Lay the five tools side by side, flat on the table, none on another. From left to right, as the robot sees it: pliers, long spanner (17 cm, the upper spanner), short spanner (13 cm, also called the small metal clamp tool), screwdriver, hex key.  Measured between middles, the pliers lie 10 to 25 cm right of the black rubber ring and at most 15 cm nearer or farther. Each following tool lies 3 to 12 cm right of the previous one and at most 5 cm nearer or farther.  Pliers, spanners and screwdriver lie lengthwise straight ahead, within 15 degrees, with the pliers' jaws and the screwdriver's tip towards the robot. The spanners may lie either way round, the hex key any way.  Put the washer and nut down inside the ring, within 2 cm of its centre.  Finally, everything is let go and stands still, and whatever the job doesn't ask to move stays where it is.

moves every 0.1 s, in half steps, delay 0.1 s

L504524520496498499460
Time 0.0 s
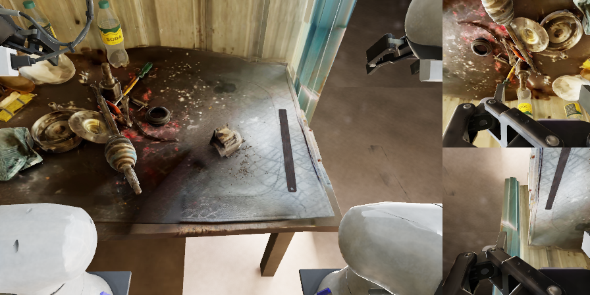C550 R586594381498589545400499498088e574547232 L407591377499587549400500497089e426548228

L507546541490496499460
L512582576484492497460
L516608607478488497460
L522628628474486495465
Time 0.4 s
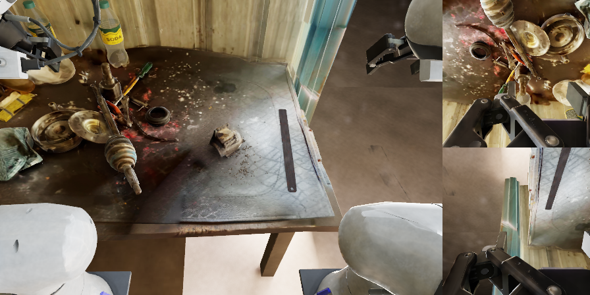C550 R586594381498589545400499498088e574547232 L407599382498589545400500495055e426541237

L524636639470486494475
L526634646468486493485
L525632650470486494500
L526632653471484492500
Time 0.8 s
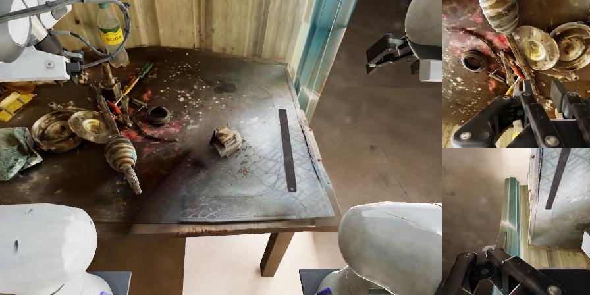C550 R586594381498589545400499498088e574547232 L410619398497595532401500489030e424526264

L526634653473484493500
L526636653473484493500
L526636653473484493500
L526636653475484494500
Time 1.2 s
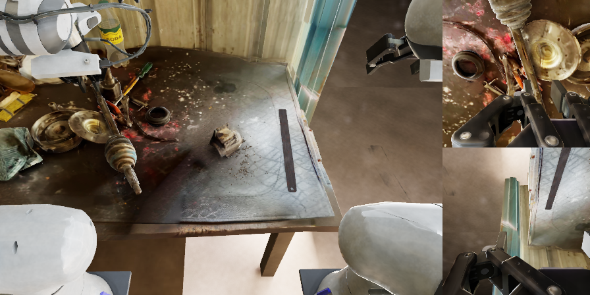C550 R586594381498589545400499498088e574547232 L413638415497598518402501482030e423522299

L526636653475484494500
L524636646474486495500
L525632637474486495500
L521620619480490495500
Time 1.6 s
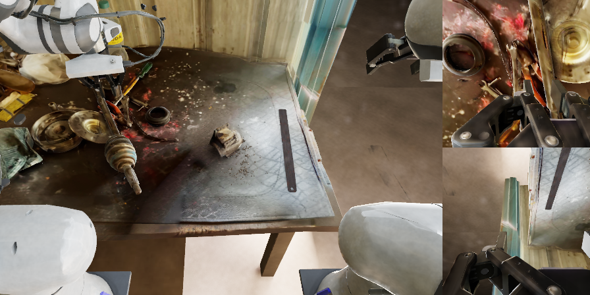C550 R586594381498589545400499498088e574547232 L415658433499600506403500475030e422531328

L516606603487492495500
L511590584492494497500
L508576568494494498500
L509546549
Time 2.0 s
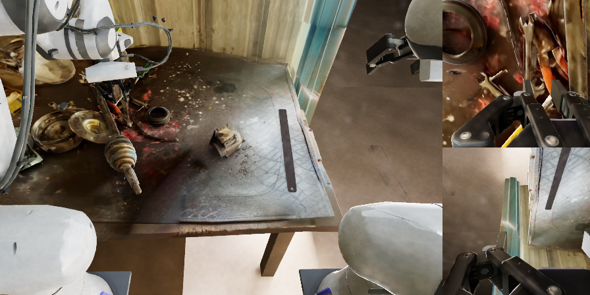C550 R586594381498589545400499498088e574547232 L416675445499600501404499473030e422543345

L510520533
L509502522
L510492514
L510490508
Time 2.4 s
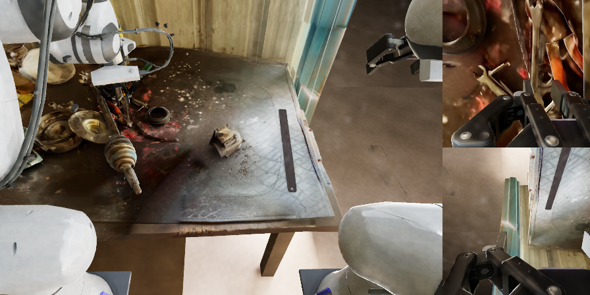C550 R586594381498589545400499498088e574547232 L416678449499600501404499473030e422547350

L511492506
L511494504
L509494503
L509494503
L509494503
L509494503
L509494503
L509494503
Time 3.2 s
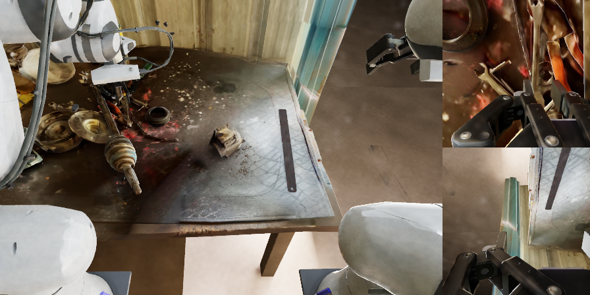C550 R586594381498589545400499498088e574547232 L416678449500600500404500472030e422547350

L507496504
hold
hold
hold
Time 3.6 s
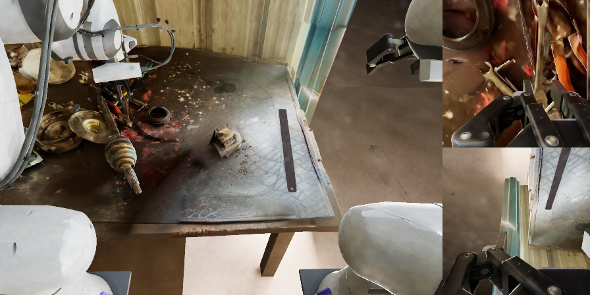C550 R586594381498589545400499498088e574547232 L417677449500600500404500472030e422547350

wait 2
L498514499
L498524499
L497532501
L499534504
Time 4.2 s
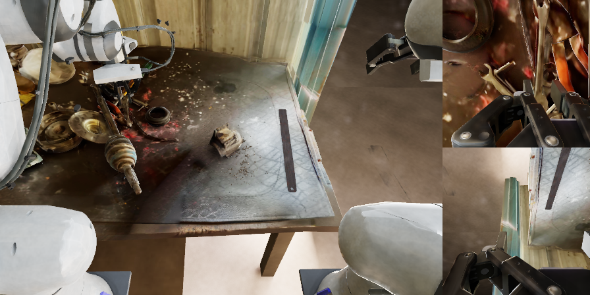C550 R586594381498589545400499498088e574547232 L418679449500600498404500471030e422548351

L497528508
L497522509
L498514512506502500500
L498512512506502500500
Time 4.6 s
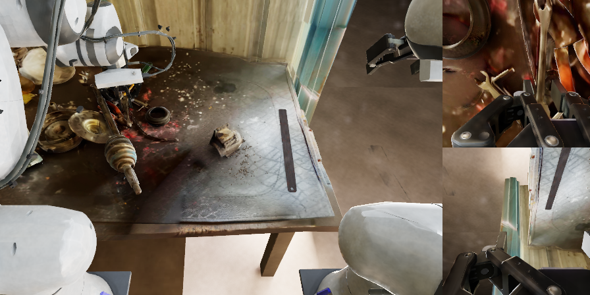C550 R586594381498589545400499498088e574547232 L418683448500600497404499471030e422550352

L498510512506502500500
L498510512506502500500
L498508512506502500500
L497508509506502500500
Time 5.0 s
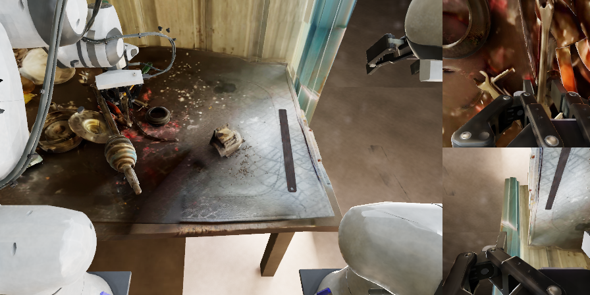C550 R586594381498589545400499498088e574547232 L418684448500600497404499471030e422551353

L497508509506502500500
L497508509506502500500
L497508509506502500500
L497508509506502500500
L497508509506502500500
L498508506
L497508501
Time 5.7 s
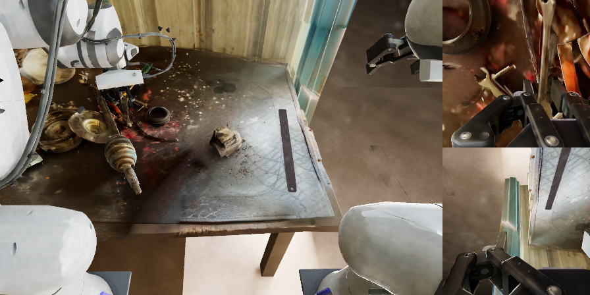C550 R586594381498589545400499498088e574547232 L417684450500600499404500471030e422551353

L499508497
L498506495
L498506495
L498506493500502500470
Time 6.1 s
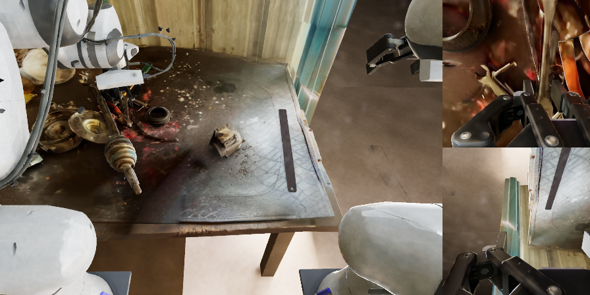C550 R586594381498589545400499498088e574547232 L417684450500600500404500471030e422551353

L498506493500502500470
L500506494500502500473
L503508492500502500481
L503508492500502500481
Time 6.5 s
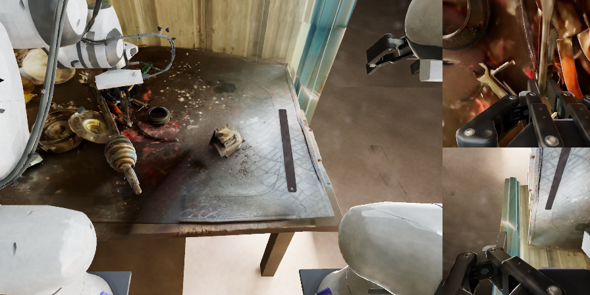C550 R586594381498589545400499498088e574547232 L417684451500600500404500471019e422551353

L503508492500502500481
L503508492
L503508492
L503508492
L503508492
L503508492
L503508492
L503508492
L503508492
L503508492
L503508492
L503508492
L503508492
L506502481
L512498472
L515482463
L521468452
L536428449
L548388453498504499490
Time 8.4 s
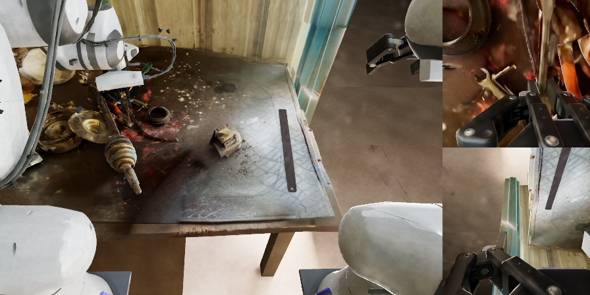C550 R586594381498589545400499498088e574547232 L419683448500600500404500472019e423549351

L591392474498510499490
L630414485496516501490
L660446495496518501490
L670474503495520502490
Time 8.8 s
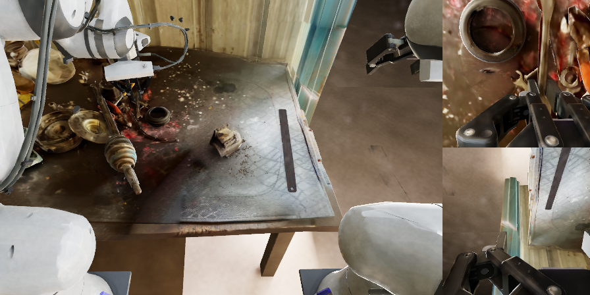C550 R586594381498589545400499498088e574547232 L436672448502600502402502480019e428545347

L664486514494522504490
L656490526496522507490
L653492535496522507490
L651494541496522507490
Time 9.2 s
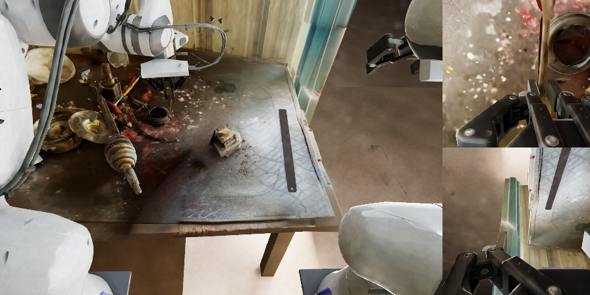C550 R586594381498589545400499498088e574547232 L463672450502600502400503492019e437548349

L652496543496522507490
L649500547496520505490
L613524541498514506490
L575548534497510508490
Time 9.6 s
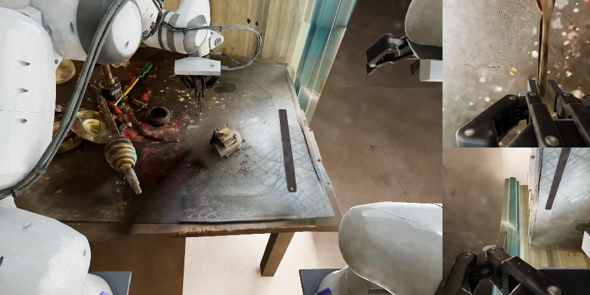C550 R586594381498589545400499498088e574547232 L488673455503600501400503504019e445557354

L530548523497504508490
L504538518496500507490
L492518516498498506490
L489502513
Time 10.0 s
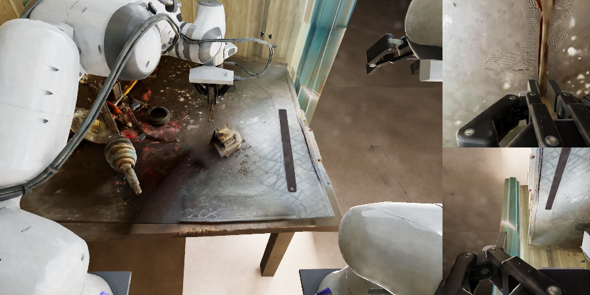C550 R586594381498589545400499498088e574547232 L493684456502600500400502507019e449565358

L490494511
L489494509
L487494506
L487494506
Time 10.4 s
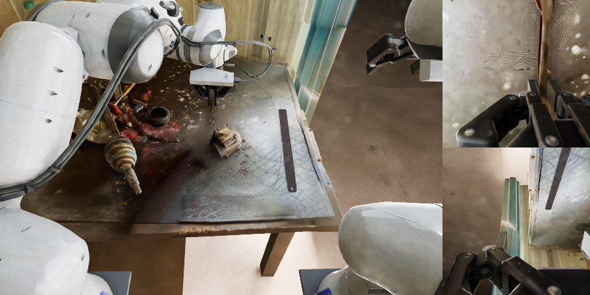C550 R586594381498589545400499498088e574547232 L493684457502600500400502507019e449566359

L487494506
L487494506
L487494506
L487494506
L490494505
L493492502
L496492499
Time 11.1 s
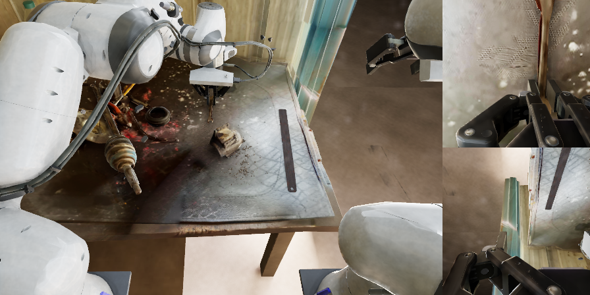C550 R586594381498589545400499498088e574547232 L492684458501600501400501506019e449567359

L497492497
L498492495
L498492495
L499492496
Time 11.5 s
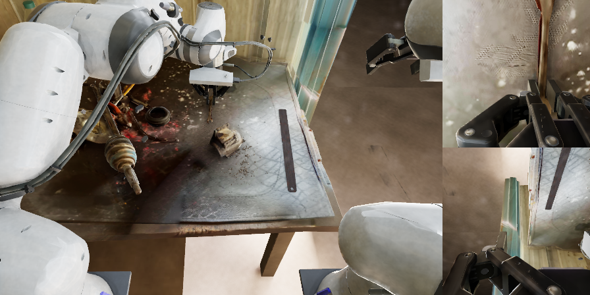C550 R586594381498589545400499498088e574547232 L492684458500600501400500506019e449567359

L499492496
L501492496
L501492498
L501492498
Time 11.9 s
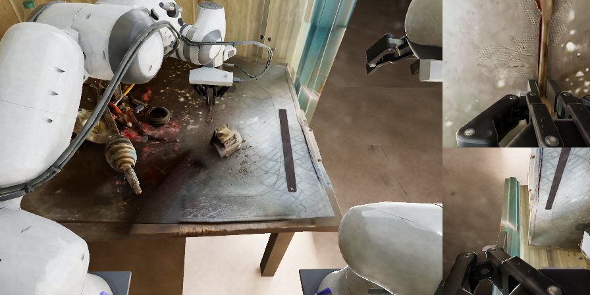C550 R586594381498589545400499498088e574547232 L491684458500600500400500506019e449567359

L501492498
L501494498
L501494498
L501494498
L501494498
L501494498
L501494498
L501494498
L501494498
L501496496
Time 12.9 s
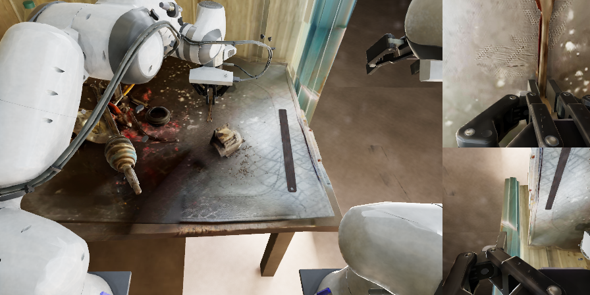C550 R586594381498589545400499498088e574547232 L491684458500600500400500506019e449567359

L501496496
L501496496
L501496496500500500528
L501494496500500500527
L501494496500500500527
L499492496500500500518
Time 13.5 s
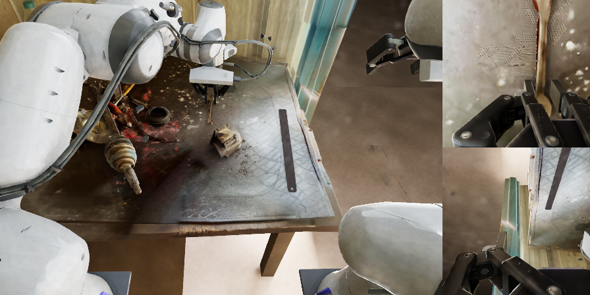C550 R586594381498589545400499498088e574547232 L492684458500600500400500506038e449567359

L499462496498500499508
L498428495
L463404510502506501500
L426392525506510500500
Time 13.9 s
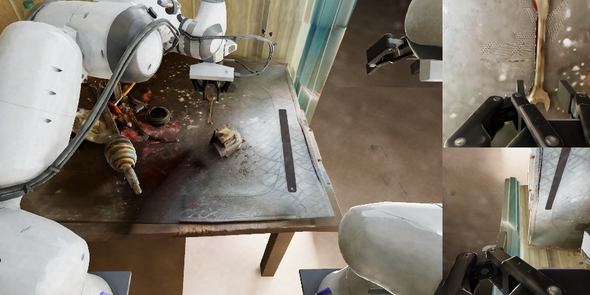C550 R586594381498589545400499498088e574547232 L491677460500600500400500506046e447565358

L380420542508518501500
L348452550508522501500
L335482551509524503500
L334496553510526501500
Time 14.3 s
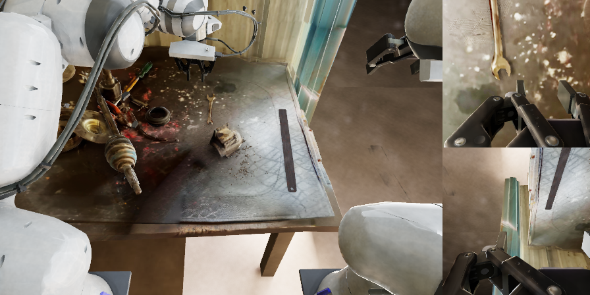C550 R586594381498589545400499498088e574547232 L471665469499600505401498513046e440560357

L343500558514526503500
L347498564516528501500
L350496569516528501500
L350496575516528501500
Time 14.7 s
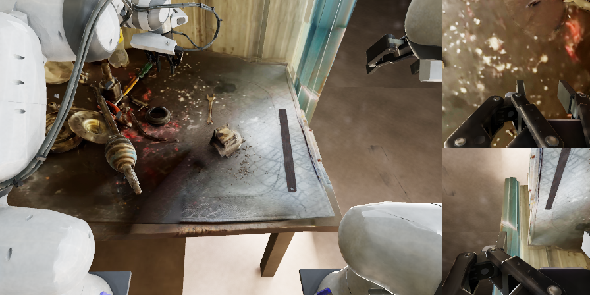C550 R586594381498589545400499498088e574547232 L445663477498599510403496524046e430560359

L370514584516524501500
L390534593515522499500
L437560593513516498500
L476578589510512497500
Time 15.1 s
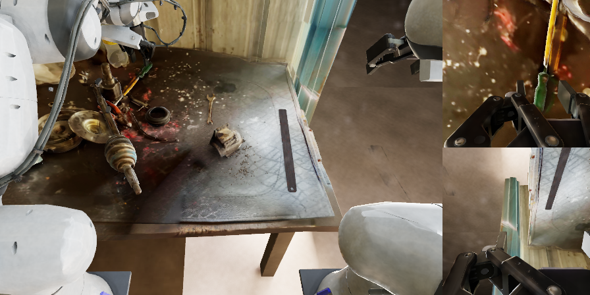C550 R586594381498589545400499498088e574547232 L423663487498599515405493532046e423566362

L506566570508510496500
L517548550505508498500
L517526531505506498500
L512510521503506499500
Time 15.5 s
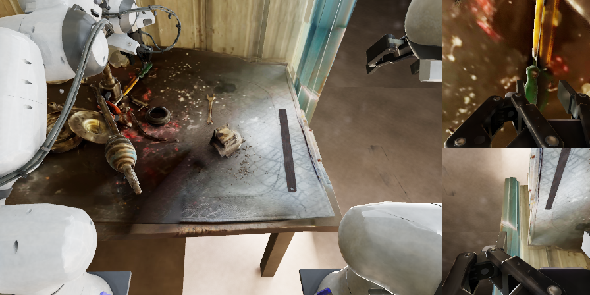C550 R586594381498589545400499498088e574547232 L423671494499598518406493533046e421576366

L511502512
L510504508
L511508506
L511510504
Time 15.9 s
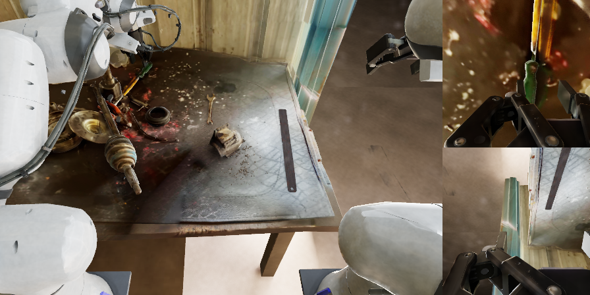C550 R586594381498589545400499498088e574547232 L423670495499598518406493533046e421577367

L511512504
L511512504
L511512504
L511512504
L511512504
L509512503
L508508503
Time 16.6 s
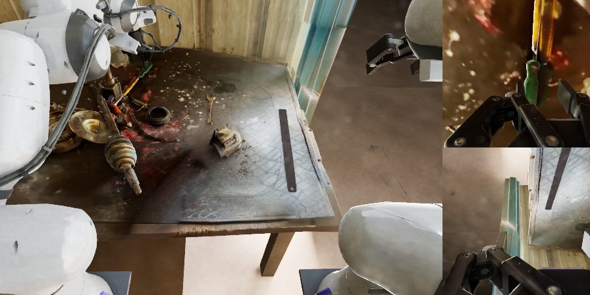C550 R586594381498589545400499498088e574547232 L424671495499598518407493535046e422578367

L503504503
hold
hold
hold
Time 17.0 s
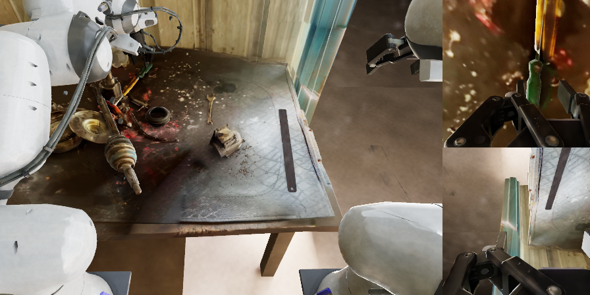C550 R586594381498589545400499498088e574547232 L424672496499598518407493535046e422579367

hold
hold
hold
hold
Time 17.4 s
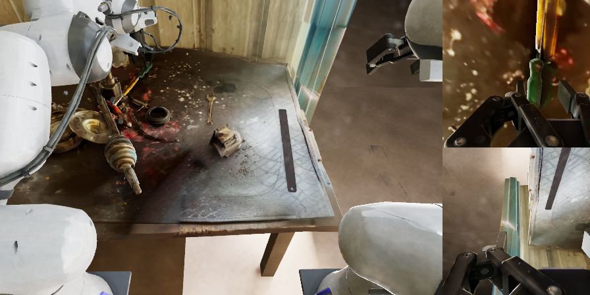C550 R586594381498589545400499498088e574547232 L424672496500598518407494535046e422579367

hold
hold
hold
hold
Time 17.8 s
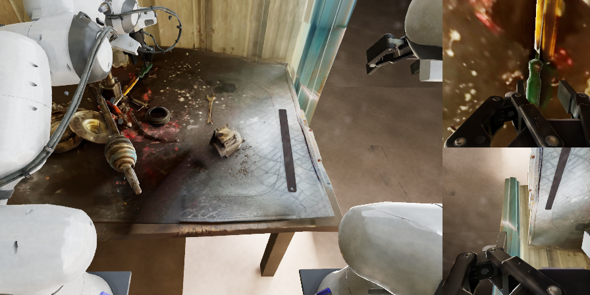C550 R586594381498589545400499498088e574547232 L424672496500598518407493535046e422579368

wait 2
L500514500
L502528501
L502540501
L503548503
L504550508
L504548514
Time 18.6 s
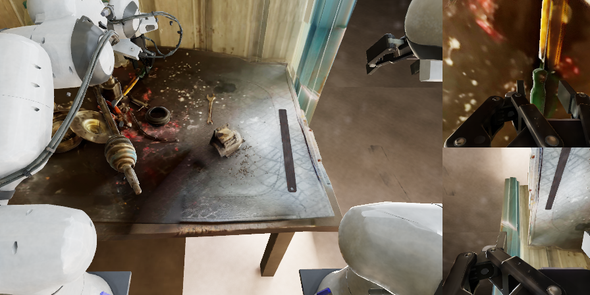C550 R586594381498589545400499498088e574547232 L424678494500599516407494536046e422582368

L503532516506498500500
L501518517506498500500
L501506517506498500500
L499500515506498500500
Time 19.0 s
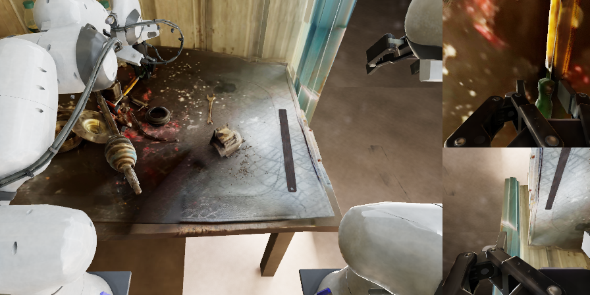C550 R586594381498589545400499498088e574547232 L425683494500599516407494536046e422585369

L500498513506498500500
L501500511506498500500
L501500511506498500500
L501500511506498500500
L501500511506498500500
L501500511506498500500
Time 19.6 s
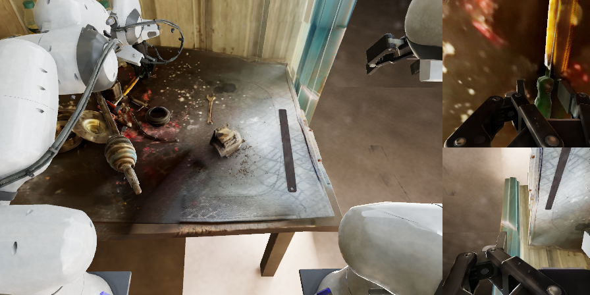C550 R586594381498589545400499498088e574547232 L425682495500599517407494536046e422585369

L500502506
L499504502
L501504498
hold
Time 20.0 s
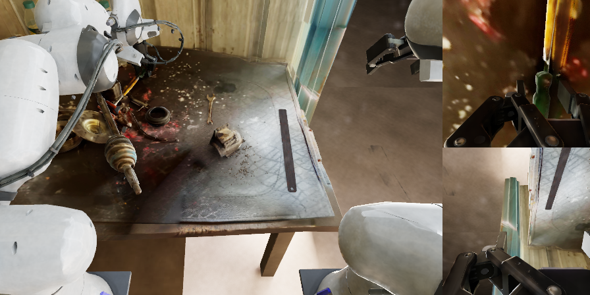C550 R586594381498589545400499498088e574547232 L425682496500598519407493536046e422585369

hold
hold
hold
L499498497
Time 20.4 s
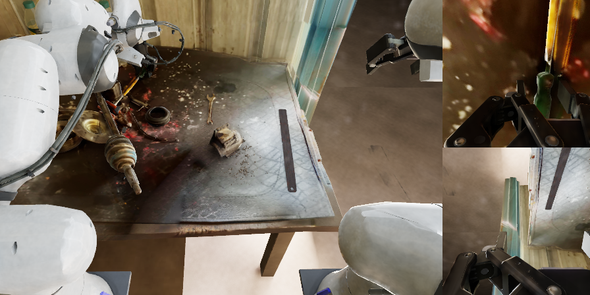C550 R586594381498589545400499498088e574547232 L425683496500598519407493535046e423585369

L499496497
L499496497
L499496497
L499496497
L499496497
L499496497
L497496497
L499496497500500500460
L499496497500500500460
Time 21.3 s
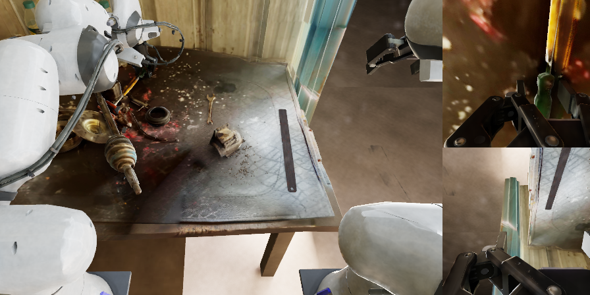C550 R586594381498589545400499498088e574547232 L425683496500598519406493535043e423585369

L499496497498502499460
L499496497498502499467
L499496497498502499478
L499496497498502499480
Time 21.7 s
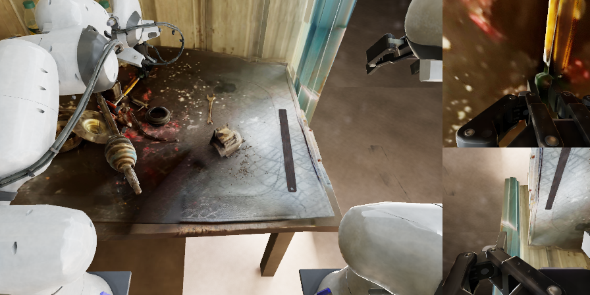C550 R586594381498589545400499498088e574547232 L425683496500598519406493535020e423585369

L499496497498502499480
L499496497498502499480
L499496497
L499496497
L499496497
L499496497
L499496497
L499496497
L499496497
L497496497
L497498497
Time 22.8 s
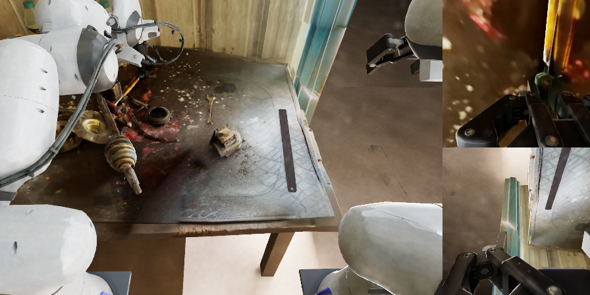C550 R586594381498589545400499498088e574547232 L425683496500598519407493536020e422585369

hold
hold
hold
hold
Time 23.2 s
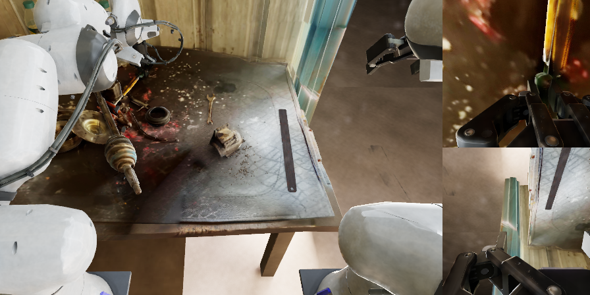C550 R586594381498589545400499498088e574547232 L425682496500598518407493536020e422585369

L508492509
L514484520
L530448517
L544418513
L590424495503492499490
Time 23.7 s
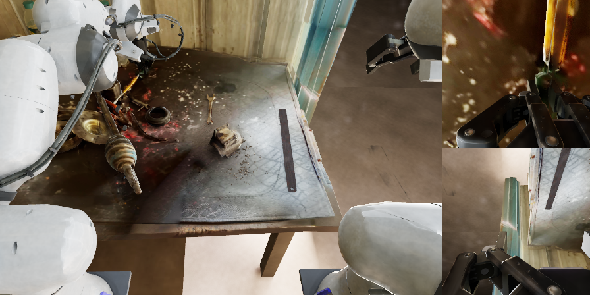C550 R586594381498589545400499498088e574547232 L426676497501599517407494537020e424584369

L631436475501484496490
L665468455498478493490
L681494441495474490490
L679508439496472488490
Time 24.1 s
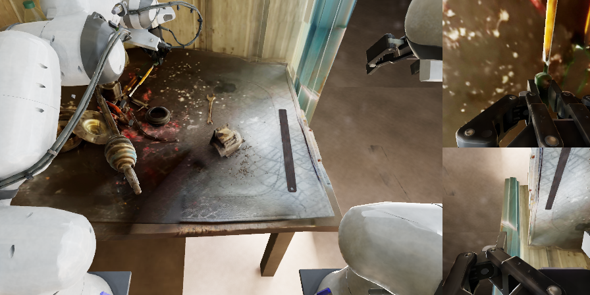C550 R586594381498589545400499498088e574547232 L448668493502599516405497531020e430577367

L674514441498470487490
L671512446500470487490
L669512450503468486490
L670510452503468486490
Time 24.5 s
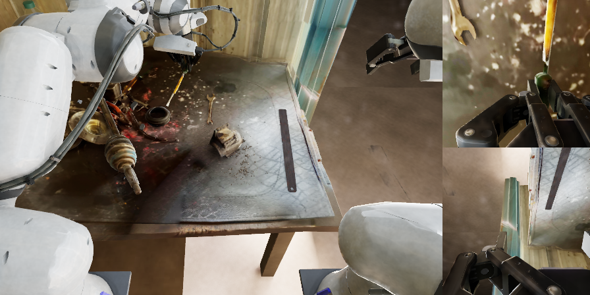C550 R586594381498589545400499498088e574547232 L475669483506599512402504520020e440573364

L672510455503468486490
L673510458503468486490
L674510460503470486490
L642536473505474487490
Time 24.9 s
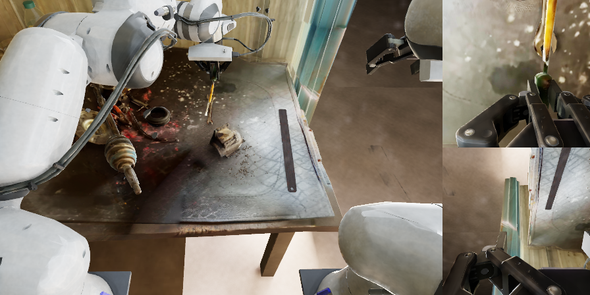C550 R586594381498589545400499498088e574547232 L501670474510599510401509507020e449573361

L610560487506478489490
L563572507507482492490
L531572519509486492490
L516558529508488494490
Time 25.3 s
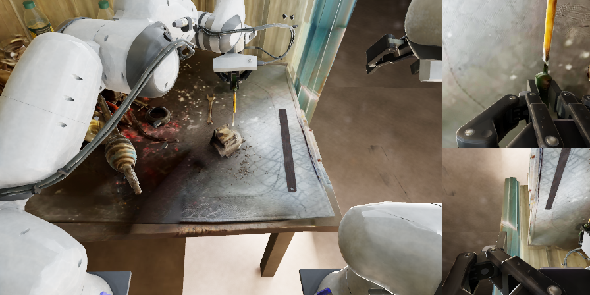C550 R586594381498589545400499498088e574547232 L513677468511599509401511501020e455575360

L513542530510490495490
L515532530510492495490
L518532529510492495490
L516528529510492495490
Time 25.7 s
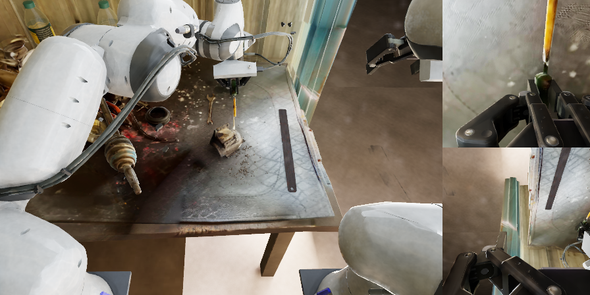C550 R586594381498589545400499498088e574547232 L513680468512599509401512500020e455577361

L516524529510492495490
L518518529510492495490
L518514529510492495490
L518512529510492495490
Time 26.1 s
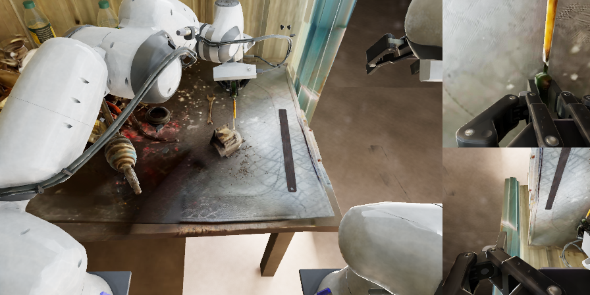C550 R586594381498589545400499498088e574547232 L513682469512599510401512500020e455578361

L516514527510492495490
L516514527510494495490
L516514527510494495490
L516514527508494494490
L516516527508494494490
L516516527508494496490
L514516526508494496490
L515514524508494496490
L515514524508494496490
L515514524508494496490
L515514524508494496490
L516514522508494496490
L516514522508494496490
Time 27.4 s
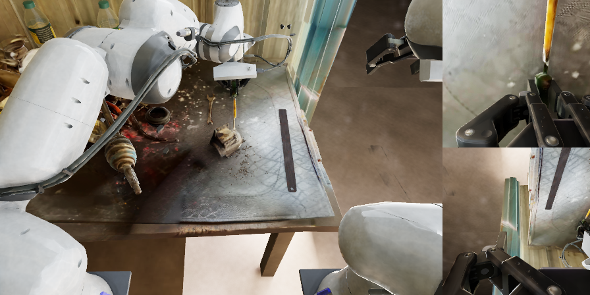C550 R586594381498589545400499498088e574547232 L513682469512599510401512500020e455579361

L514514522508494496490
L514512520508494496490
L513510519508494496490
L513508519508494496490
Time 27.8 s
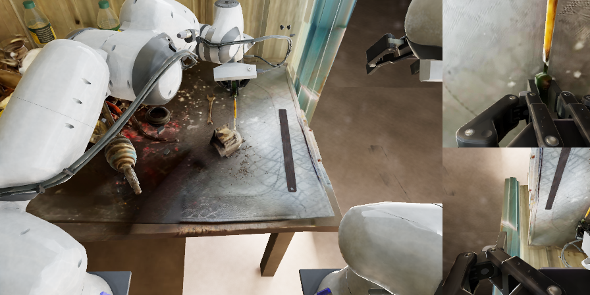C550 R586594381498589545400499498088e574547232 L513682470512599511401512500020e455579361

L513508517508494496490
L511508517507494498490
L511508517507494498490
L511508517507494498490
L511508517507494498514
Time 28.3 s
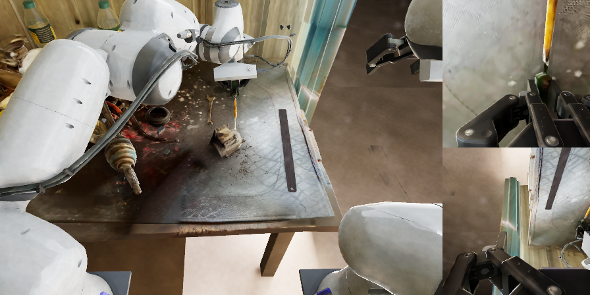C550 R586594381498589545400499498088e574547232 L514682470513599511401513499020e455579361

L511506517507494498512
L511506517507496498512
L511504512505496498500
L509476510
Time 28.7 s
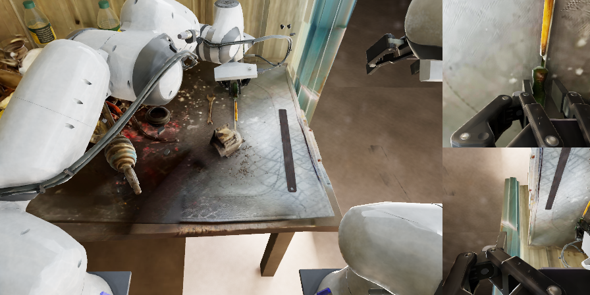C550 R586594381498589545400499498088e574547232 L514682471513598512401513499032e455579361

L508448509
L472422495502506501500
L437404474501514504500
L387426449495524509500
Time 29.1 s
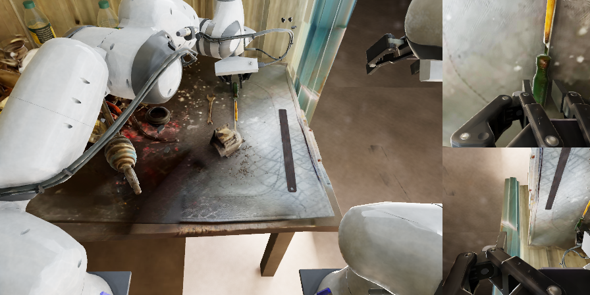C550 R586594381498589545400499498088e574547232 L513674473514598515401514501032e453575360

L348452425492532512500
L328476410490538511500
L326490398490540511500
L334492397490542509500
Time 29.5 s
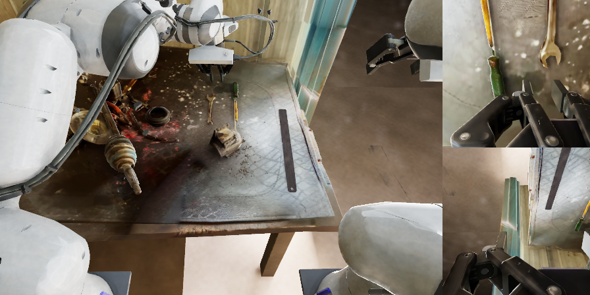C550 R586594381498589545400499498088e574547232 L490668468510599510402508516032e445561357

L342490400495542509500
L346488401495544509500
L347488403497544509500
L346488407499544510500
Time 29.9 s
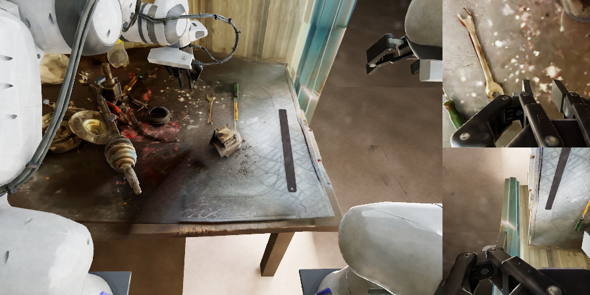C550 R586594381498589545400499498088e574547232 L465667457507600503406505535032e434550351

L347488410499544510500
L348492414499544510500
L351494417499542510500
L387520447500534506500
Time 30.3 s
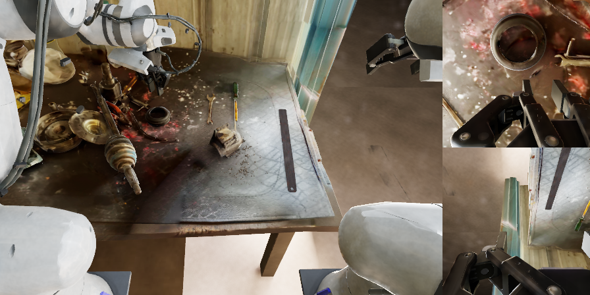C550 R586594381498589545400499498088e574547232 L440666447503600499415502553032e426543346

L422546475501526504500
L463566504503518503500
L488578523503512503500
L500562523503508503500
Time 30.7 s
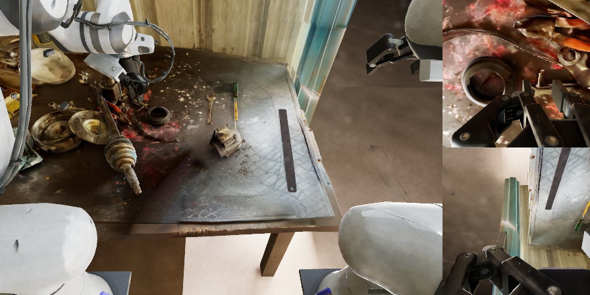C550 R586594381498589545400499498088e574547232 L430672445501600499420502560032e422543345

L501542522503506503500
L502522518503506503500
L501510515503506503500
L502506511503506503500
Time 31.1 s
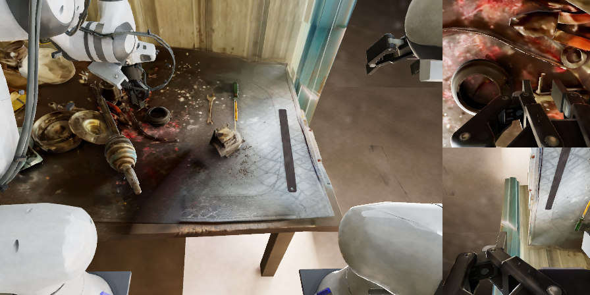C550 R586594381498589545400499498088e574547232 L430677446501600499420502561032e422546348

L503506510503506503500
L502508507
L502508507
L502508507
L502508507
L502508507
L502508507
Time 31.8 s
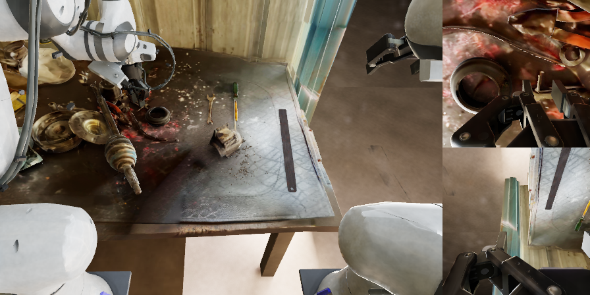C550 R586594381498589545400499498088e574547232 L430677446501600499421501561032e422546348

L502508507
L501508504
L499506504
L497502503
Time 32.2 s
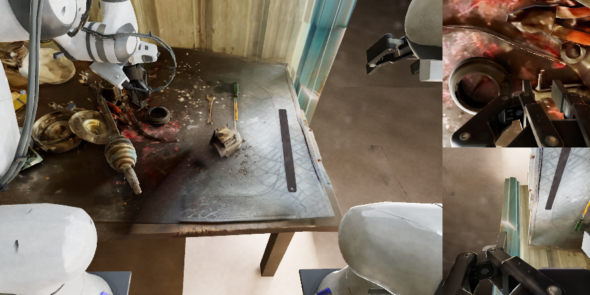C550 R586594381498589545400499498088e574547232 L430678447500600500422500563032e422546349

L497500503
hold
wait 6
L496512499498498499493
L494526500498496499493
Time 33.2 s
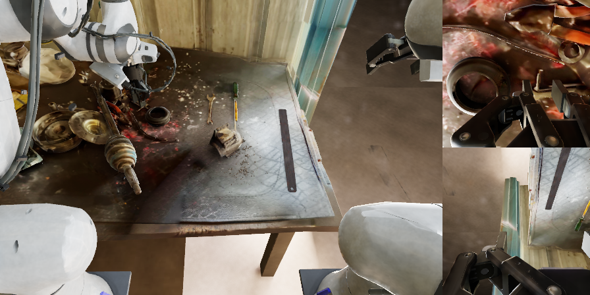C550 R586594381498589545400499498088e574547232 L430678447500600500422500563030e422547349

L494536500500496500495
L498540499
L500532500
L503522499
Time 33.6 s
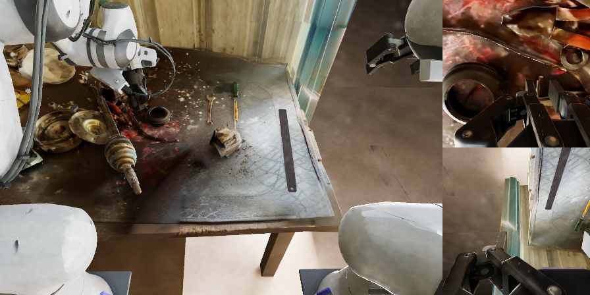C550 R586594381498589545400499498088e574547232 L429683447500600500422500562024e422549351

L501512498
L501508498
L501506498
L501506498
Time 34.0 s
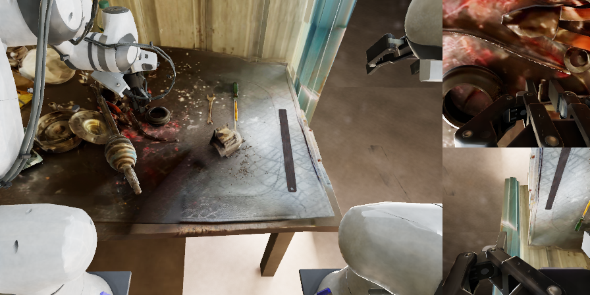C550 R586594381498589545400499498088e574547232 L429684447500600500422500562024e422550352

L501506498
L501506496
L501506496
L501506496
L501506496
L501506496
L501506496500498500476
L501506496498498499476
L502506494498498499479
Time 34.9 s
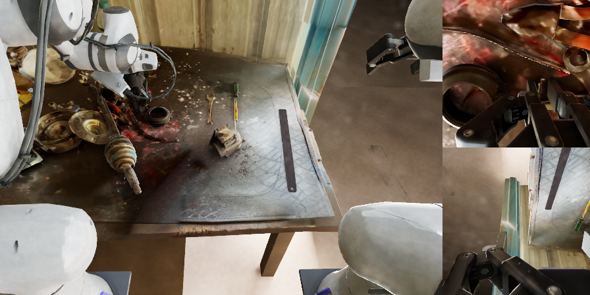C550 R586594381498589545400499498088e574547232 L429684447499600501421499561011e422550352

L503506492498498499489
L504504493
L504504493
L504504493
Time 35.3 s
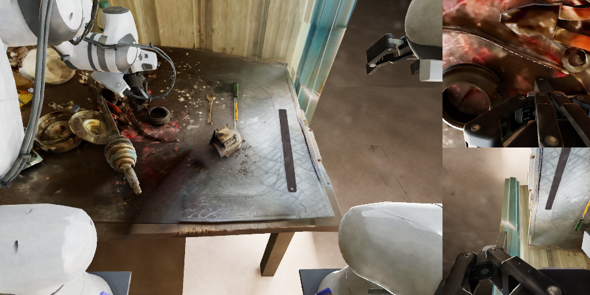C550 R586594381498589545400499498088e574547232 L429684448499600501421499561002e423549351

L504504493
L504504493
L504504493
L504504493
L504504493
L504504493
L504504493
L504504493
L504504493
L504504493
L504504493
L504504493
L503474491
L501442490
L530410487
L558380486
L606394481499500497498
L642420479
L664452478
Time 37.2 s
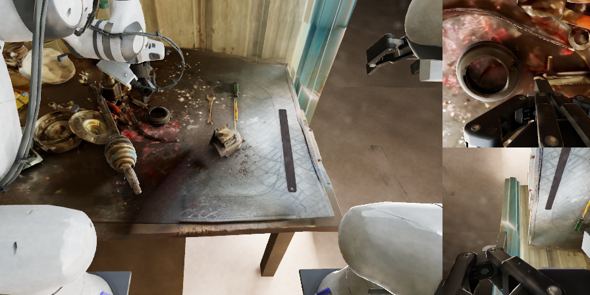C550 R586594381498589545400499498088e574547232 L441673449500600503421498561002e427546348

L668474477497500497498
L665482482
L659482493499498497498
L656484500
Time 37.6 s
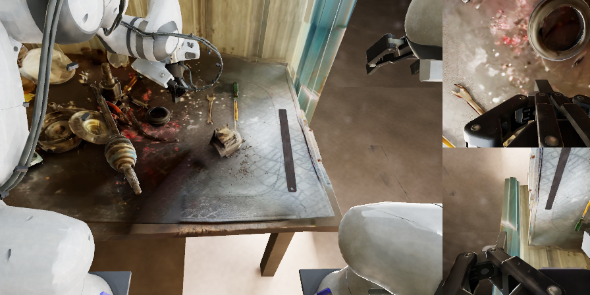C550 R586594381498589545400499498088e574547232 L469672445502600503421499561002e435545347

L656486507499500497498
L659488510
L661490511
L662490513498498499498
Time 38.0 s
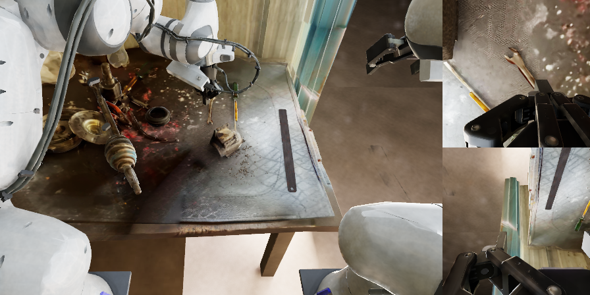C550 R586594381498589545400499498088e574547232 L495672444503600504421500562002e445550349

L664490514
L659494516500498500498
L655498517
L612524519
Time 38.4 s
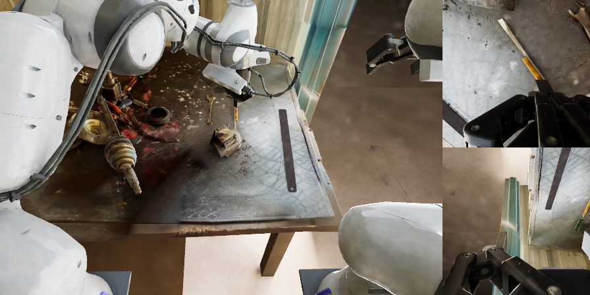C550 R586594381498589545400499498088e574547232 L520674443504600505421500561002e455558351

L569548521
L525548525
L502536526
L495514526
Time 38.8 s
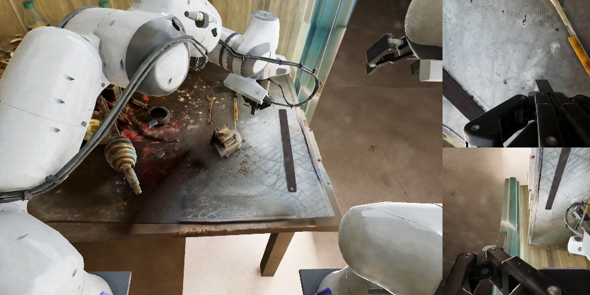C550 R586594381498589545400499498088e574547232 L529683443503600504421500561002e461567353

L498498525
L500492519
L499498516
L497498514
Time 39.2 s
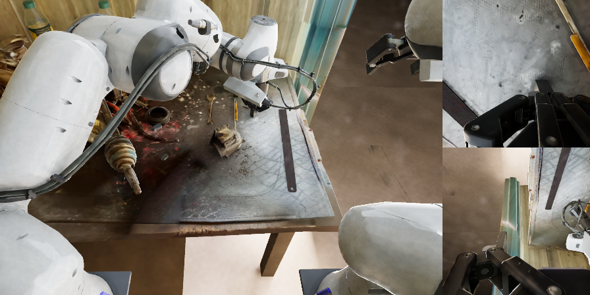C550 R586594381498589545400499498088e574547232 L529685444503600504421500561002e462570354

L497498514
L497498514
L498498512
L498498512
L496498511
L496498511
L496498511
L496496511500500500530
L496496511500500500530
L496494511500500500527
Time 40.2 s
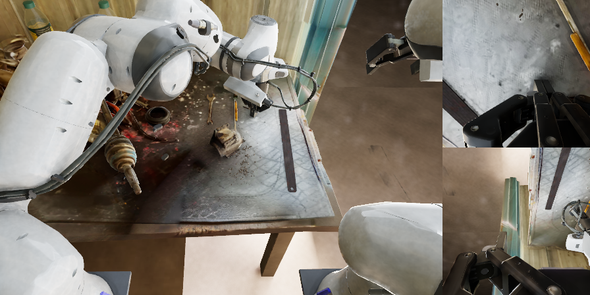C550 R586594381498589545400499498088e574547232 L530685444503600505421500561015e462570354

L496494511500500500517
L494462513500500500508
L494430513
L461398514500484500500
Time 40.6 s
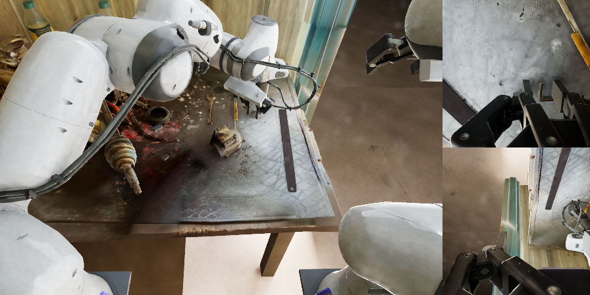C550 R586594381498589545400499498088e574547232 L530684445504600505421500561032e461569354

L425370510498470499500
L372386505494450500500
L333412494492436499500
L311440484490426499500
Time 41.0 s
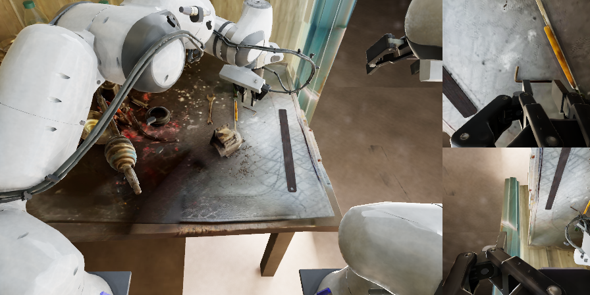C550 R586594381498589545400499498088e574547232 L518672450502600507410499544032e457562352

L309458479491422497500
L315464477493420496500
L323464480496420494500
L327464481496422492500
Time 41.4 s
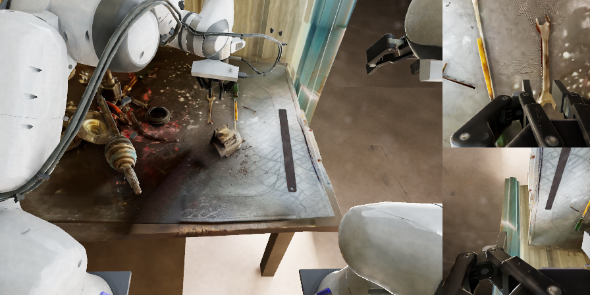C550 R586594381498589545400499498088e574547232 L489671451499600504400498504032e448553350

L331462482498422493500
L333462483498420493500
L334462486498420493500
L338462487498420493500
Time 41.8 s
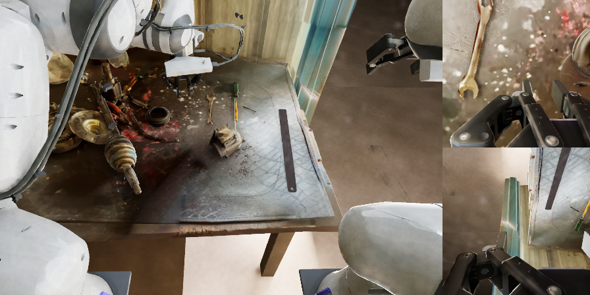C550 R586594381498589545400499498088e574547232 L461670451497600502407498464032e441548348

L339464489498422493500
L342468493498422493500
L346472494498422493500
L385498507499440491500
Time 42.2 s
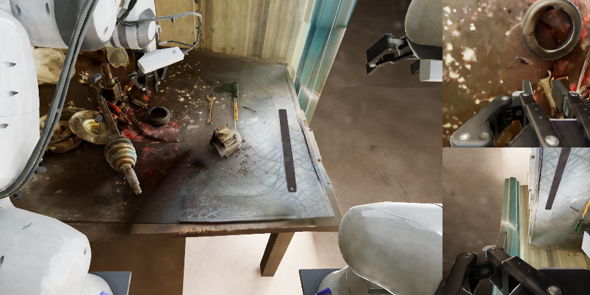C550 R586594381498589545400499498088e574547232 L434669453496600501429498430032e435546348

L424524518499456491500
L469546530498476493500
L496560543500488494500
L509542543502494494500
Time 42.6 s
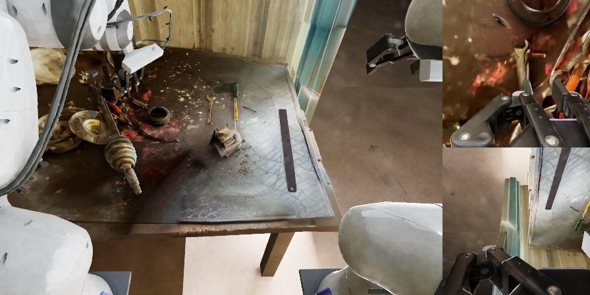C550 R586594381498589545400499498088e574547232 L423675454497600499442498419032e432549351

L511520535502496494500
L509498529502496494500
L509484522503498492500
L509478516503498492500
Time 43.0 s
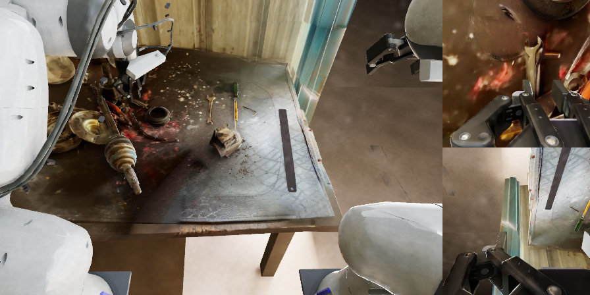C550 R586594381498589545400499498088e574547232 L424680457497600499443497418032e432554355

L507480511503498492500
L508482509503498492500
L508482509503498492500
L508482509502498494500
L508482509502498494500
L508482509502498494500
L508482509502498494500
L508482509502498494500
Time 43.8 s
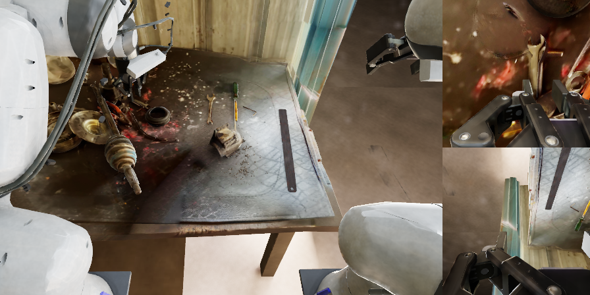C550 R586594381498589545400499498088e574547232 L424679457497600499443498418032e432554355

L506484506500498494500
L504488501
L503492497
L502494494
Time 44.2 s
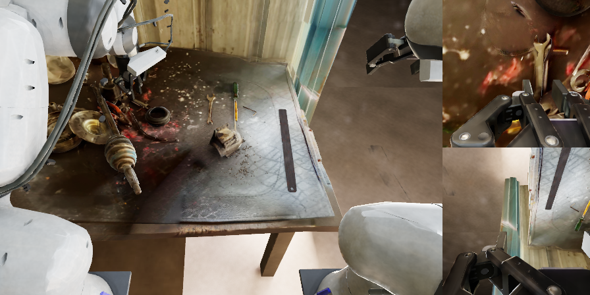C550 R586594381498589545400499498088e574547232 L425678459498600501444500417032e432554355

L502494494
L502494494
L500494494
L501494492
L501494492
L501494492
L503494492
L503494492
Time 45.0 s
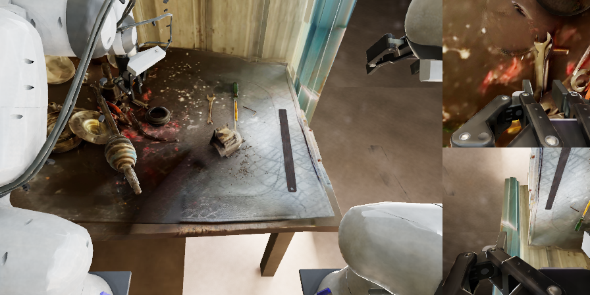C550 R586594381498589545400499498088e574547232 L425678459499600501444500417032e432554355

L502494494
L500494494
L500494494
L500508494
L500520494
L500530494
L499538496
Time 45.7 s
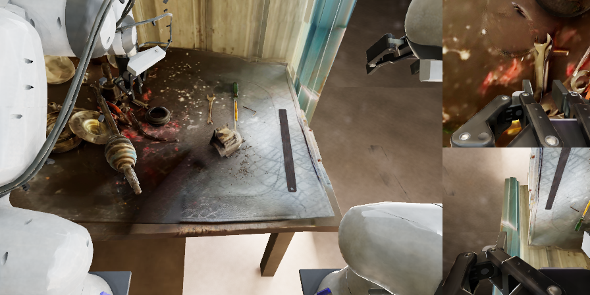C550 R586594381498589545400499498088e574547232 L425679458499600500444500417032e432555355

L499536497
L499530502
L498522506
L499518510
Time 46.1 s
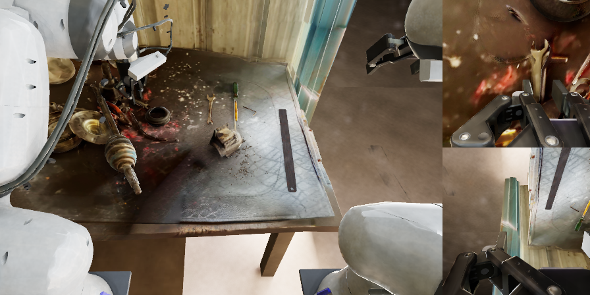C550 R586594381498589545400499498088e574547232 L425683457500600498444498417032e432556356

L498514512504504499500
L498512512504504499500
L498510512504504499500
L498510512504504499500
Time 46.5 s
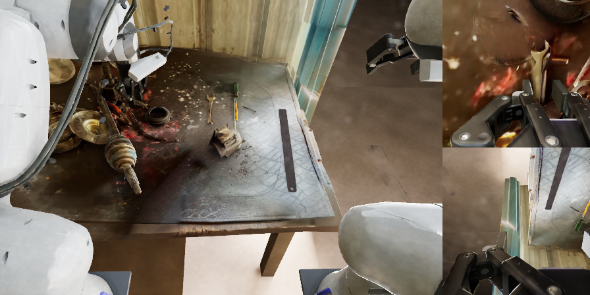C550 R586594381498589545400499498088e574547232 L425684457500600498444498417032e432556357

L496510511
L497508509
L497508508
L499506508
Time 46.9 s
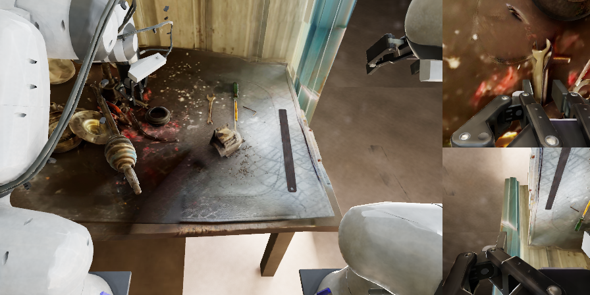C550 R586594381498589545400499498088e574547232 L425684457500600499444499417032e432557357

L499506508
L499506508
L497506508
L498506506
L498506506
L499504504
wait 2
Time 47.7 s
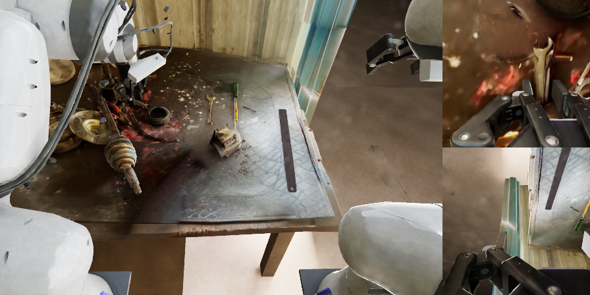C550 R586594381498589545400499498088e574547232 L425684458500600499443499418032e431557357

hold
L501502503502500501468
L502502501500500500468
L501502498500500500471
L501498496500500500482
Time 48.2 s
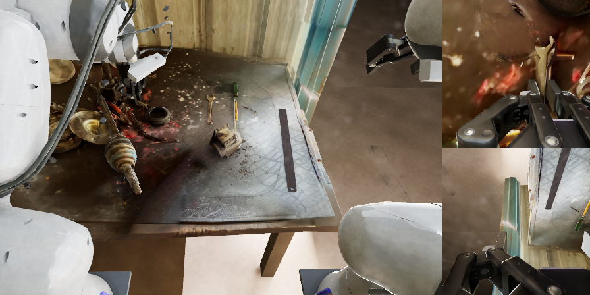C550 R586594381498589545400499498088e574547232 L424684459500600500443500418011e431557357

L501498496500500500489
L501498496500500500490
L501498496500500500490
L499498496
L499498496
L499498496
L499498496
L499498496
L499498496
L499498496
L499498496
L499498496
L499498496
L499498496
L499498496
L499498496
L499498496
L501498496
hold
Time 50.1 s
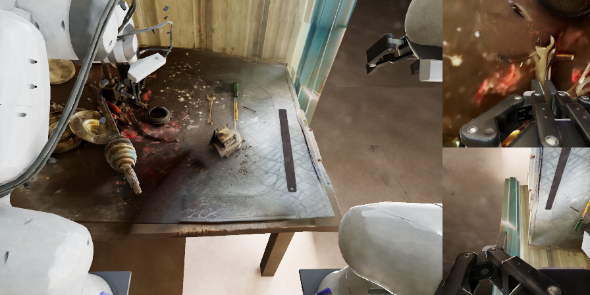C550 R586594381498589545400499498088e574547232 L424684458500600500443500418010e431557357

hold
hold
L503466499
L505434498
L538406494500510500490
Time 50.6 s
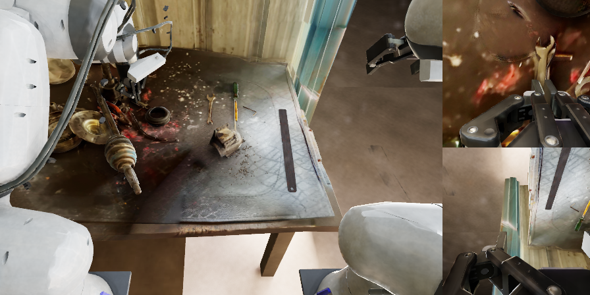C550 R586594381498589545400499498088e574547232 L425682459500600501443501418010e432555355

L570390486497522501490
L618416477495538502490
L649450471494550504490
L667482470494558504490
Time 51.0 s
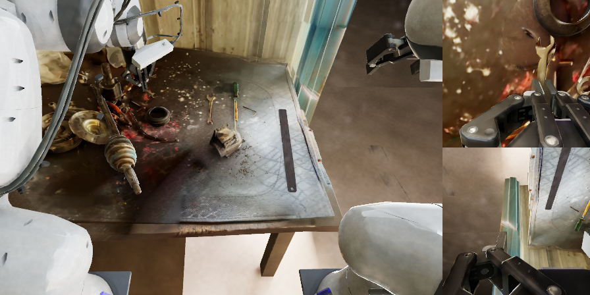C550 R586594381498589545400499498088e574547232 L440669458502600502431503427010e434550351

L665502474496560507490
L661508479496560507490
L657508486496560507490
L657508492498562506490
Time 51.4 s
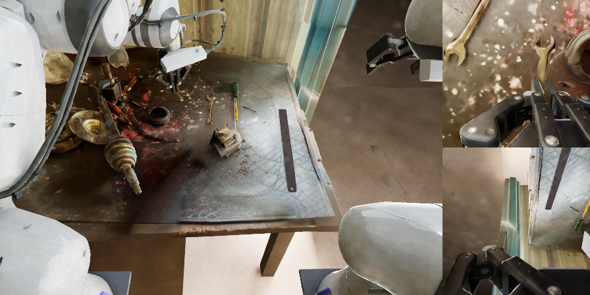C550 R586594381498589545400499498088e574547232 L468669453503600501412503453010e442549349

L656508500498562506490
L655514504497560508490
L654520508497558508490
L615550516497544508490
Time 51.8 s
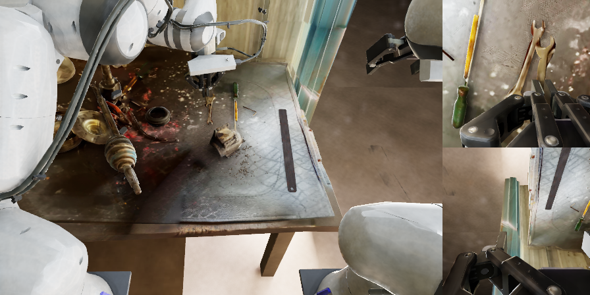C550 R586594381498589545400499498088e574547232 L494669449503600501402503483010e448553350

L576578519497530508490
L530580523497516508490
L506570527499508508490
L499548529500504506490
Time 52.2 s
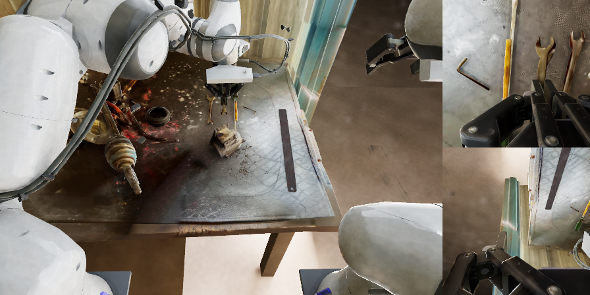C550 R586594381498589545400499498088e574547232 L503678448502600499400502495010e453559352

L499532529
L499524529
L497524527
L496520524
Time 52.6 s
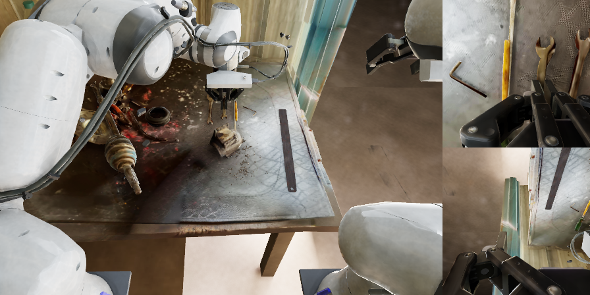C550 R586594381498589545400499498088e574547232 L503681449502600498400502496010e454562354

L496518524
L496514524
L495512526
L496510524
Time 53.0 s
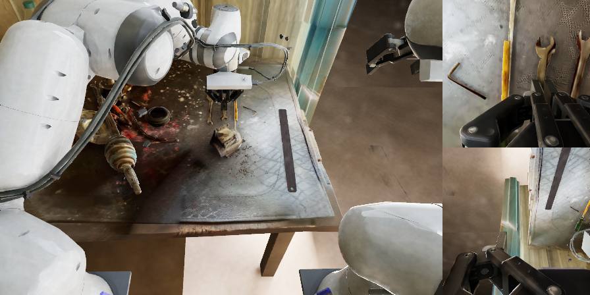C550 R586594381498589545400499498088e574547232 L503682449502600498400502496010e454563355

L496510524
L496512524
L496512524
L496512524
L496512524
L496510524
L497510522
L499508516
L499504510
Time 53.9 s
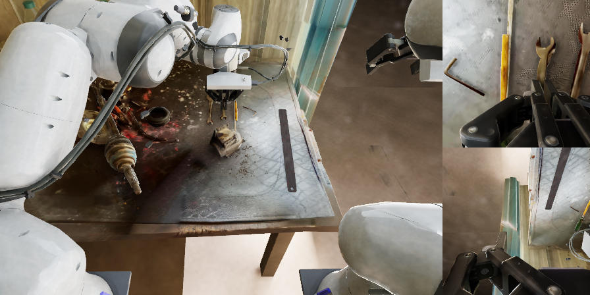C550 R586594381498589545400499498088e574547232 L503683451501600499400501496010e454565355

L499502508
L498500506
L498500506
L498500506
L498500506
L498500506
L498500506
L498500506
hold
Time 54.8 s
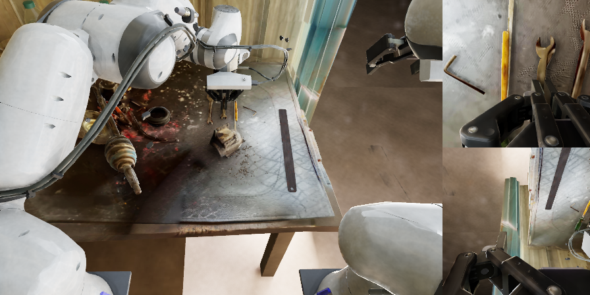C550 R586594381498589545400499498088e574547232 L503684452501600500400501497010e455565356

hold
hold
L499500496
L499498496
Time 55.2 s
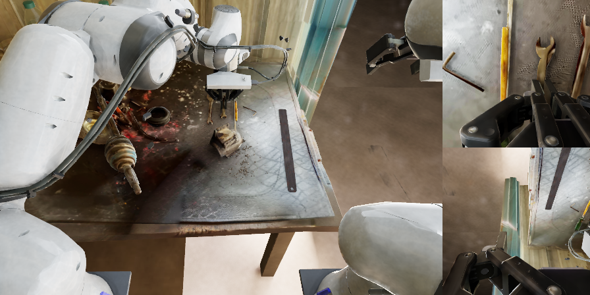C550 R586594381498589545400499498088e574547232 L503684452500600500400500497010e455566356

L499498496
L499498496
L499496496499498502517
L500496494499498502517
L499494496500498500517
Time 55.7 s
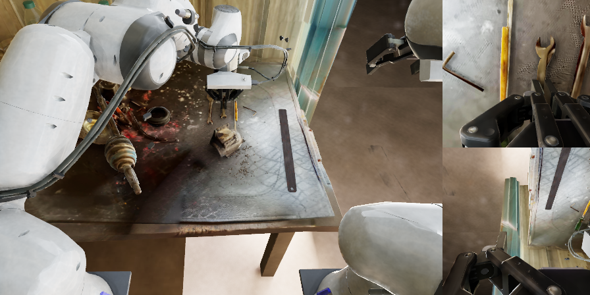C550 R586594381498589545400499498088e574547232 L503684452500600500400500496020e455566356

L499494496500500500507
L498466495
L498436495
L468404489499494504500
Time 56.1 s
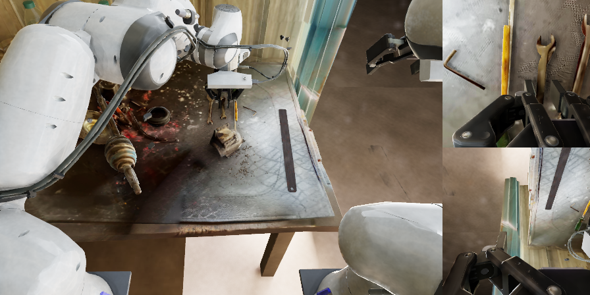C550 R586594381498589545400499498088e574547232 L503682453500600501400500496027e454565355

L437382481496488505500
L390402471496478507500
L354434459495472509500
L332466447493468508500
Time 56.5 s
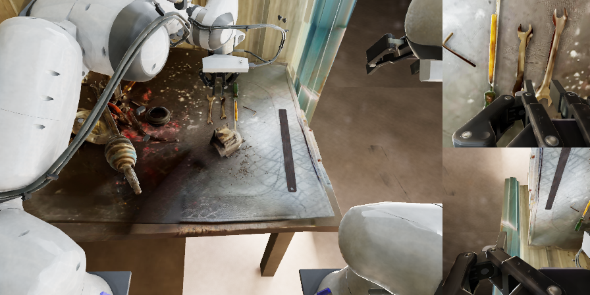C550 R586594381498589545400499498088e574547232 L492668455496600501401496488027e451558352

L326484441491466508500
L328488439493466508500
L335486439494466506500
L338484441496466507500
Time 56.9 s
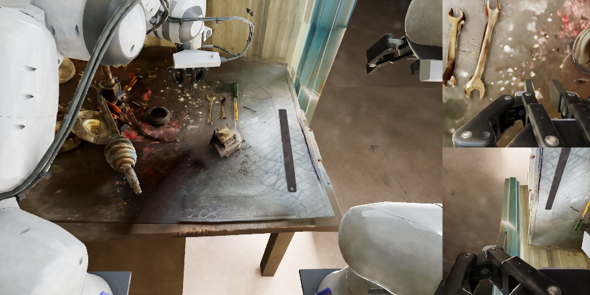C550 R586594381498589545400499498088e574547232 L465667451490599496405490471027e444550349

L342482444496466507500
L342482444497466508500
L343484446497466508500
L343484446497466508500
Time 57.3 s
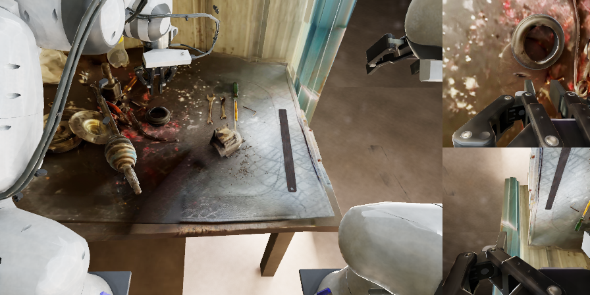C550 R586594381498589545400499498088e574547232 L439665448486599492413484454027e438546347

L345486447496466507500
L371508462496472505500
L396530477497478503500
L441552495497486501500
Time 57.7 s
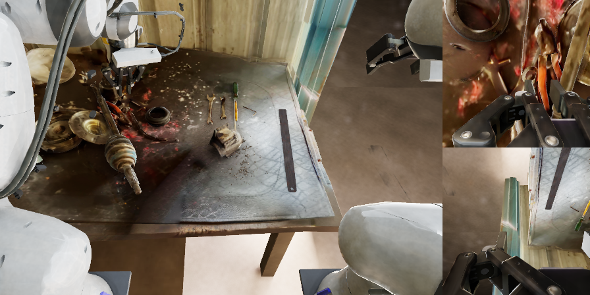C550 R586594381498589545400499498088e574547232 L416665444483598488421479442027e433545347

L471568511498492499500
L492556516
L502540518
L506522515
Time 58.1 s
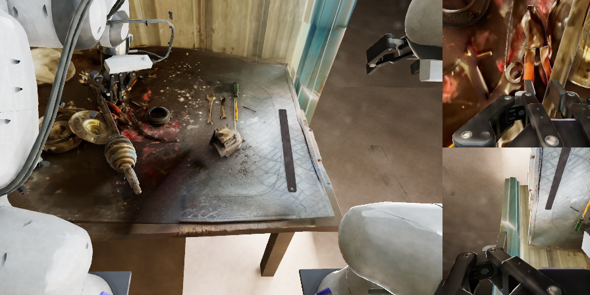C550 R586594381498589545400499498088e574547232 L411673444482597485424476440027e431548350

L507510511506500496500
L506504508506500496500
L507504504504500495500
L506504502504500495500
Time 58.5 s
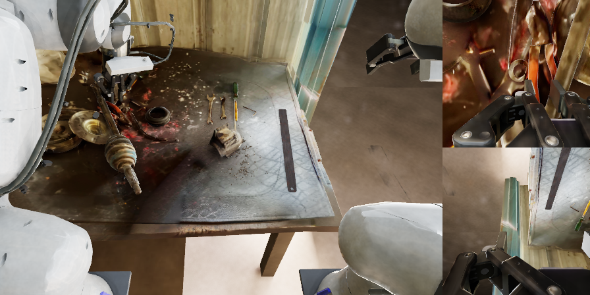C550 R586594381498589545400499498088e574547232 L411673446481597485424476440027e431549351

L506506502504500495500
L506506500504500495500
L506506500504500495500
L506506500504500495500
L506506500504500495500
L506506500504500495500
L506506500504500495500
L506506496
L504504495
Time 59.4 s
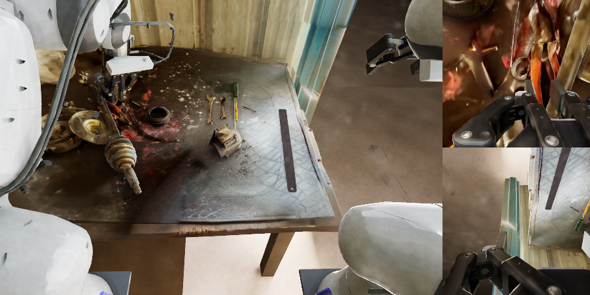C550 R586594381498589545400499498088e574547232 L412673446482598487423478440027e431549351

L504502495
L504502495
L506502494
L506502494
L504502493
L504502495
L504500495
L504500495
L504500495
L504514495
L504526493
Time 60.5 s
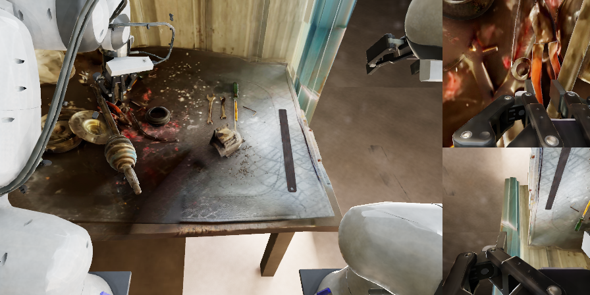C550 R586594381498589545400499498088e574547232 L412674446482598487423478440027e431550352

L503538492
L498544493
L498540493
L498532495
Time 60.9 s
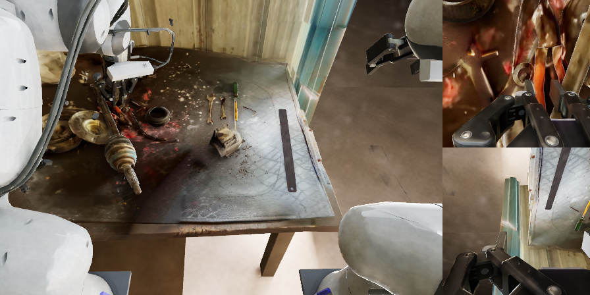C550 R586594381498589545400499498088e574547232 L411679445483598487423479439027e431551353

L499522496
L501514496
L501512496
L501512496
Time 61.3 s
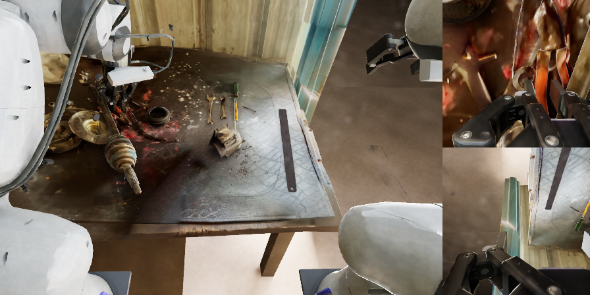C550 R586594381498589545400499498088e574547232 L411682445483598487423479439027e431552354

L501510496
L503508499
L503506499
L503504499
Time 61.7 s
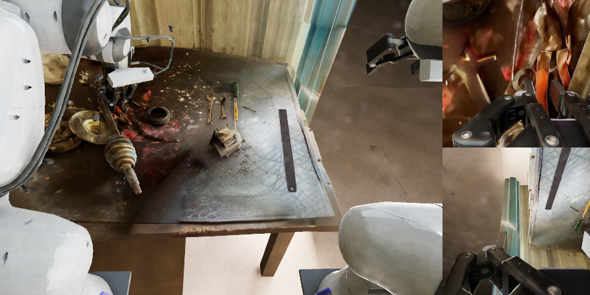C550 R586594381498589545400499498088e574547232 L411683445483598487423479439027e431552354

L503504499
L503504499
L503504499
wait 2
L501502498498500499473
L501502498498500499473
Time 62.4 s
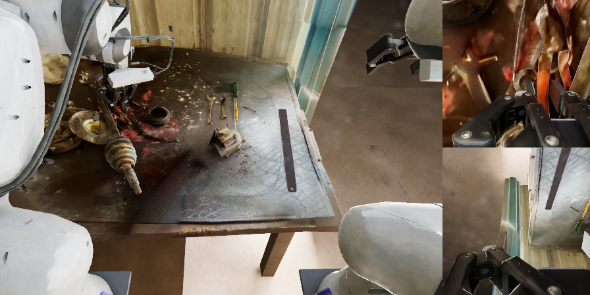C550 R586594381498589545400499498088e574547232 L411683445483598487423479439024e431552354

L501502498498500499477
L500500500500500500486
L500500500500500500486
L500500500500500500486
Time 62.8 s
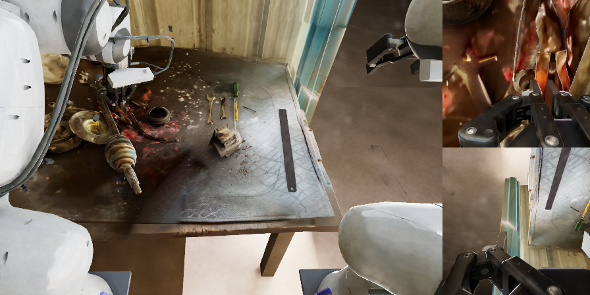C550 R586594381498589545400499498088e574547232 L411683445484598487424479439014e431552354

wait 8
L506492496497502497490
L509484492495502496490
L519480487492502491490
L527476482487502487490
L539474479486500487490
L545470479485500489490
L550466483488500492490
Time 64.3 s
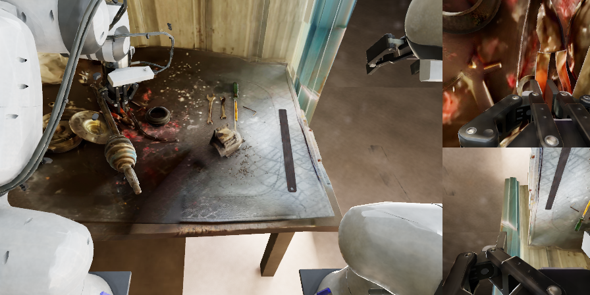C550 R586594381498589545400499498088e574547232 L415683443489598484422482440014e430552354

L553464486491502495490
L557432494496504501490
L559400499500504506490
L596402510503524510490
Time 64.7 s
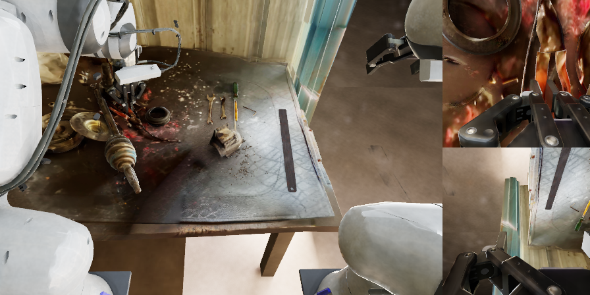C550 R586594381498589545400499498088e574547232 L423680444492598484421484441014e432551353

L628416514504542512490
L653444516502558511490
L661468519501568511490
L657482524501572511490
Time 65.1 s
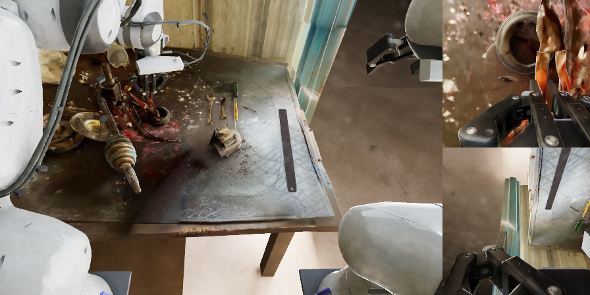C550 R586594381498589545400499498088e574547232 L447671447487599491409484462014e439549349

L651488535502574511490
L646496543502572511490
L646500548505572510490
L614524545503558510490
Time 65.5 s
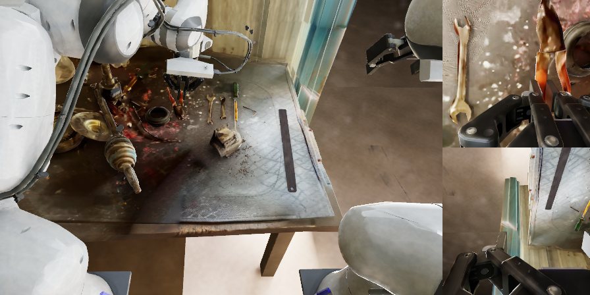C550 R586594381498589545400499498088e574547232 L472671449483599498401483498014e446552350

L579548540503542510490
L535550533503526510490
L509544530504514508490
L495526528504508508490
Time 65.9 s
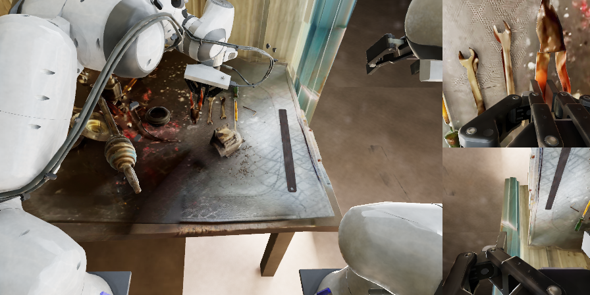C550 R586594381498589545400499498088e574547232 L483680451482598502403482515014e451559353

L494510525504504506490
L492502523504504506490
L491502520504502506490
L492502518502502505490
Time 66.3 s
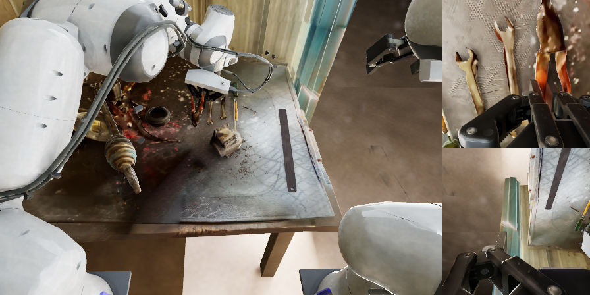C550 R586594381498589545400499498088e574547232 L483682452482598502403482515014e452561354

L492502518502502505490
L492502518502502505490
L492502518502502505490
L492502518502502505490
L492500516502502507490
L494500511502502505490
L496498505
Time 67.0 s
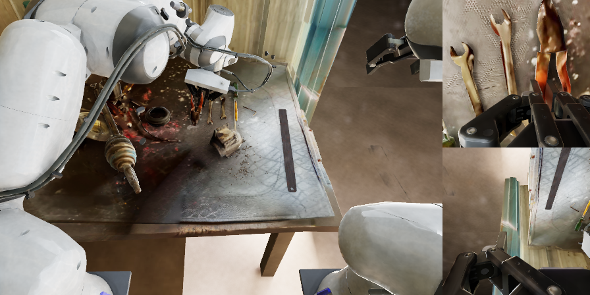C550 R586594381498589545400499498088e574547232 L483683454481598503403481516014e452563355

L496496499
L496496499
L496496499
L496496499
L496496499
L496496499
L499496497
L499494497
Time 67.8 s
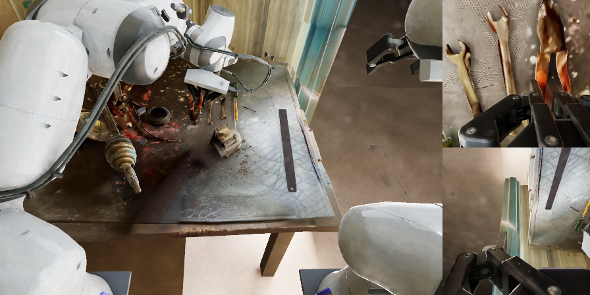C550 R586594381498589545400499498088e574547232 L482683455481598503403480517014e452563355

L501494496
L501494496
L501494496
L501494496
L501494496
L501494496
L501496496
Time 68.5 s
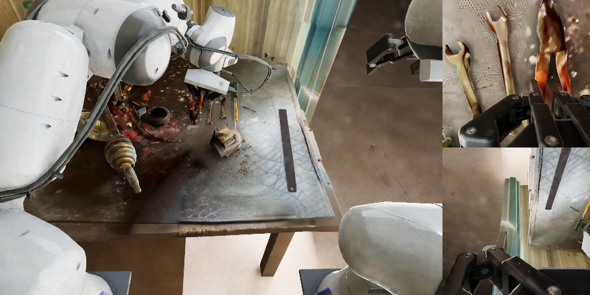C550 R586594381498589545400499498088e574547232 L482683455480598504404480517014e453563355

L499496497
L499496497
L499496497
L499494497500498500514
L499492497500498500512
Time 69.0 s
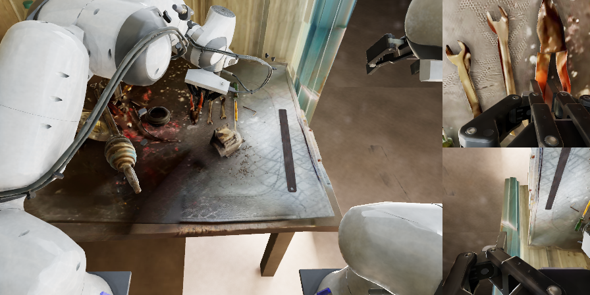C550 R586594381498589545400499498088e574547232 L482683455480598504404479517014e453563355

L499492497500498500512
L499492496
L505462491
L510432489
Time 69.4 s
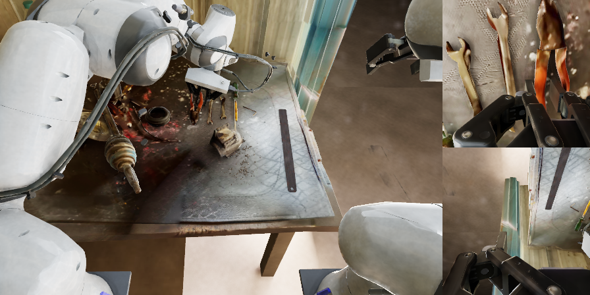C550 R586594381498589545400499498088e574547232 L483682456480598505404480517026e453562355

L480410478499476497500
L448402467499454496500
L410430459501436492500
L387460447501426490500
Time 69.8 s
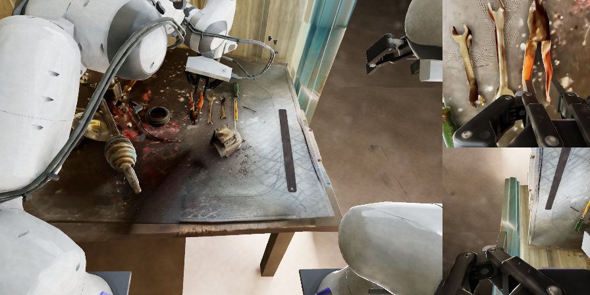C550 R586594381498589545400499498088e574547232 L478669456480598505402480500026e450557352

L376486441501420485500
L377500439501418484500
L382502443506418483500
L387500447508418484500
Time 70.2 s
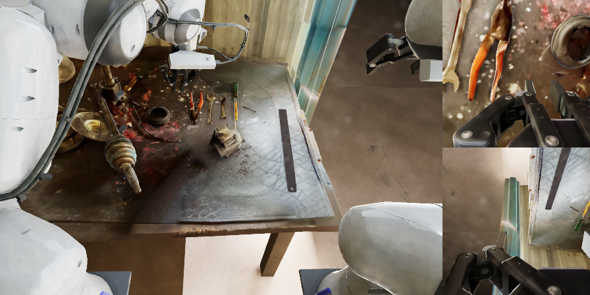C550 R586594381498589545400499498088e574547232 L458667452483599498409484461026e444549348

L391498448508418484500
L393494449510418484500
L392494451510418484500
L392494451510418484500
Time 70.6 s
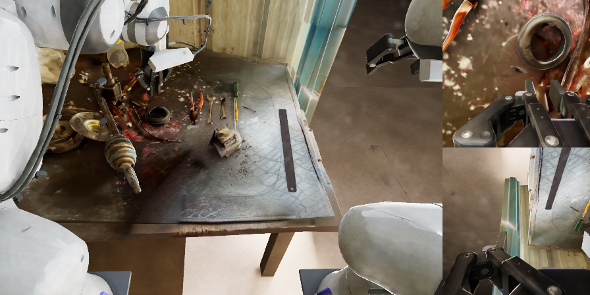C550 R586594381498589545400499498088e574547232 L439666447489599496433490427026e438544345

L394496451510418484500
L395496454511418485500
L408518473511426487500
L421540490511434487500
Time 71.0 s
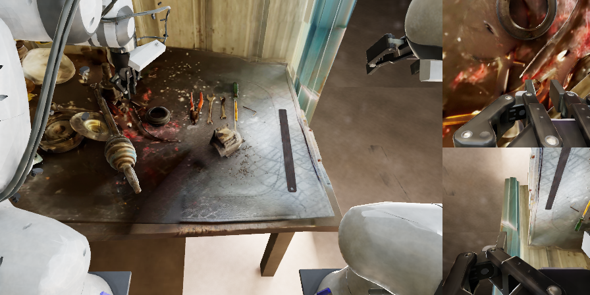C550 R586594381498589545400499498088e574547232 L421666443495600497467496406026e433541343

L456560512508456490500
L482574528504474493500
L499562527504488495500
L508546526503494497500
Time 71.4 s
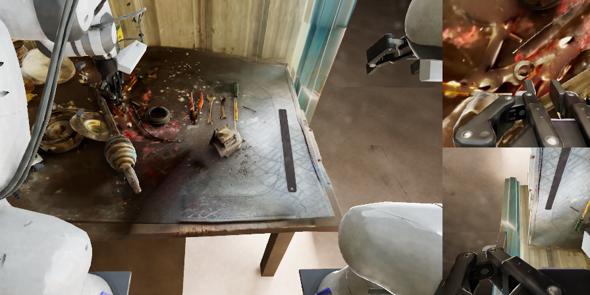C550 R586594381498589545400499498088e574547232 L414672443498600498483498402026e430542345

L510528520503496497500
L507516517504496495500
L506510513504494495500
L505510510504494495500
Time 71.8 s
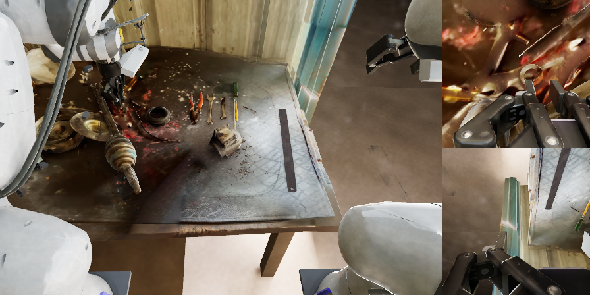C550 R586594381498589545400499498088e574547232 L415675445498600498483498401026e431545347

L506512508504496495500
L504512508503496497500
L504512508503496497500
L504512508503496497500
L504512508503496497500
L504512508503496497500
L504512506
L503510503
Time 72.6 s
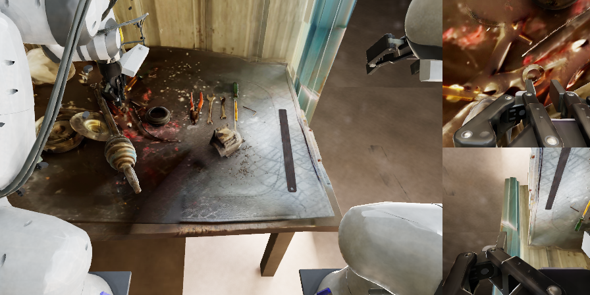C550 R586594381498589545400499498088e574547232 L415675446499600499484499401026e431545347

L501506503
hold
hold
hold
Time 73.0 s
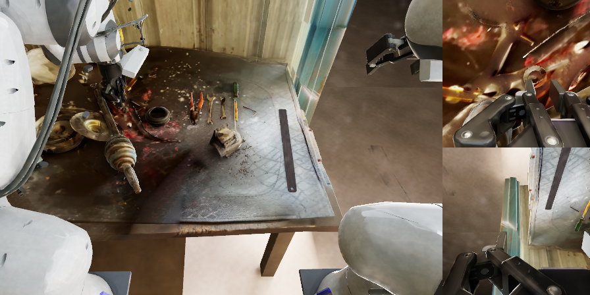C550 R586594381498589545400499498088e574547232 L415676446499600500485499401026e431545348

L502512505501500498526
L503526510501500498526
L501538509501500498523
L500546506500500500513
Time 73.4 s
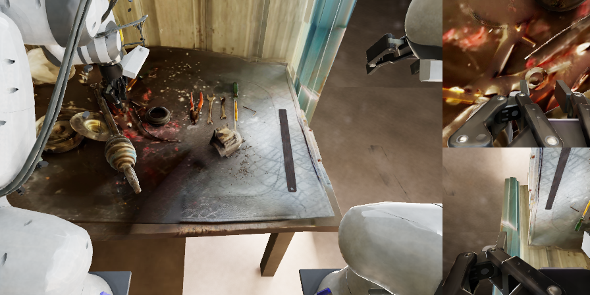C550 R586594381498589545400499498088e574547232 L416678446500600500486500401049e430547349

L499540504
L499530502
L499518502
L499512502
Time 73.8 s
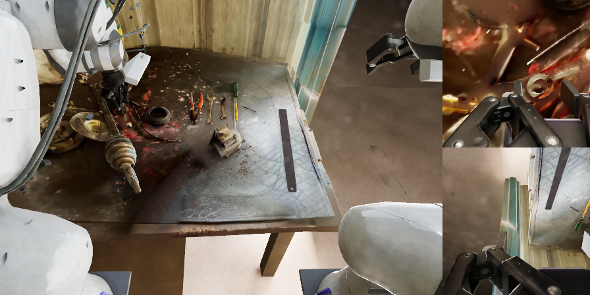C550 R586594381498589545400499498088e574547232 L416684446499600500486500401052e431549351

L500508500
L500508500
L500506500
L500504500
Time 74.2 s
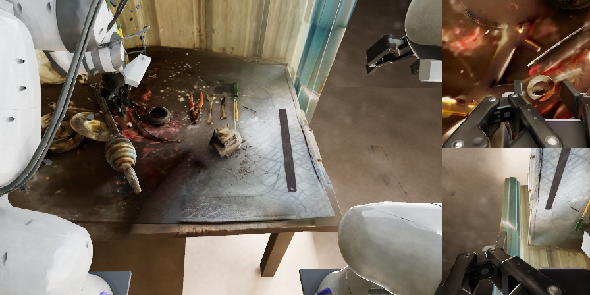C550 R586594381498589545400499498088e574547232 L416685446499600500486500401052e431550352

L500504500
hold
hold
L498500499501504498460
L498500499501504498460
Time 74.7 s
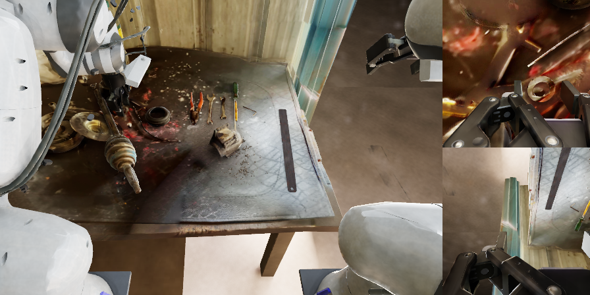C550 R586594381498589545400499498088e574547232 L416685446499600500486500401049e431550352

L499502497498504499460
L499504491498502499461
L499506489498502499468
L499506489498502499468
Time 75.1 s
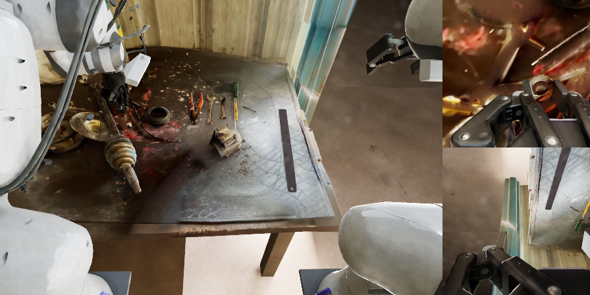C550 R586594381498589545400499498088e574547232 L416684447500600501486501401032e430550352

L499506489498502499468
L499506489
L499506489
L499506489
L499506489
L499506489
L499506489
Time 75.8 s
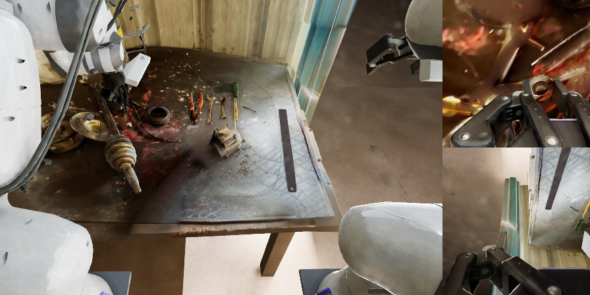C550 R586594381498589545400499498088e574547232 L416684447500600501486501401032e430550352

L499506489
L499506489
L499506489
L499506489
L499506489
L499506489
L501472490
L504440489
L530404481497514501490
L556372471497528501490
L594382454497550501490
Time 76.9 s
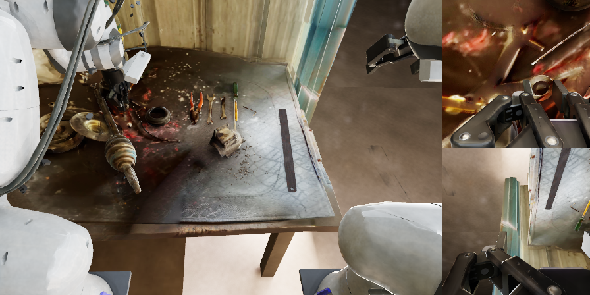C550 R586594381498589545400499498088e574547232 L418678448500600501481501402032e431547349

L620408439497564501490
L632444429495572502490
L632472429497572503490
L603502444496552505490
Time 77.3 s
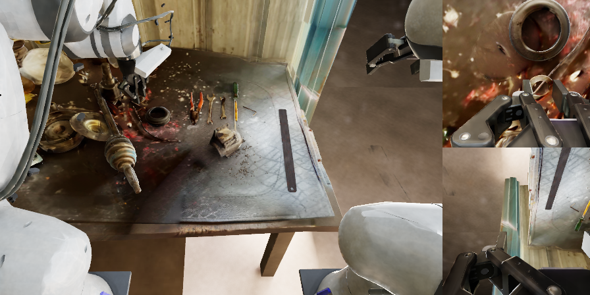C550 R586594381498589545400499498088e574547232 L439670441502600501449501414032e434540342

L576522464499532504490
L535518484501516504490
L508508496502508505490
L494498504502504505490
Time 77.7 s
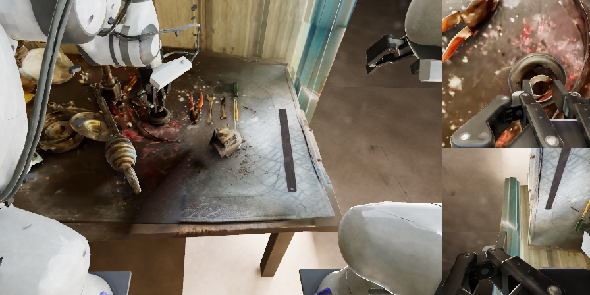C550 R586594381498589545400499498088e574547232 L449673436502600498438500421032e436540341

L491492508504502506490
L493488508504502506490
L493488508504502506490
L494488506
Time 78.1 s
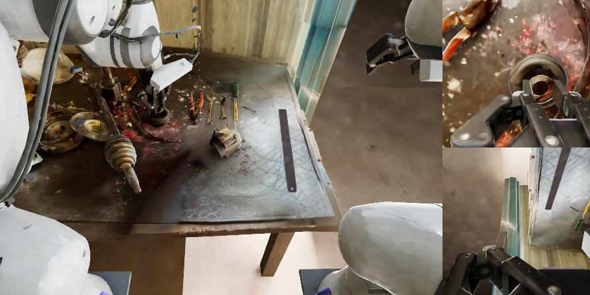C550 R586594381498589545400499498088e574547232 L449674436502600499438500422032e437540341

L494490506
L494490506
L494490506
L494490506
L494490506
L494490504
L495490502
L498490499
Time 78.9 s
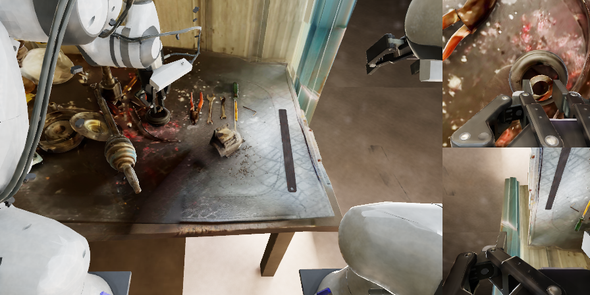C550 R586594381498589545400499498088e574547232 L448673437500600500437500423032e437540341

L501492498
L501492498
L501494498
L501494498
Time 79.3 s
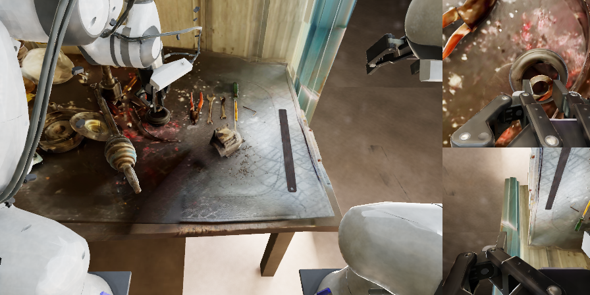C550 R586594381498589545400499498088e574547232 L448673437499600500437500422032e437540341

L501494498
L501494498
L501494498
L501496496
L501496496
L499498496
L499500496
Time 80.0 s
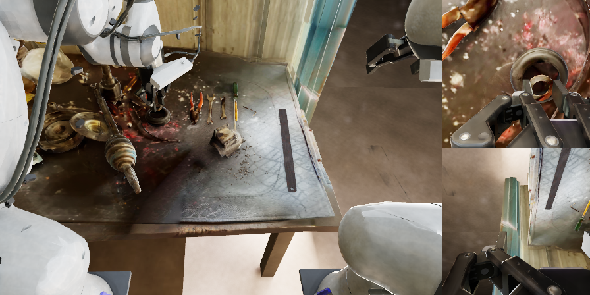C550 R586594381498589545400499498088e574547232 L448672437499600501437500422032e437540340

L499500496
L499500496
L498512495
L496522494
L496532494
L497540497
L497536501
L499530504
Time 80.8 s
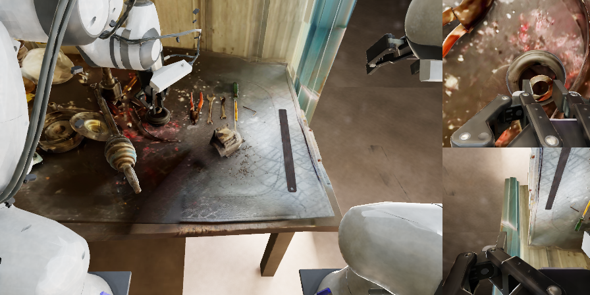C550 R586594381498589545400499498088e574547232 L447675436499600500438500422032e437540341

L500522506
L500516506
L502512505
L502508505
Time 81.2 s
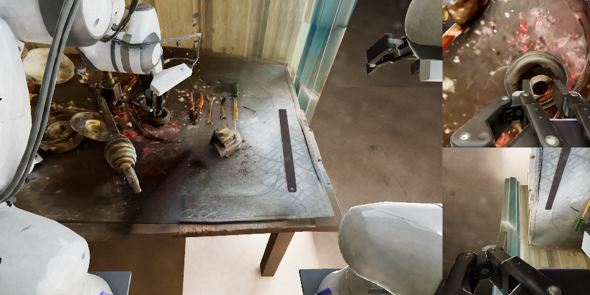C550 R586594381498589545400499498088e574547232 L447677436499600500438499422032e438541342

L502504505
L502504505
L502504505
L502504505
L502504505
L502504505
L502502505
L502502505
L503500503
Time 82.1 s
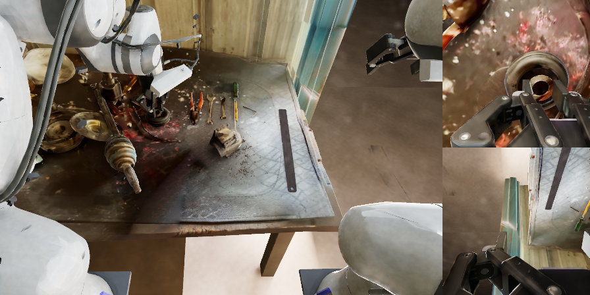C550 R586594381498589545400499498088e574547232 L447678436499600500438499422032e438541342

hold
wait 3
L501498503499500497514
L502498501499500497505
L500498500499502497505
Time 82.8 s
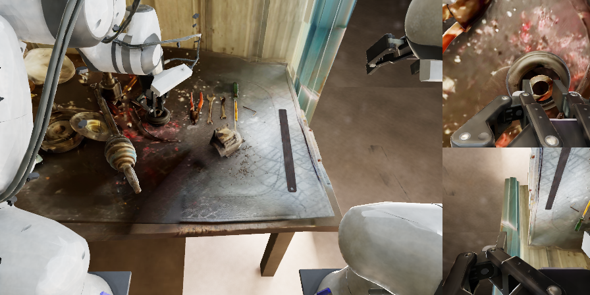C550 R586594381498589545400499498088e574547232 L447678437499600501438500421038e438541342

L501496498
L492468499498506499500
L485438499498508499500
L437422498499528496500
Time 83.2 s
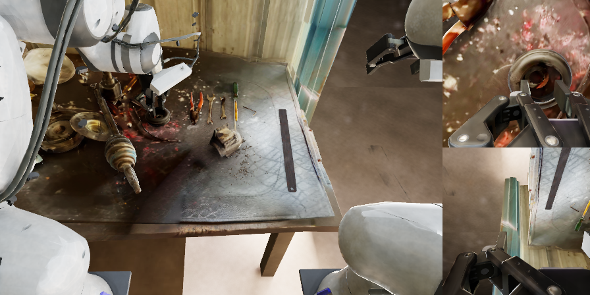C550 R586594381498589545400499498088e574547232 L447676438500600502437501422037e436541342

L391414492499546496500
L350422487500560494500
L333436481501568492500
L334452477499566491500
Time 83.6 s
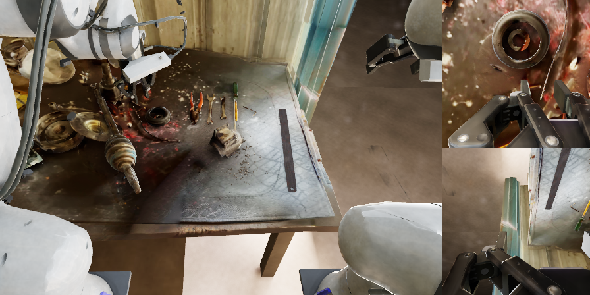C550 R586594381498589545400499498088e574547232 L427666442502600504419505441037e429538339

L343462478499564491500
L348470486498552493500
L353474496496542492500
L353480509496526494500
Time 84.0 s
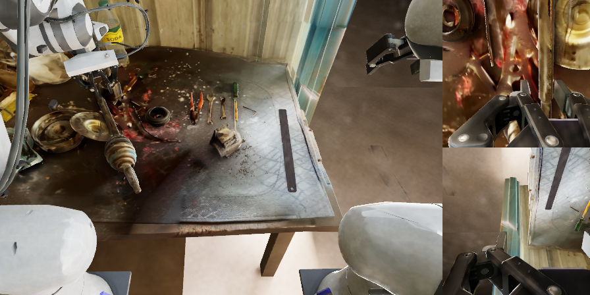C550 R586594381498589545400499498088e574547232 L400661441506600505406507465037e418537339

L351490521496516494500
L376508561495510496500
L399520597492506497500
L450534635492504497500
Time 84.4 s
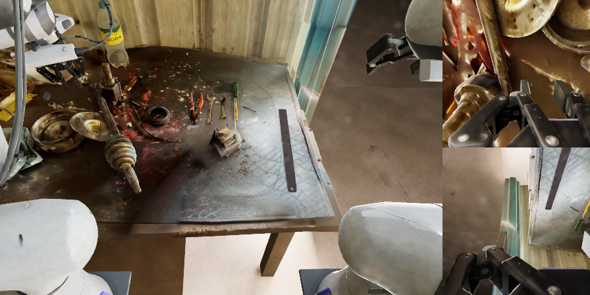C550 R586594381498589545400499498088e574547232 L377659447507600505405509470037e411543344

L490544659492504497500
L517560647494504498500
L526572627494502498500
L527576594494500500500
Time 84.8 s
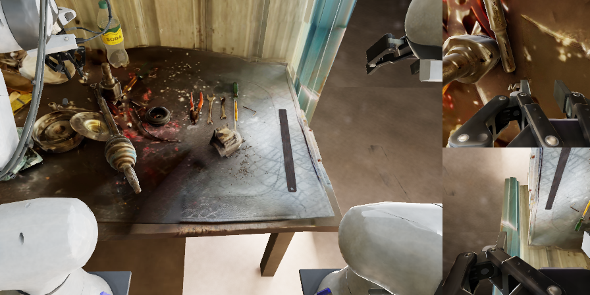C550 R586594381498589545400499498088e574547232 L377666467508600505404510473037e407559356

L524572572494498500500
L516546546494498500500
L508522526494498500500
L505502510494498500500
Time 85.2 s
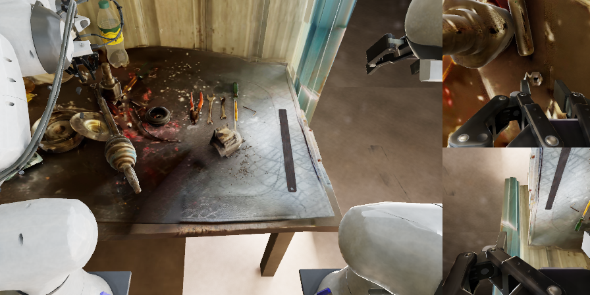C550 R586594381498589545400499498088e574547232 L380676476509600505404510473037e407573363

L504490501494498500500
L503488497494498500500
L503490492494498500500
L503494491494498500500
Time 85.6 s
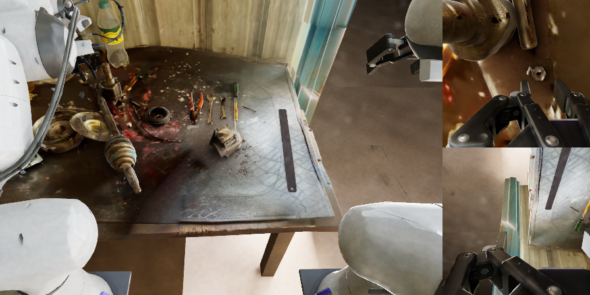C550 R586594381498589545400499498088e574547232 L380676478509600505404510473037e407575364

L503496491494496500500
L504496489494496500500
L504496489494498500500
L503496491494498500500
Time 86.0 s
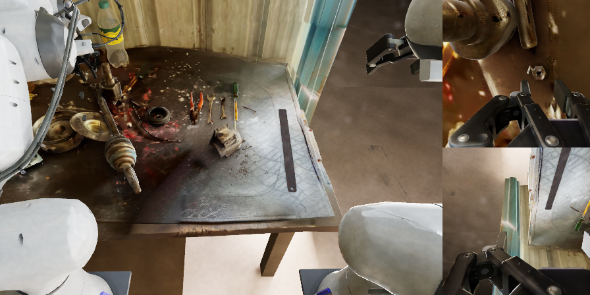C550 R586594381498589545400499498088e574547232 L380676478509599505404510473037e407575364

L504496489494498500500
L504496489494498500500
L503496491494498500500
L504496489494498500500
L503496491494498500500
L504496489494498500500
L504496489494498500500
L503496491494498500500
L503496491494498500500
L503496491494498500500
L503496491494498500500
L504496489494498500500
L501498492
L500498494
L499498496
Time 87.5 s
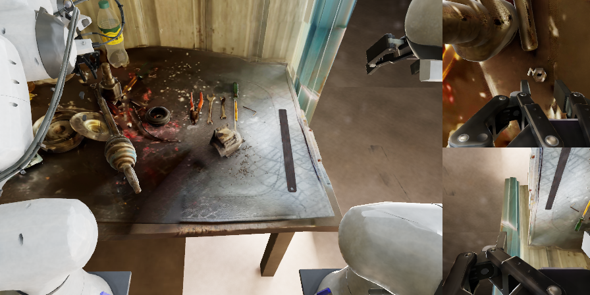C550 R586594381498589545400499498088e574547232 L380675477509600504404510472037e407575364

L499500496
L499500496496476501500
L499502496494452500500
L499504496492436499500
L501506496492428499500
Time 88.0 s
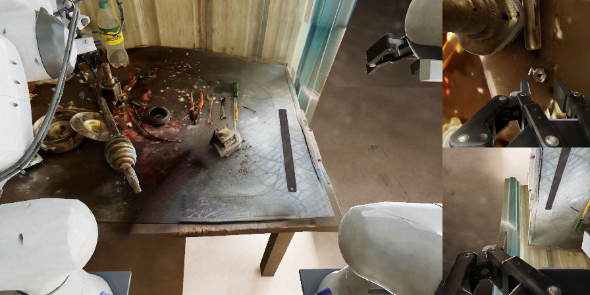C550 R586594381498589545400499498088e574547232 L380675477510599504411510455037e407575364

L504508495489426501500
L503508497489424501500
L503518497491442501500
L501526498495460502500
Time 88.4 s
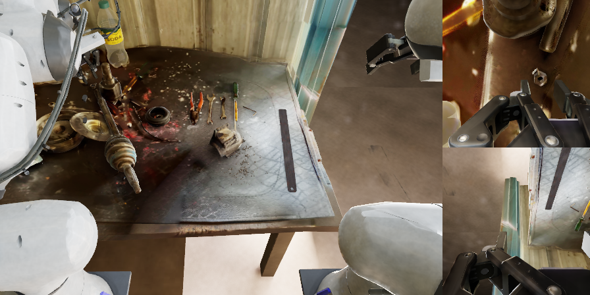C550 R586594381498589545400499498088e574547232 L381677477510600503433509426037e408576365

L499530497497478501500
L496532499499490502500
L495524502501494503500
L494518504
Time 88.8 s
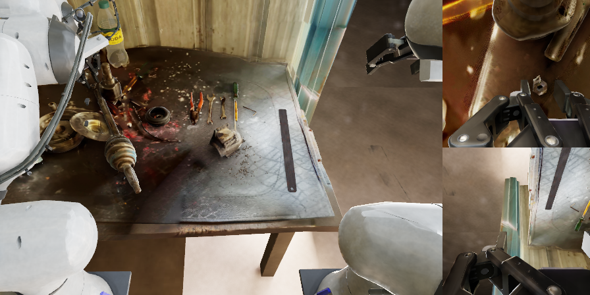C550 R586594381498589545400499498088e574547232 L381682475510599501440507421037e409578366

L494512506
L493510508
L494510506
L494512506
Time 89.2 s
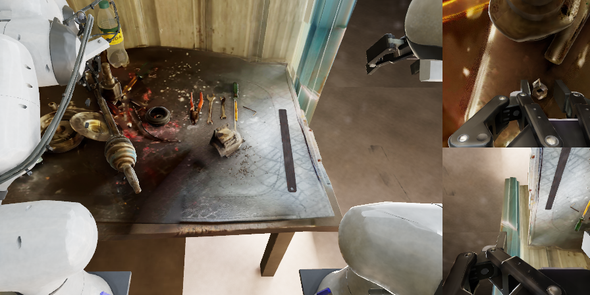C550 R586594381498589545400499498088e574547232 L381683475510599501440507420037e409579366

L494508506
L494506506
L494502506
L494502506
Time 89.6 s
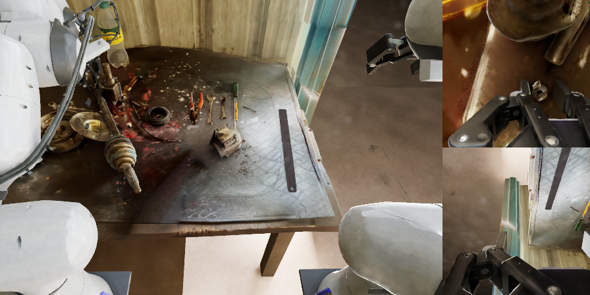C550 R586594381498589545400499498088e574547232 L381684475510599501440507420037e409579366

L494502506
L494502506
L494502506
L496502505
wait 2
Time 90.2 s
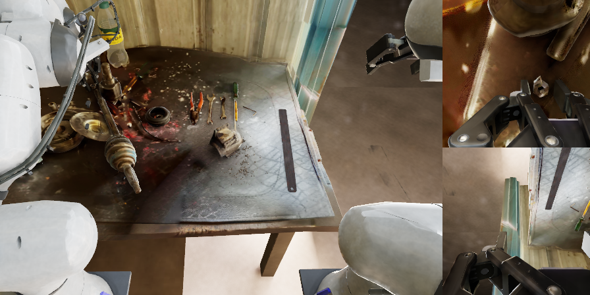C550 R586594381498589545400499498088e574547232 L380684476509600503441508420037e409579366

hold
L501502498499500502464
L501502498499500502464
L501502496499500502467
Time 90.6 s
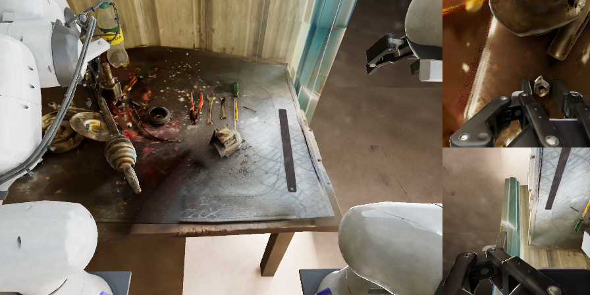C550 R586594381498589545400499498088e574547232 L380684476508600503441507420023e409580366

L501502496500500500477
L501502496500500500483
L499502496498500499483
L501502496498500499483
L501502496
L501502496
L501502496
L501502496
L501502496
L501502496
L501502496
L501502496
L501502496
L501502496
L499502496
L501502496
L494470492
L489438488
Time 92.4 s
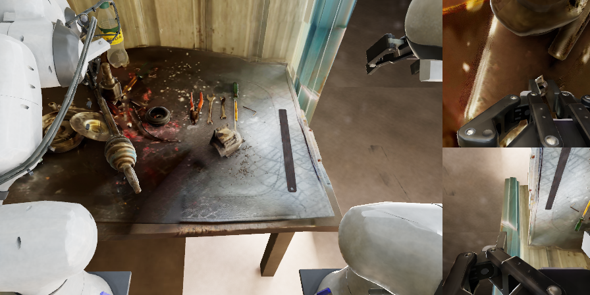C550 R586594381498589545400499498088e574547232 L380684476508600503441507420017e409579366

L480392472
L472348457
L472360404
L474388352
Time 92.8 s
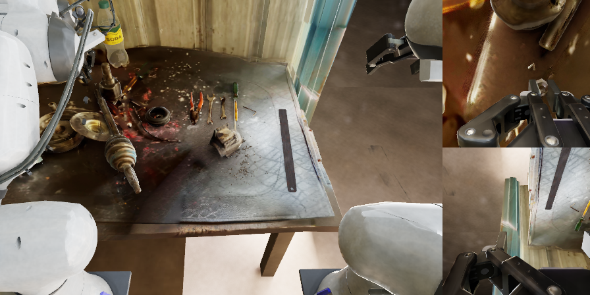C550 R586594381498589545400499498088e574547232 L376671475508600503442507419017e410570362

L502428315
L530452299
L593470327502506501490
L643484352502508501490
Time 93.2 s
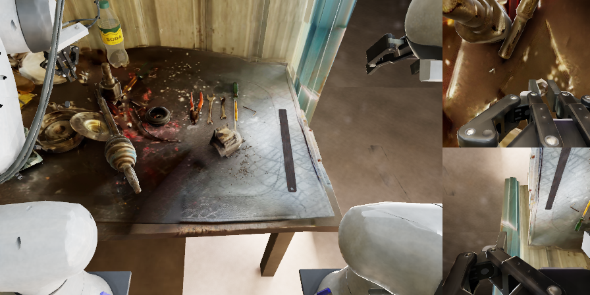C550 R586594381498589545400499498088e574547232 L376662454509600501443506418017e413552352

L678488392503508503490
L689488423504506506490
L684488442504504508490
L676492454505502510490
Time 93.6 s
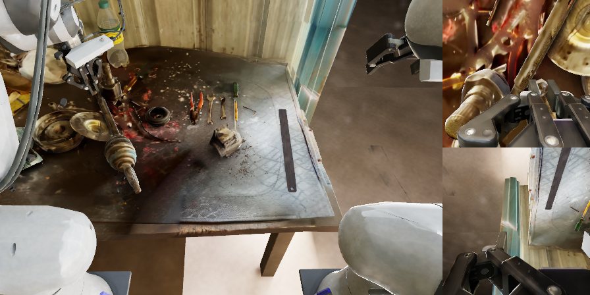C550 R586594381498589545400499498088e574547232 L404664442509600499441505419017e421540342

L667496462504502512490
L665500470504502512490
L656508475504502512490
L650514481504502512490
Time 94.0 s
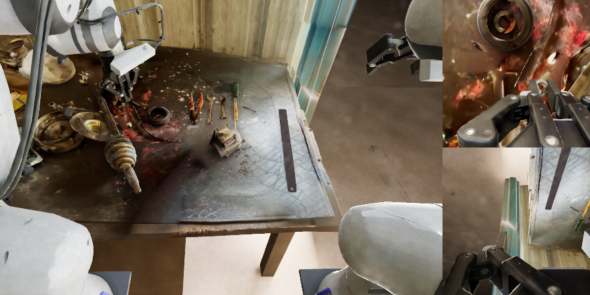C550 R586594381498589545400499498088e574547232 L431666438504600497441500419017e430538339

L614528488505502510490
L584542497506502506490
L541536503507502504490
L512522508508502503490
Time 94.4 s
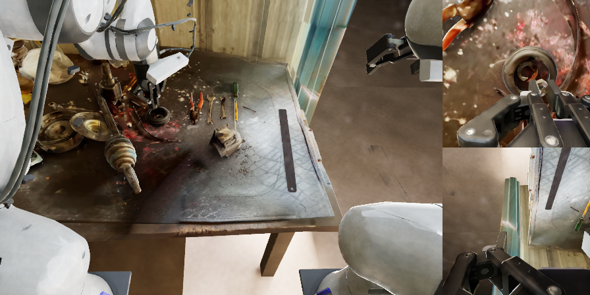C550 R586594381498589545400499498088e574547232 L447672435501600496441498419017e436539340

L499506510508502503490
L498494512508502503490
L498488512508502501490
L498488512508502501490
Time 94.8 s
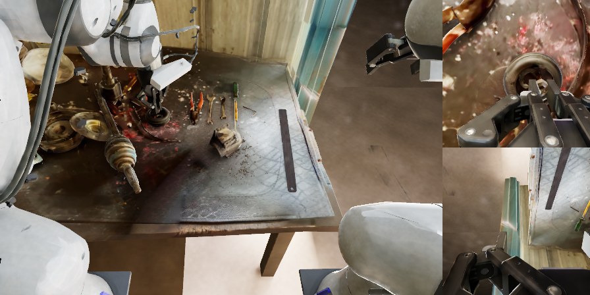C550 R586594381498589545400499498088e574547232 L448674435501600497441498419017e437540341

L499488510508502501490
L499488510508502501490
L499488510508502503490
L499488508508502503490
L499488508508502503490
L499488508508504501490
L499488508508504501490
L499488508506504500490
L499490508506504500490
L499490508506504500490
L499490508506504500490
L499490508506504500490
L499490508506504500490
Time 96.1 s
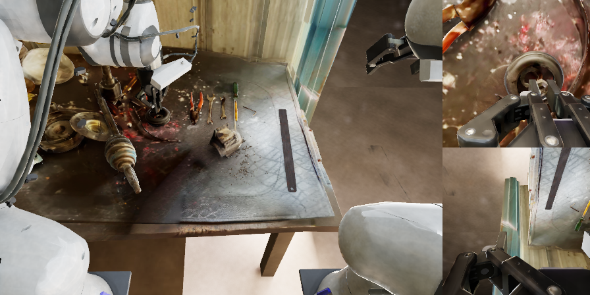C550 R586594381498589545400499498088e574547232 L447674436500600497442498419017e437540341

L498490506506504502490
L499490502
L501492498
L501492496
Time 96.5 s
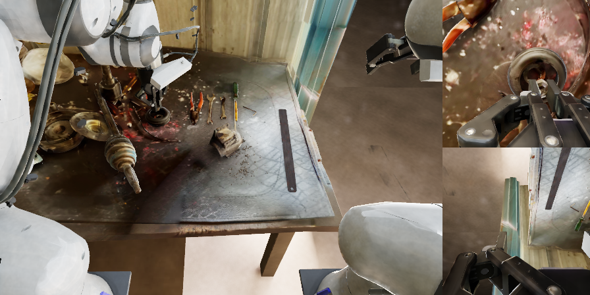C550 R586594381498589545400499498088e574547232 L447673437500600499441499420017e437540341

L502492494
L502492494
L502494494
L502494494
L502504494
L502514494
L502524494
L502534494
L501540496
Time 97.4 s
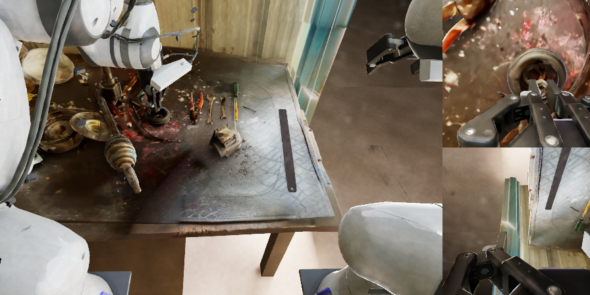C550 R586594381498589545400499498088e574547232 L447675437499600500440499420017e437541341

L503544499
L502534501
L503522503
L503512503
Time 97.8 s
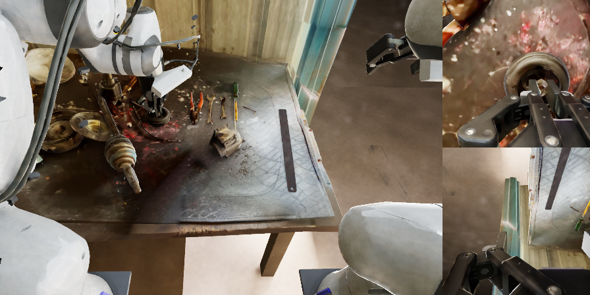C550 R586594381498589545400499498088e574547232 L447680436499600500440499420017e438542343

L503506503
L503504503
L503504503
L503504503
L503504503
L503504503
L503504503
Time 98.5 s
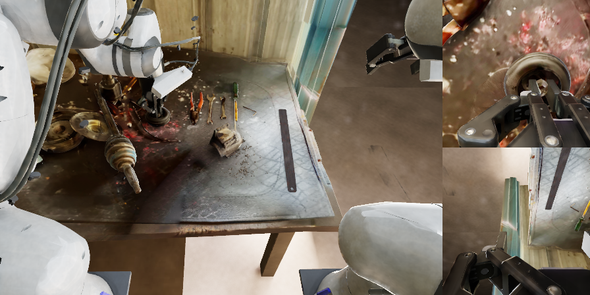C550 R586594381498589545400499498088e574547232 L447680436499600500440499420017e438542343

L503504503
L503504503
L501504503
hold
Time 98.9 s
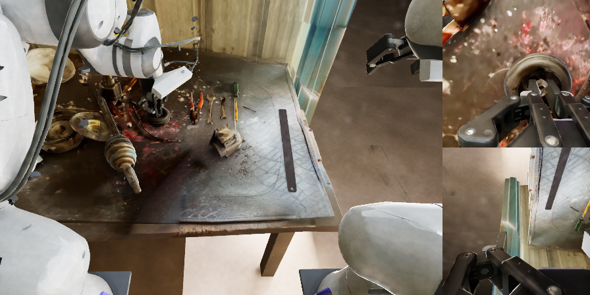C550 R586594381498589545400499498088e574547232 L447680436499600500440500420017e438542344

hold
hold
hold
hold
hold
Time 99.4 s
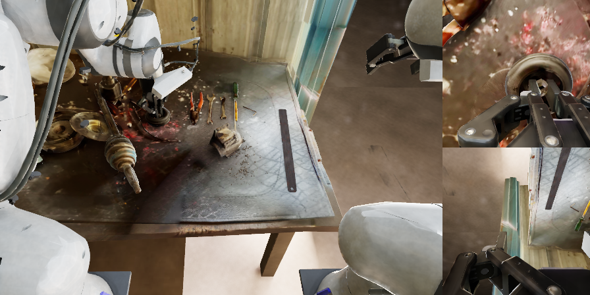C550 R586594381498589545400499498088e574547232 L447680436500600500440500420017e438543344

hold
hold
hold
L501498498500500500514
L501496498500500500505
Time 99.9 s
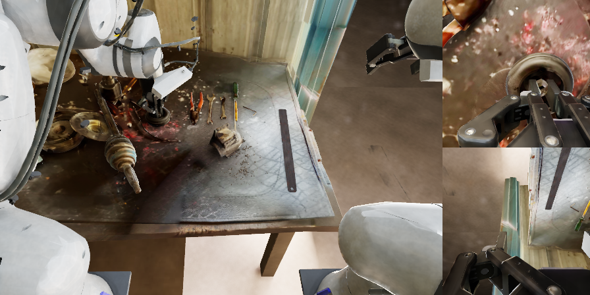C550 R586594381498589545400499498088e574547232 L447680437500600500440500420017e438543344

L501496498500500500505
L501494498
L501482496
L500472494
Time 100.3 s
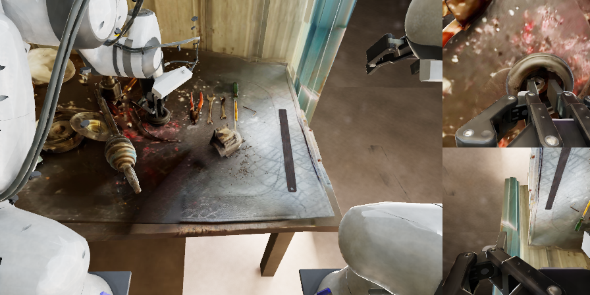C550 R586594381498589545400499498088e574547232 L447680437500600500440500420022e438543344

L501458492
L500446487
L499414485
L496388482
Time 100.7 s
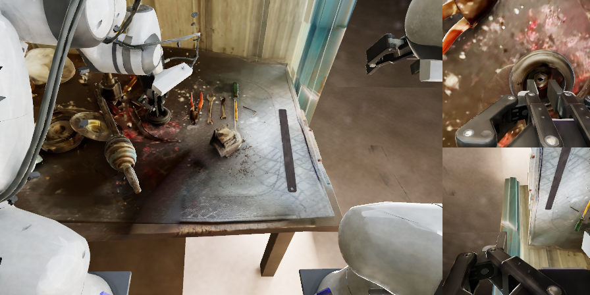C550 R586594381498589545400499498088e574547232 L448676438500600502440502420022e437541341

L486362487
L473346493
L465360497
L463380498496500505500
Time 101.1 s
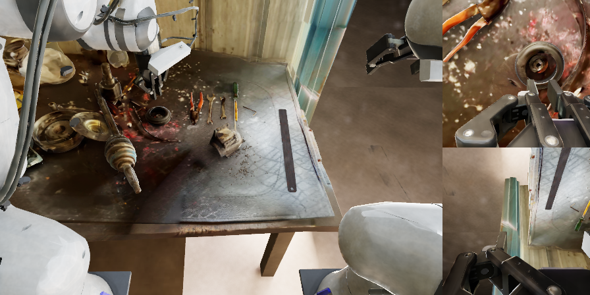C550 R586594381498589545400499498088e574547232 L447657440502600502440503420022e435535335

L471426492494500504500
L479462487494500504500
L485486482494502504500
L489496482494502506500
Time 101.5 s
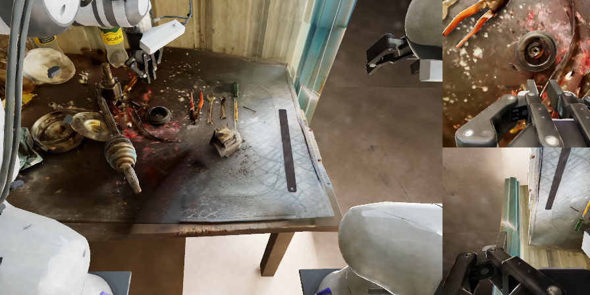C550 R586594381498589545400499498088e574547232 L445648442502600502441503420022e433533332

L489496483494500506500
L489494483496500505500
L488494485496500505500
L488494485496500505500
L488494485496500505500
L488494485496500505500
L488494485496500505500
L490494486496500505500
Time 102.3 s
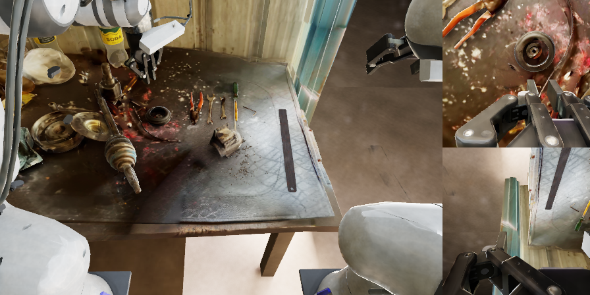C550 R586594381498589545400499498088e574547232 L444648441502600501440502420022e433533332

L493494489
L499492491
L500492494
L502492494
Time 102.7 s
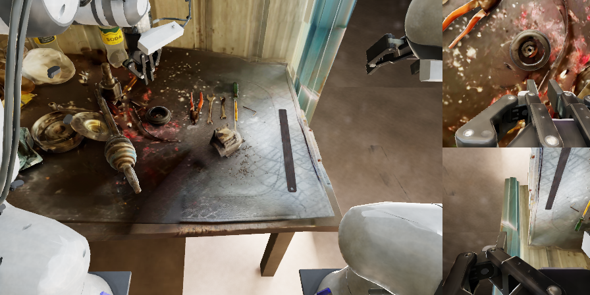C550 R586594381498589545400499498088e574547232 L443648440500600500440500420022e433533331

L502492494
L502494494
L502494494
L502494494
L502494494
L502496494
L502496494
L501496496
L501496496
L501496496499498502540
L501496496499498502540
L501496496500498500540
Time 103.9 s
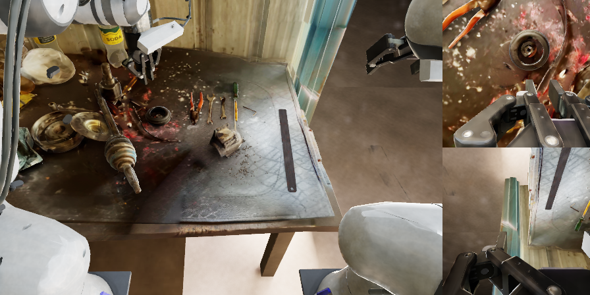C550 R586594381498589545400499498088e574547232 L443648440500600500440500420034e433532331

L503496497500498500540
L503496497500498500540
L503496497500498500536
L503496497500498500526
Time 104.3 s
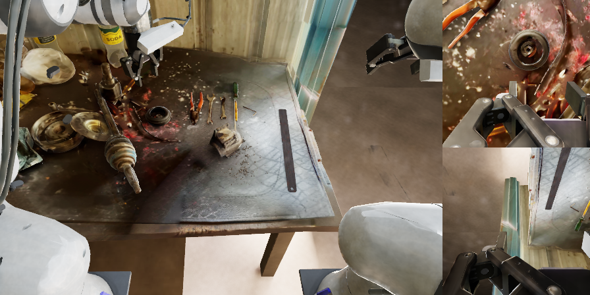C550 R586594381498589545400499498088e574547232 L443648440500600500440500420073e433532331

L503496497500498500516
L503496497500498500507
L503498497
hold
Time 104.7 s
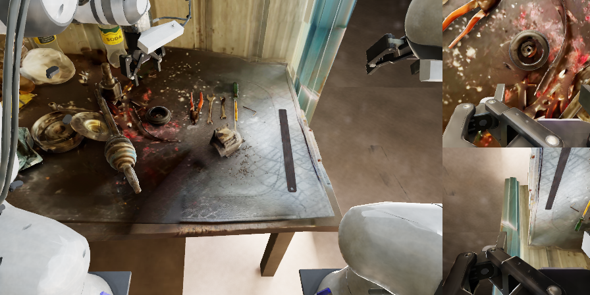C550 R586594381498589545400499498088e574547232 L443647440500600500440500420089e433532331

hold
hold
hold
hold
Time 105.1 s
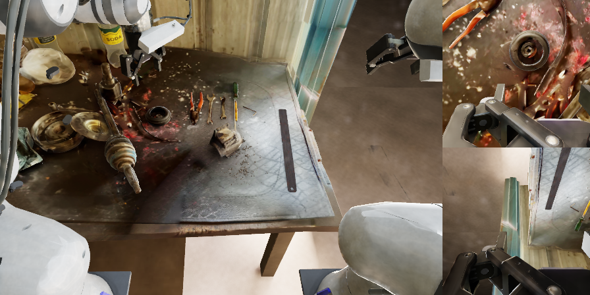C550 R586594381498589545400499498088e574547232 L444647440500600500440500420089e433532331

hold
hold
hold
hold
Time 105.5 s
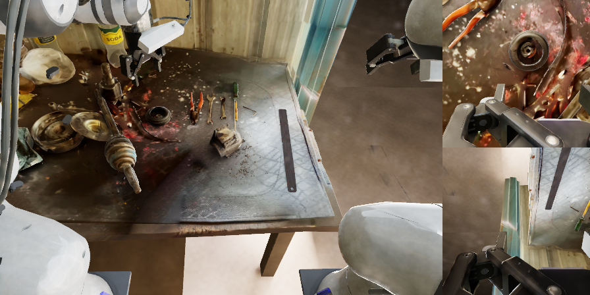C550 R586594381498589545400499498088e574547232 L443647440500600500440500420089e433532331

hold
hold
hold
hold
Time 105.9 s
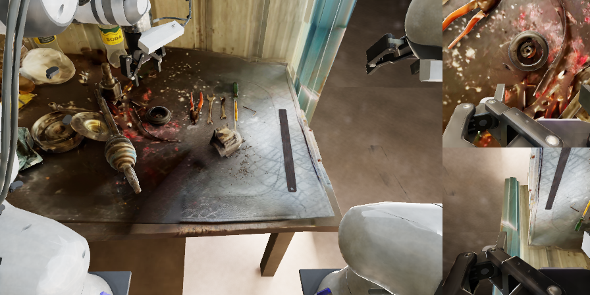C550 R586594381498589545400499498088e574547232 L443647439500600500440500420089e433532331

hold
hold
hold
hold
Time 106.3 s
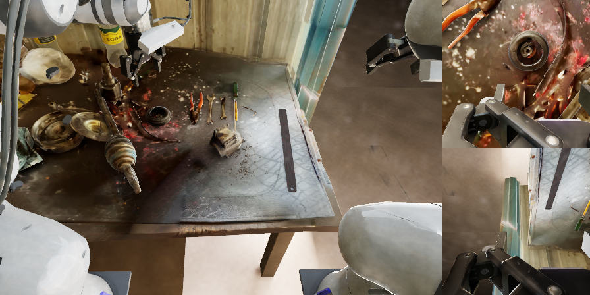C550 R586594381498589545400499498088e574547232 L443647439500600500440500420089e433532331

done
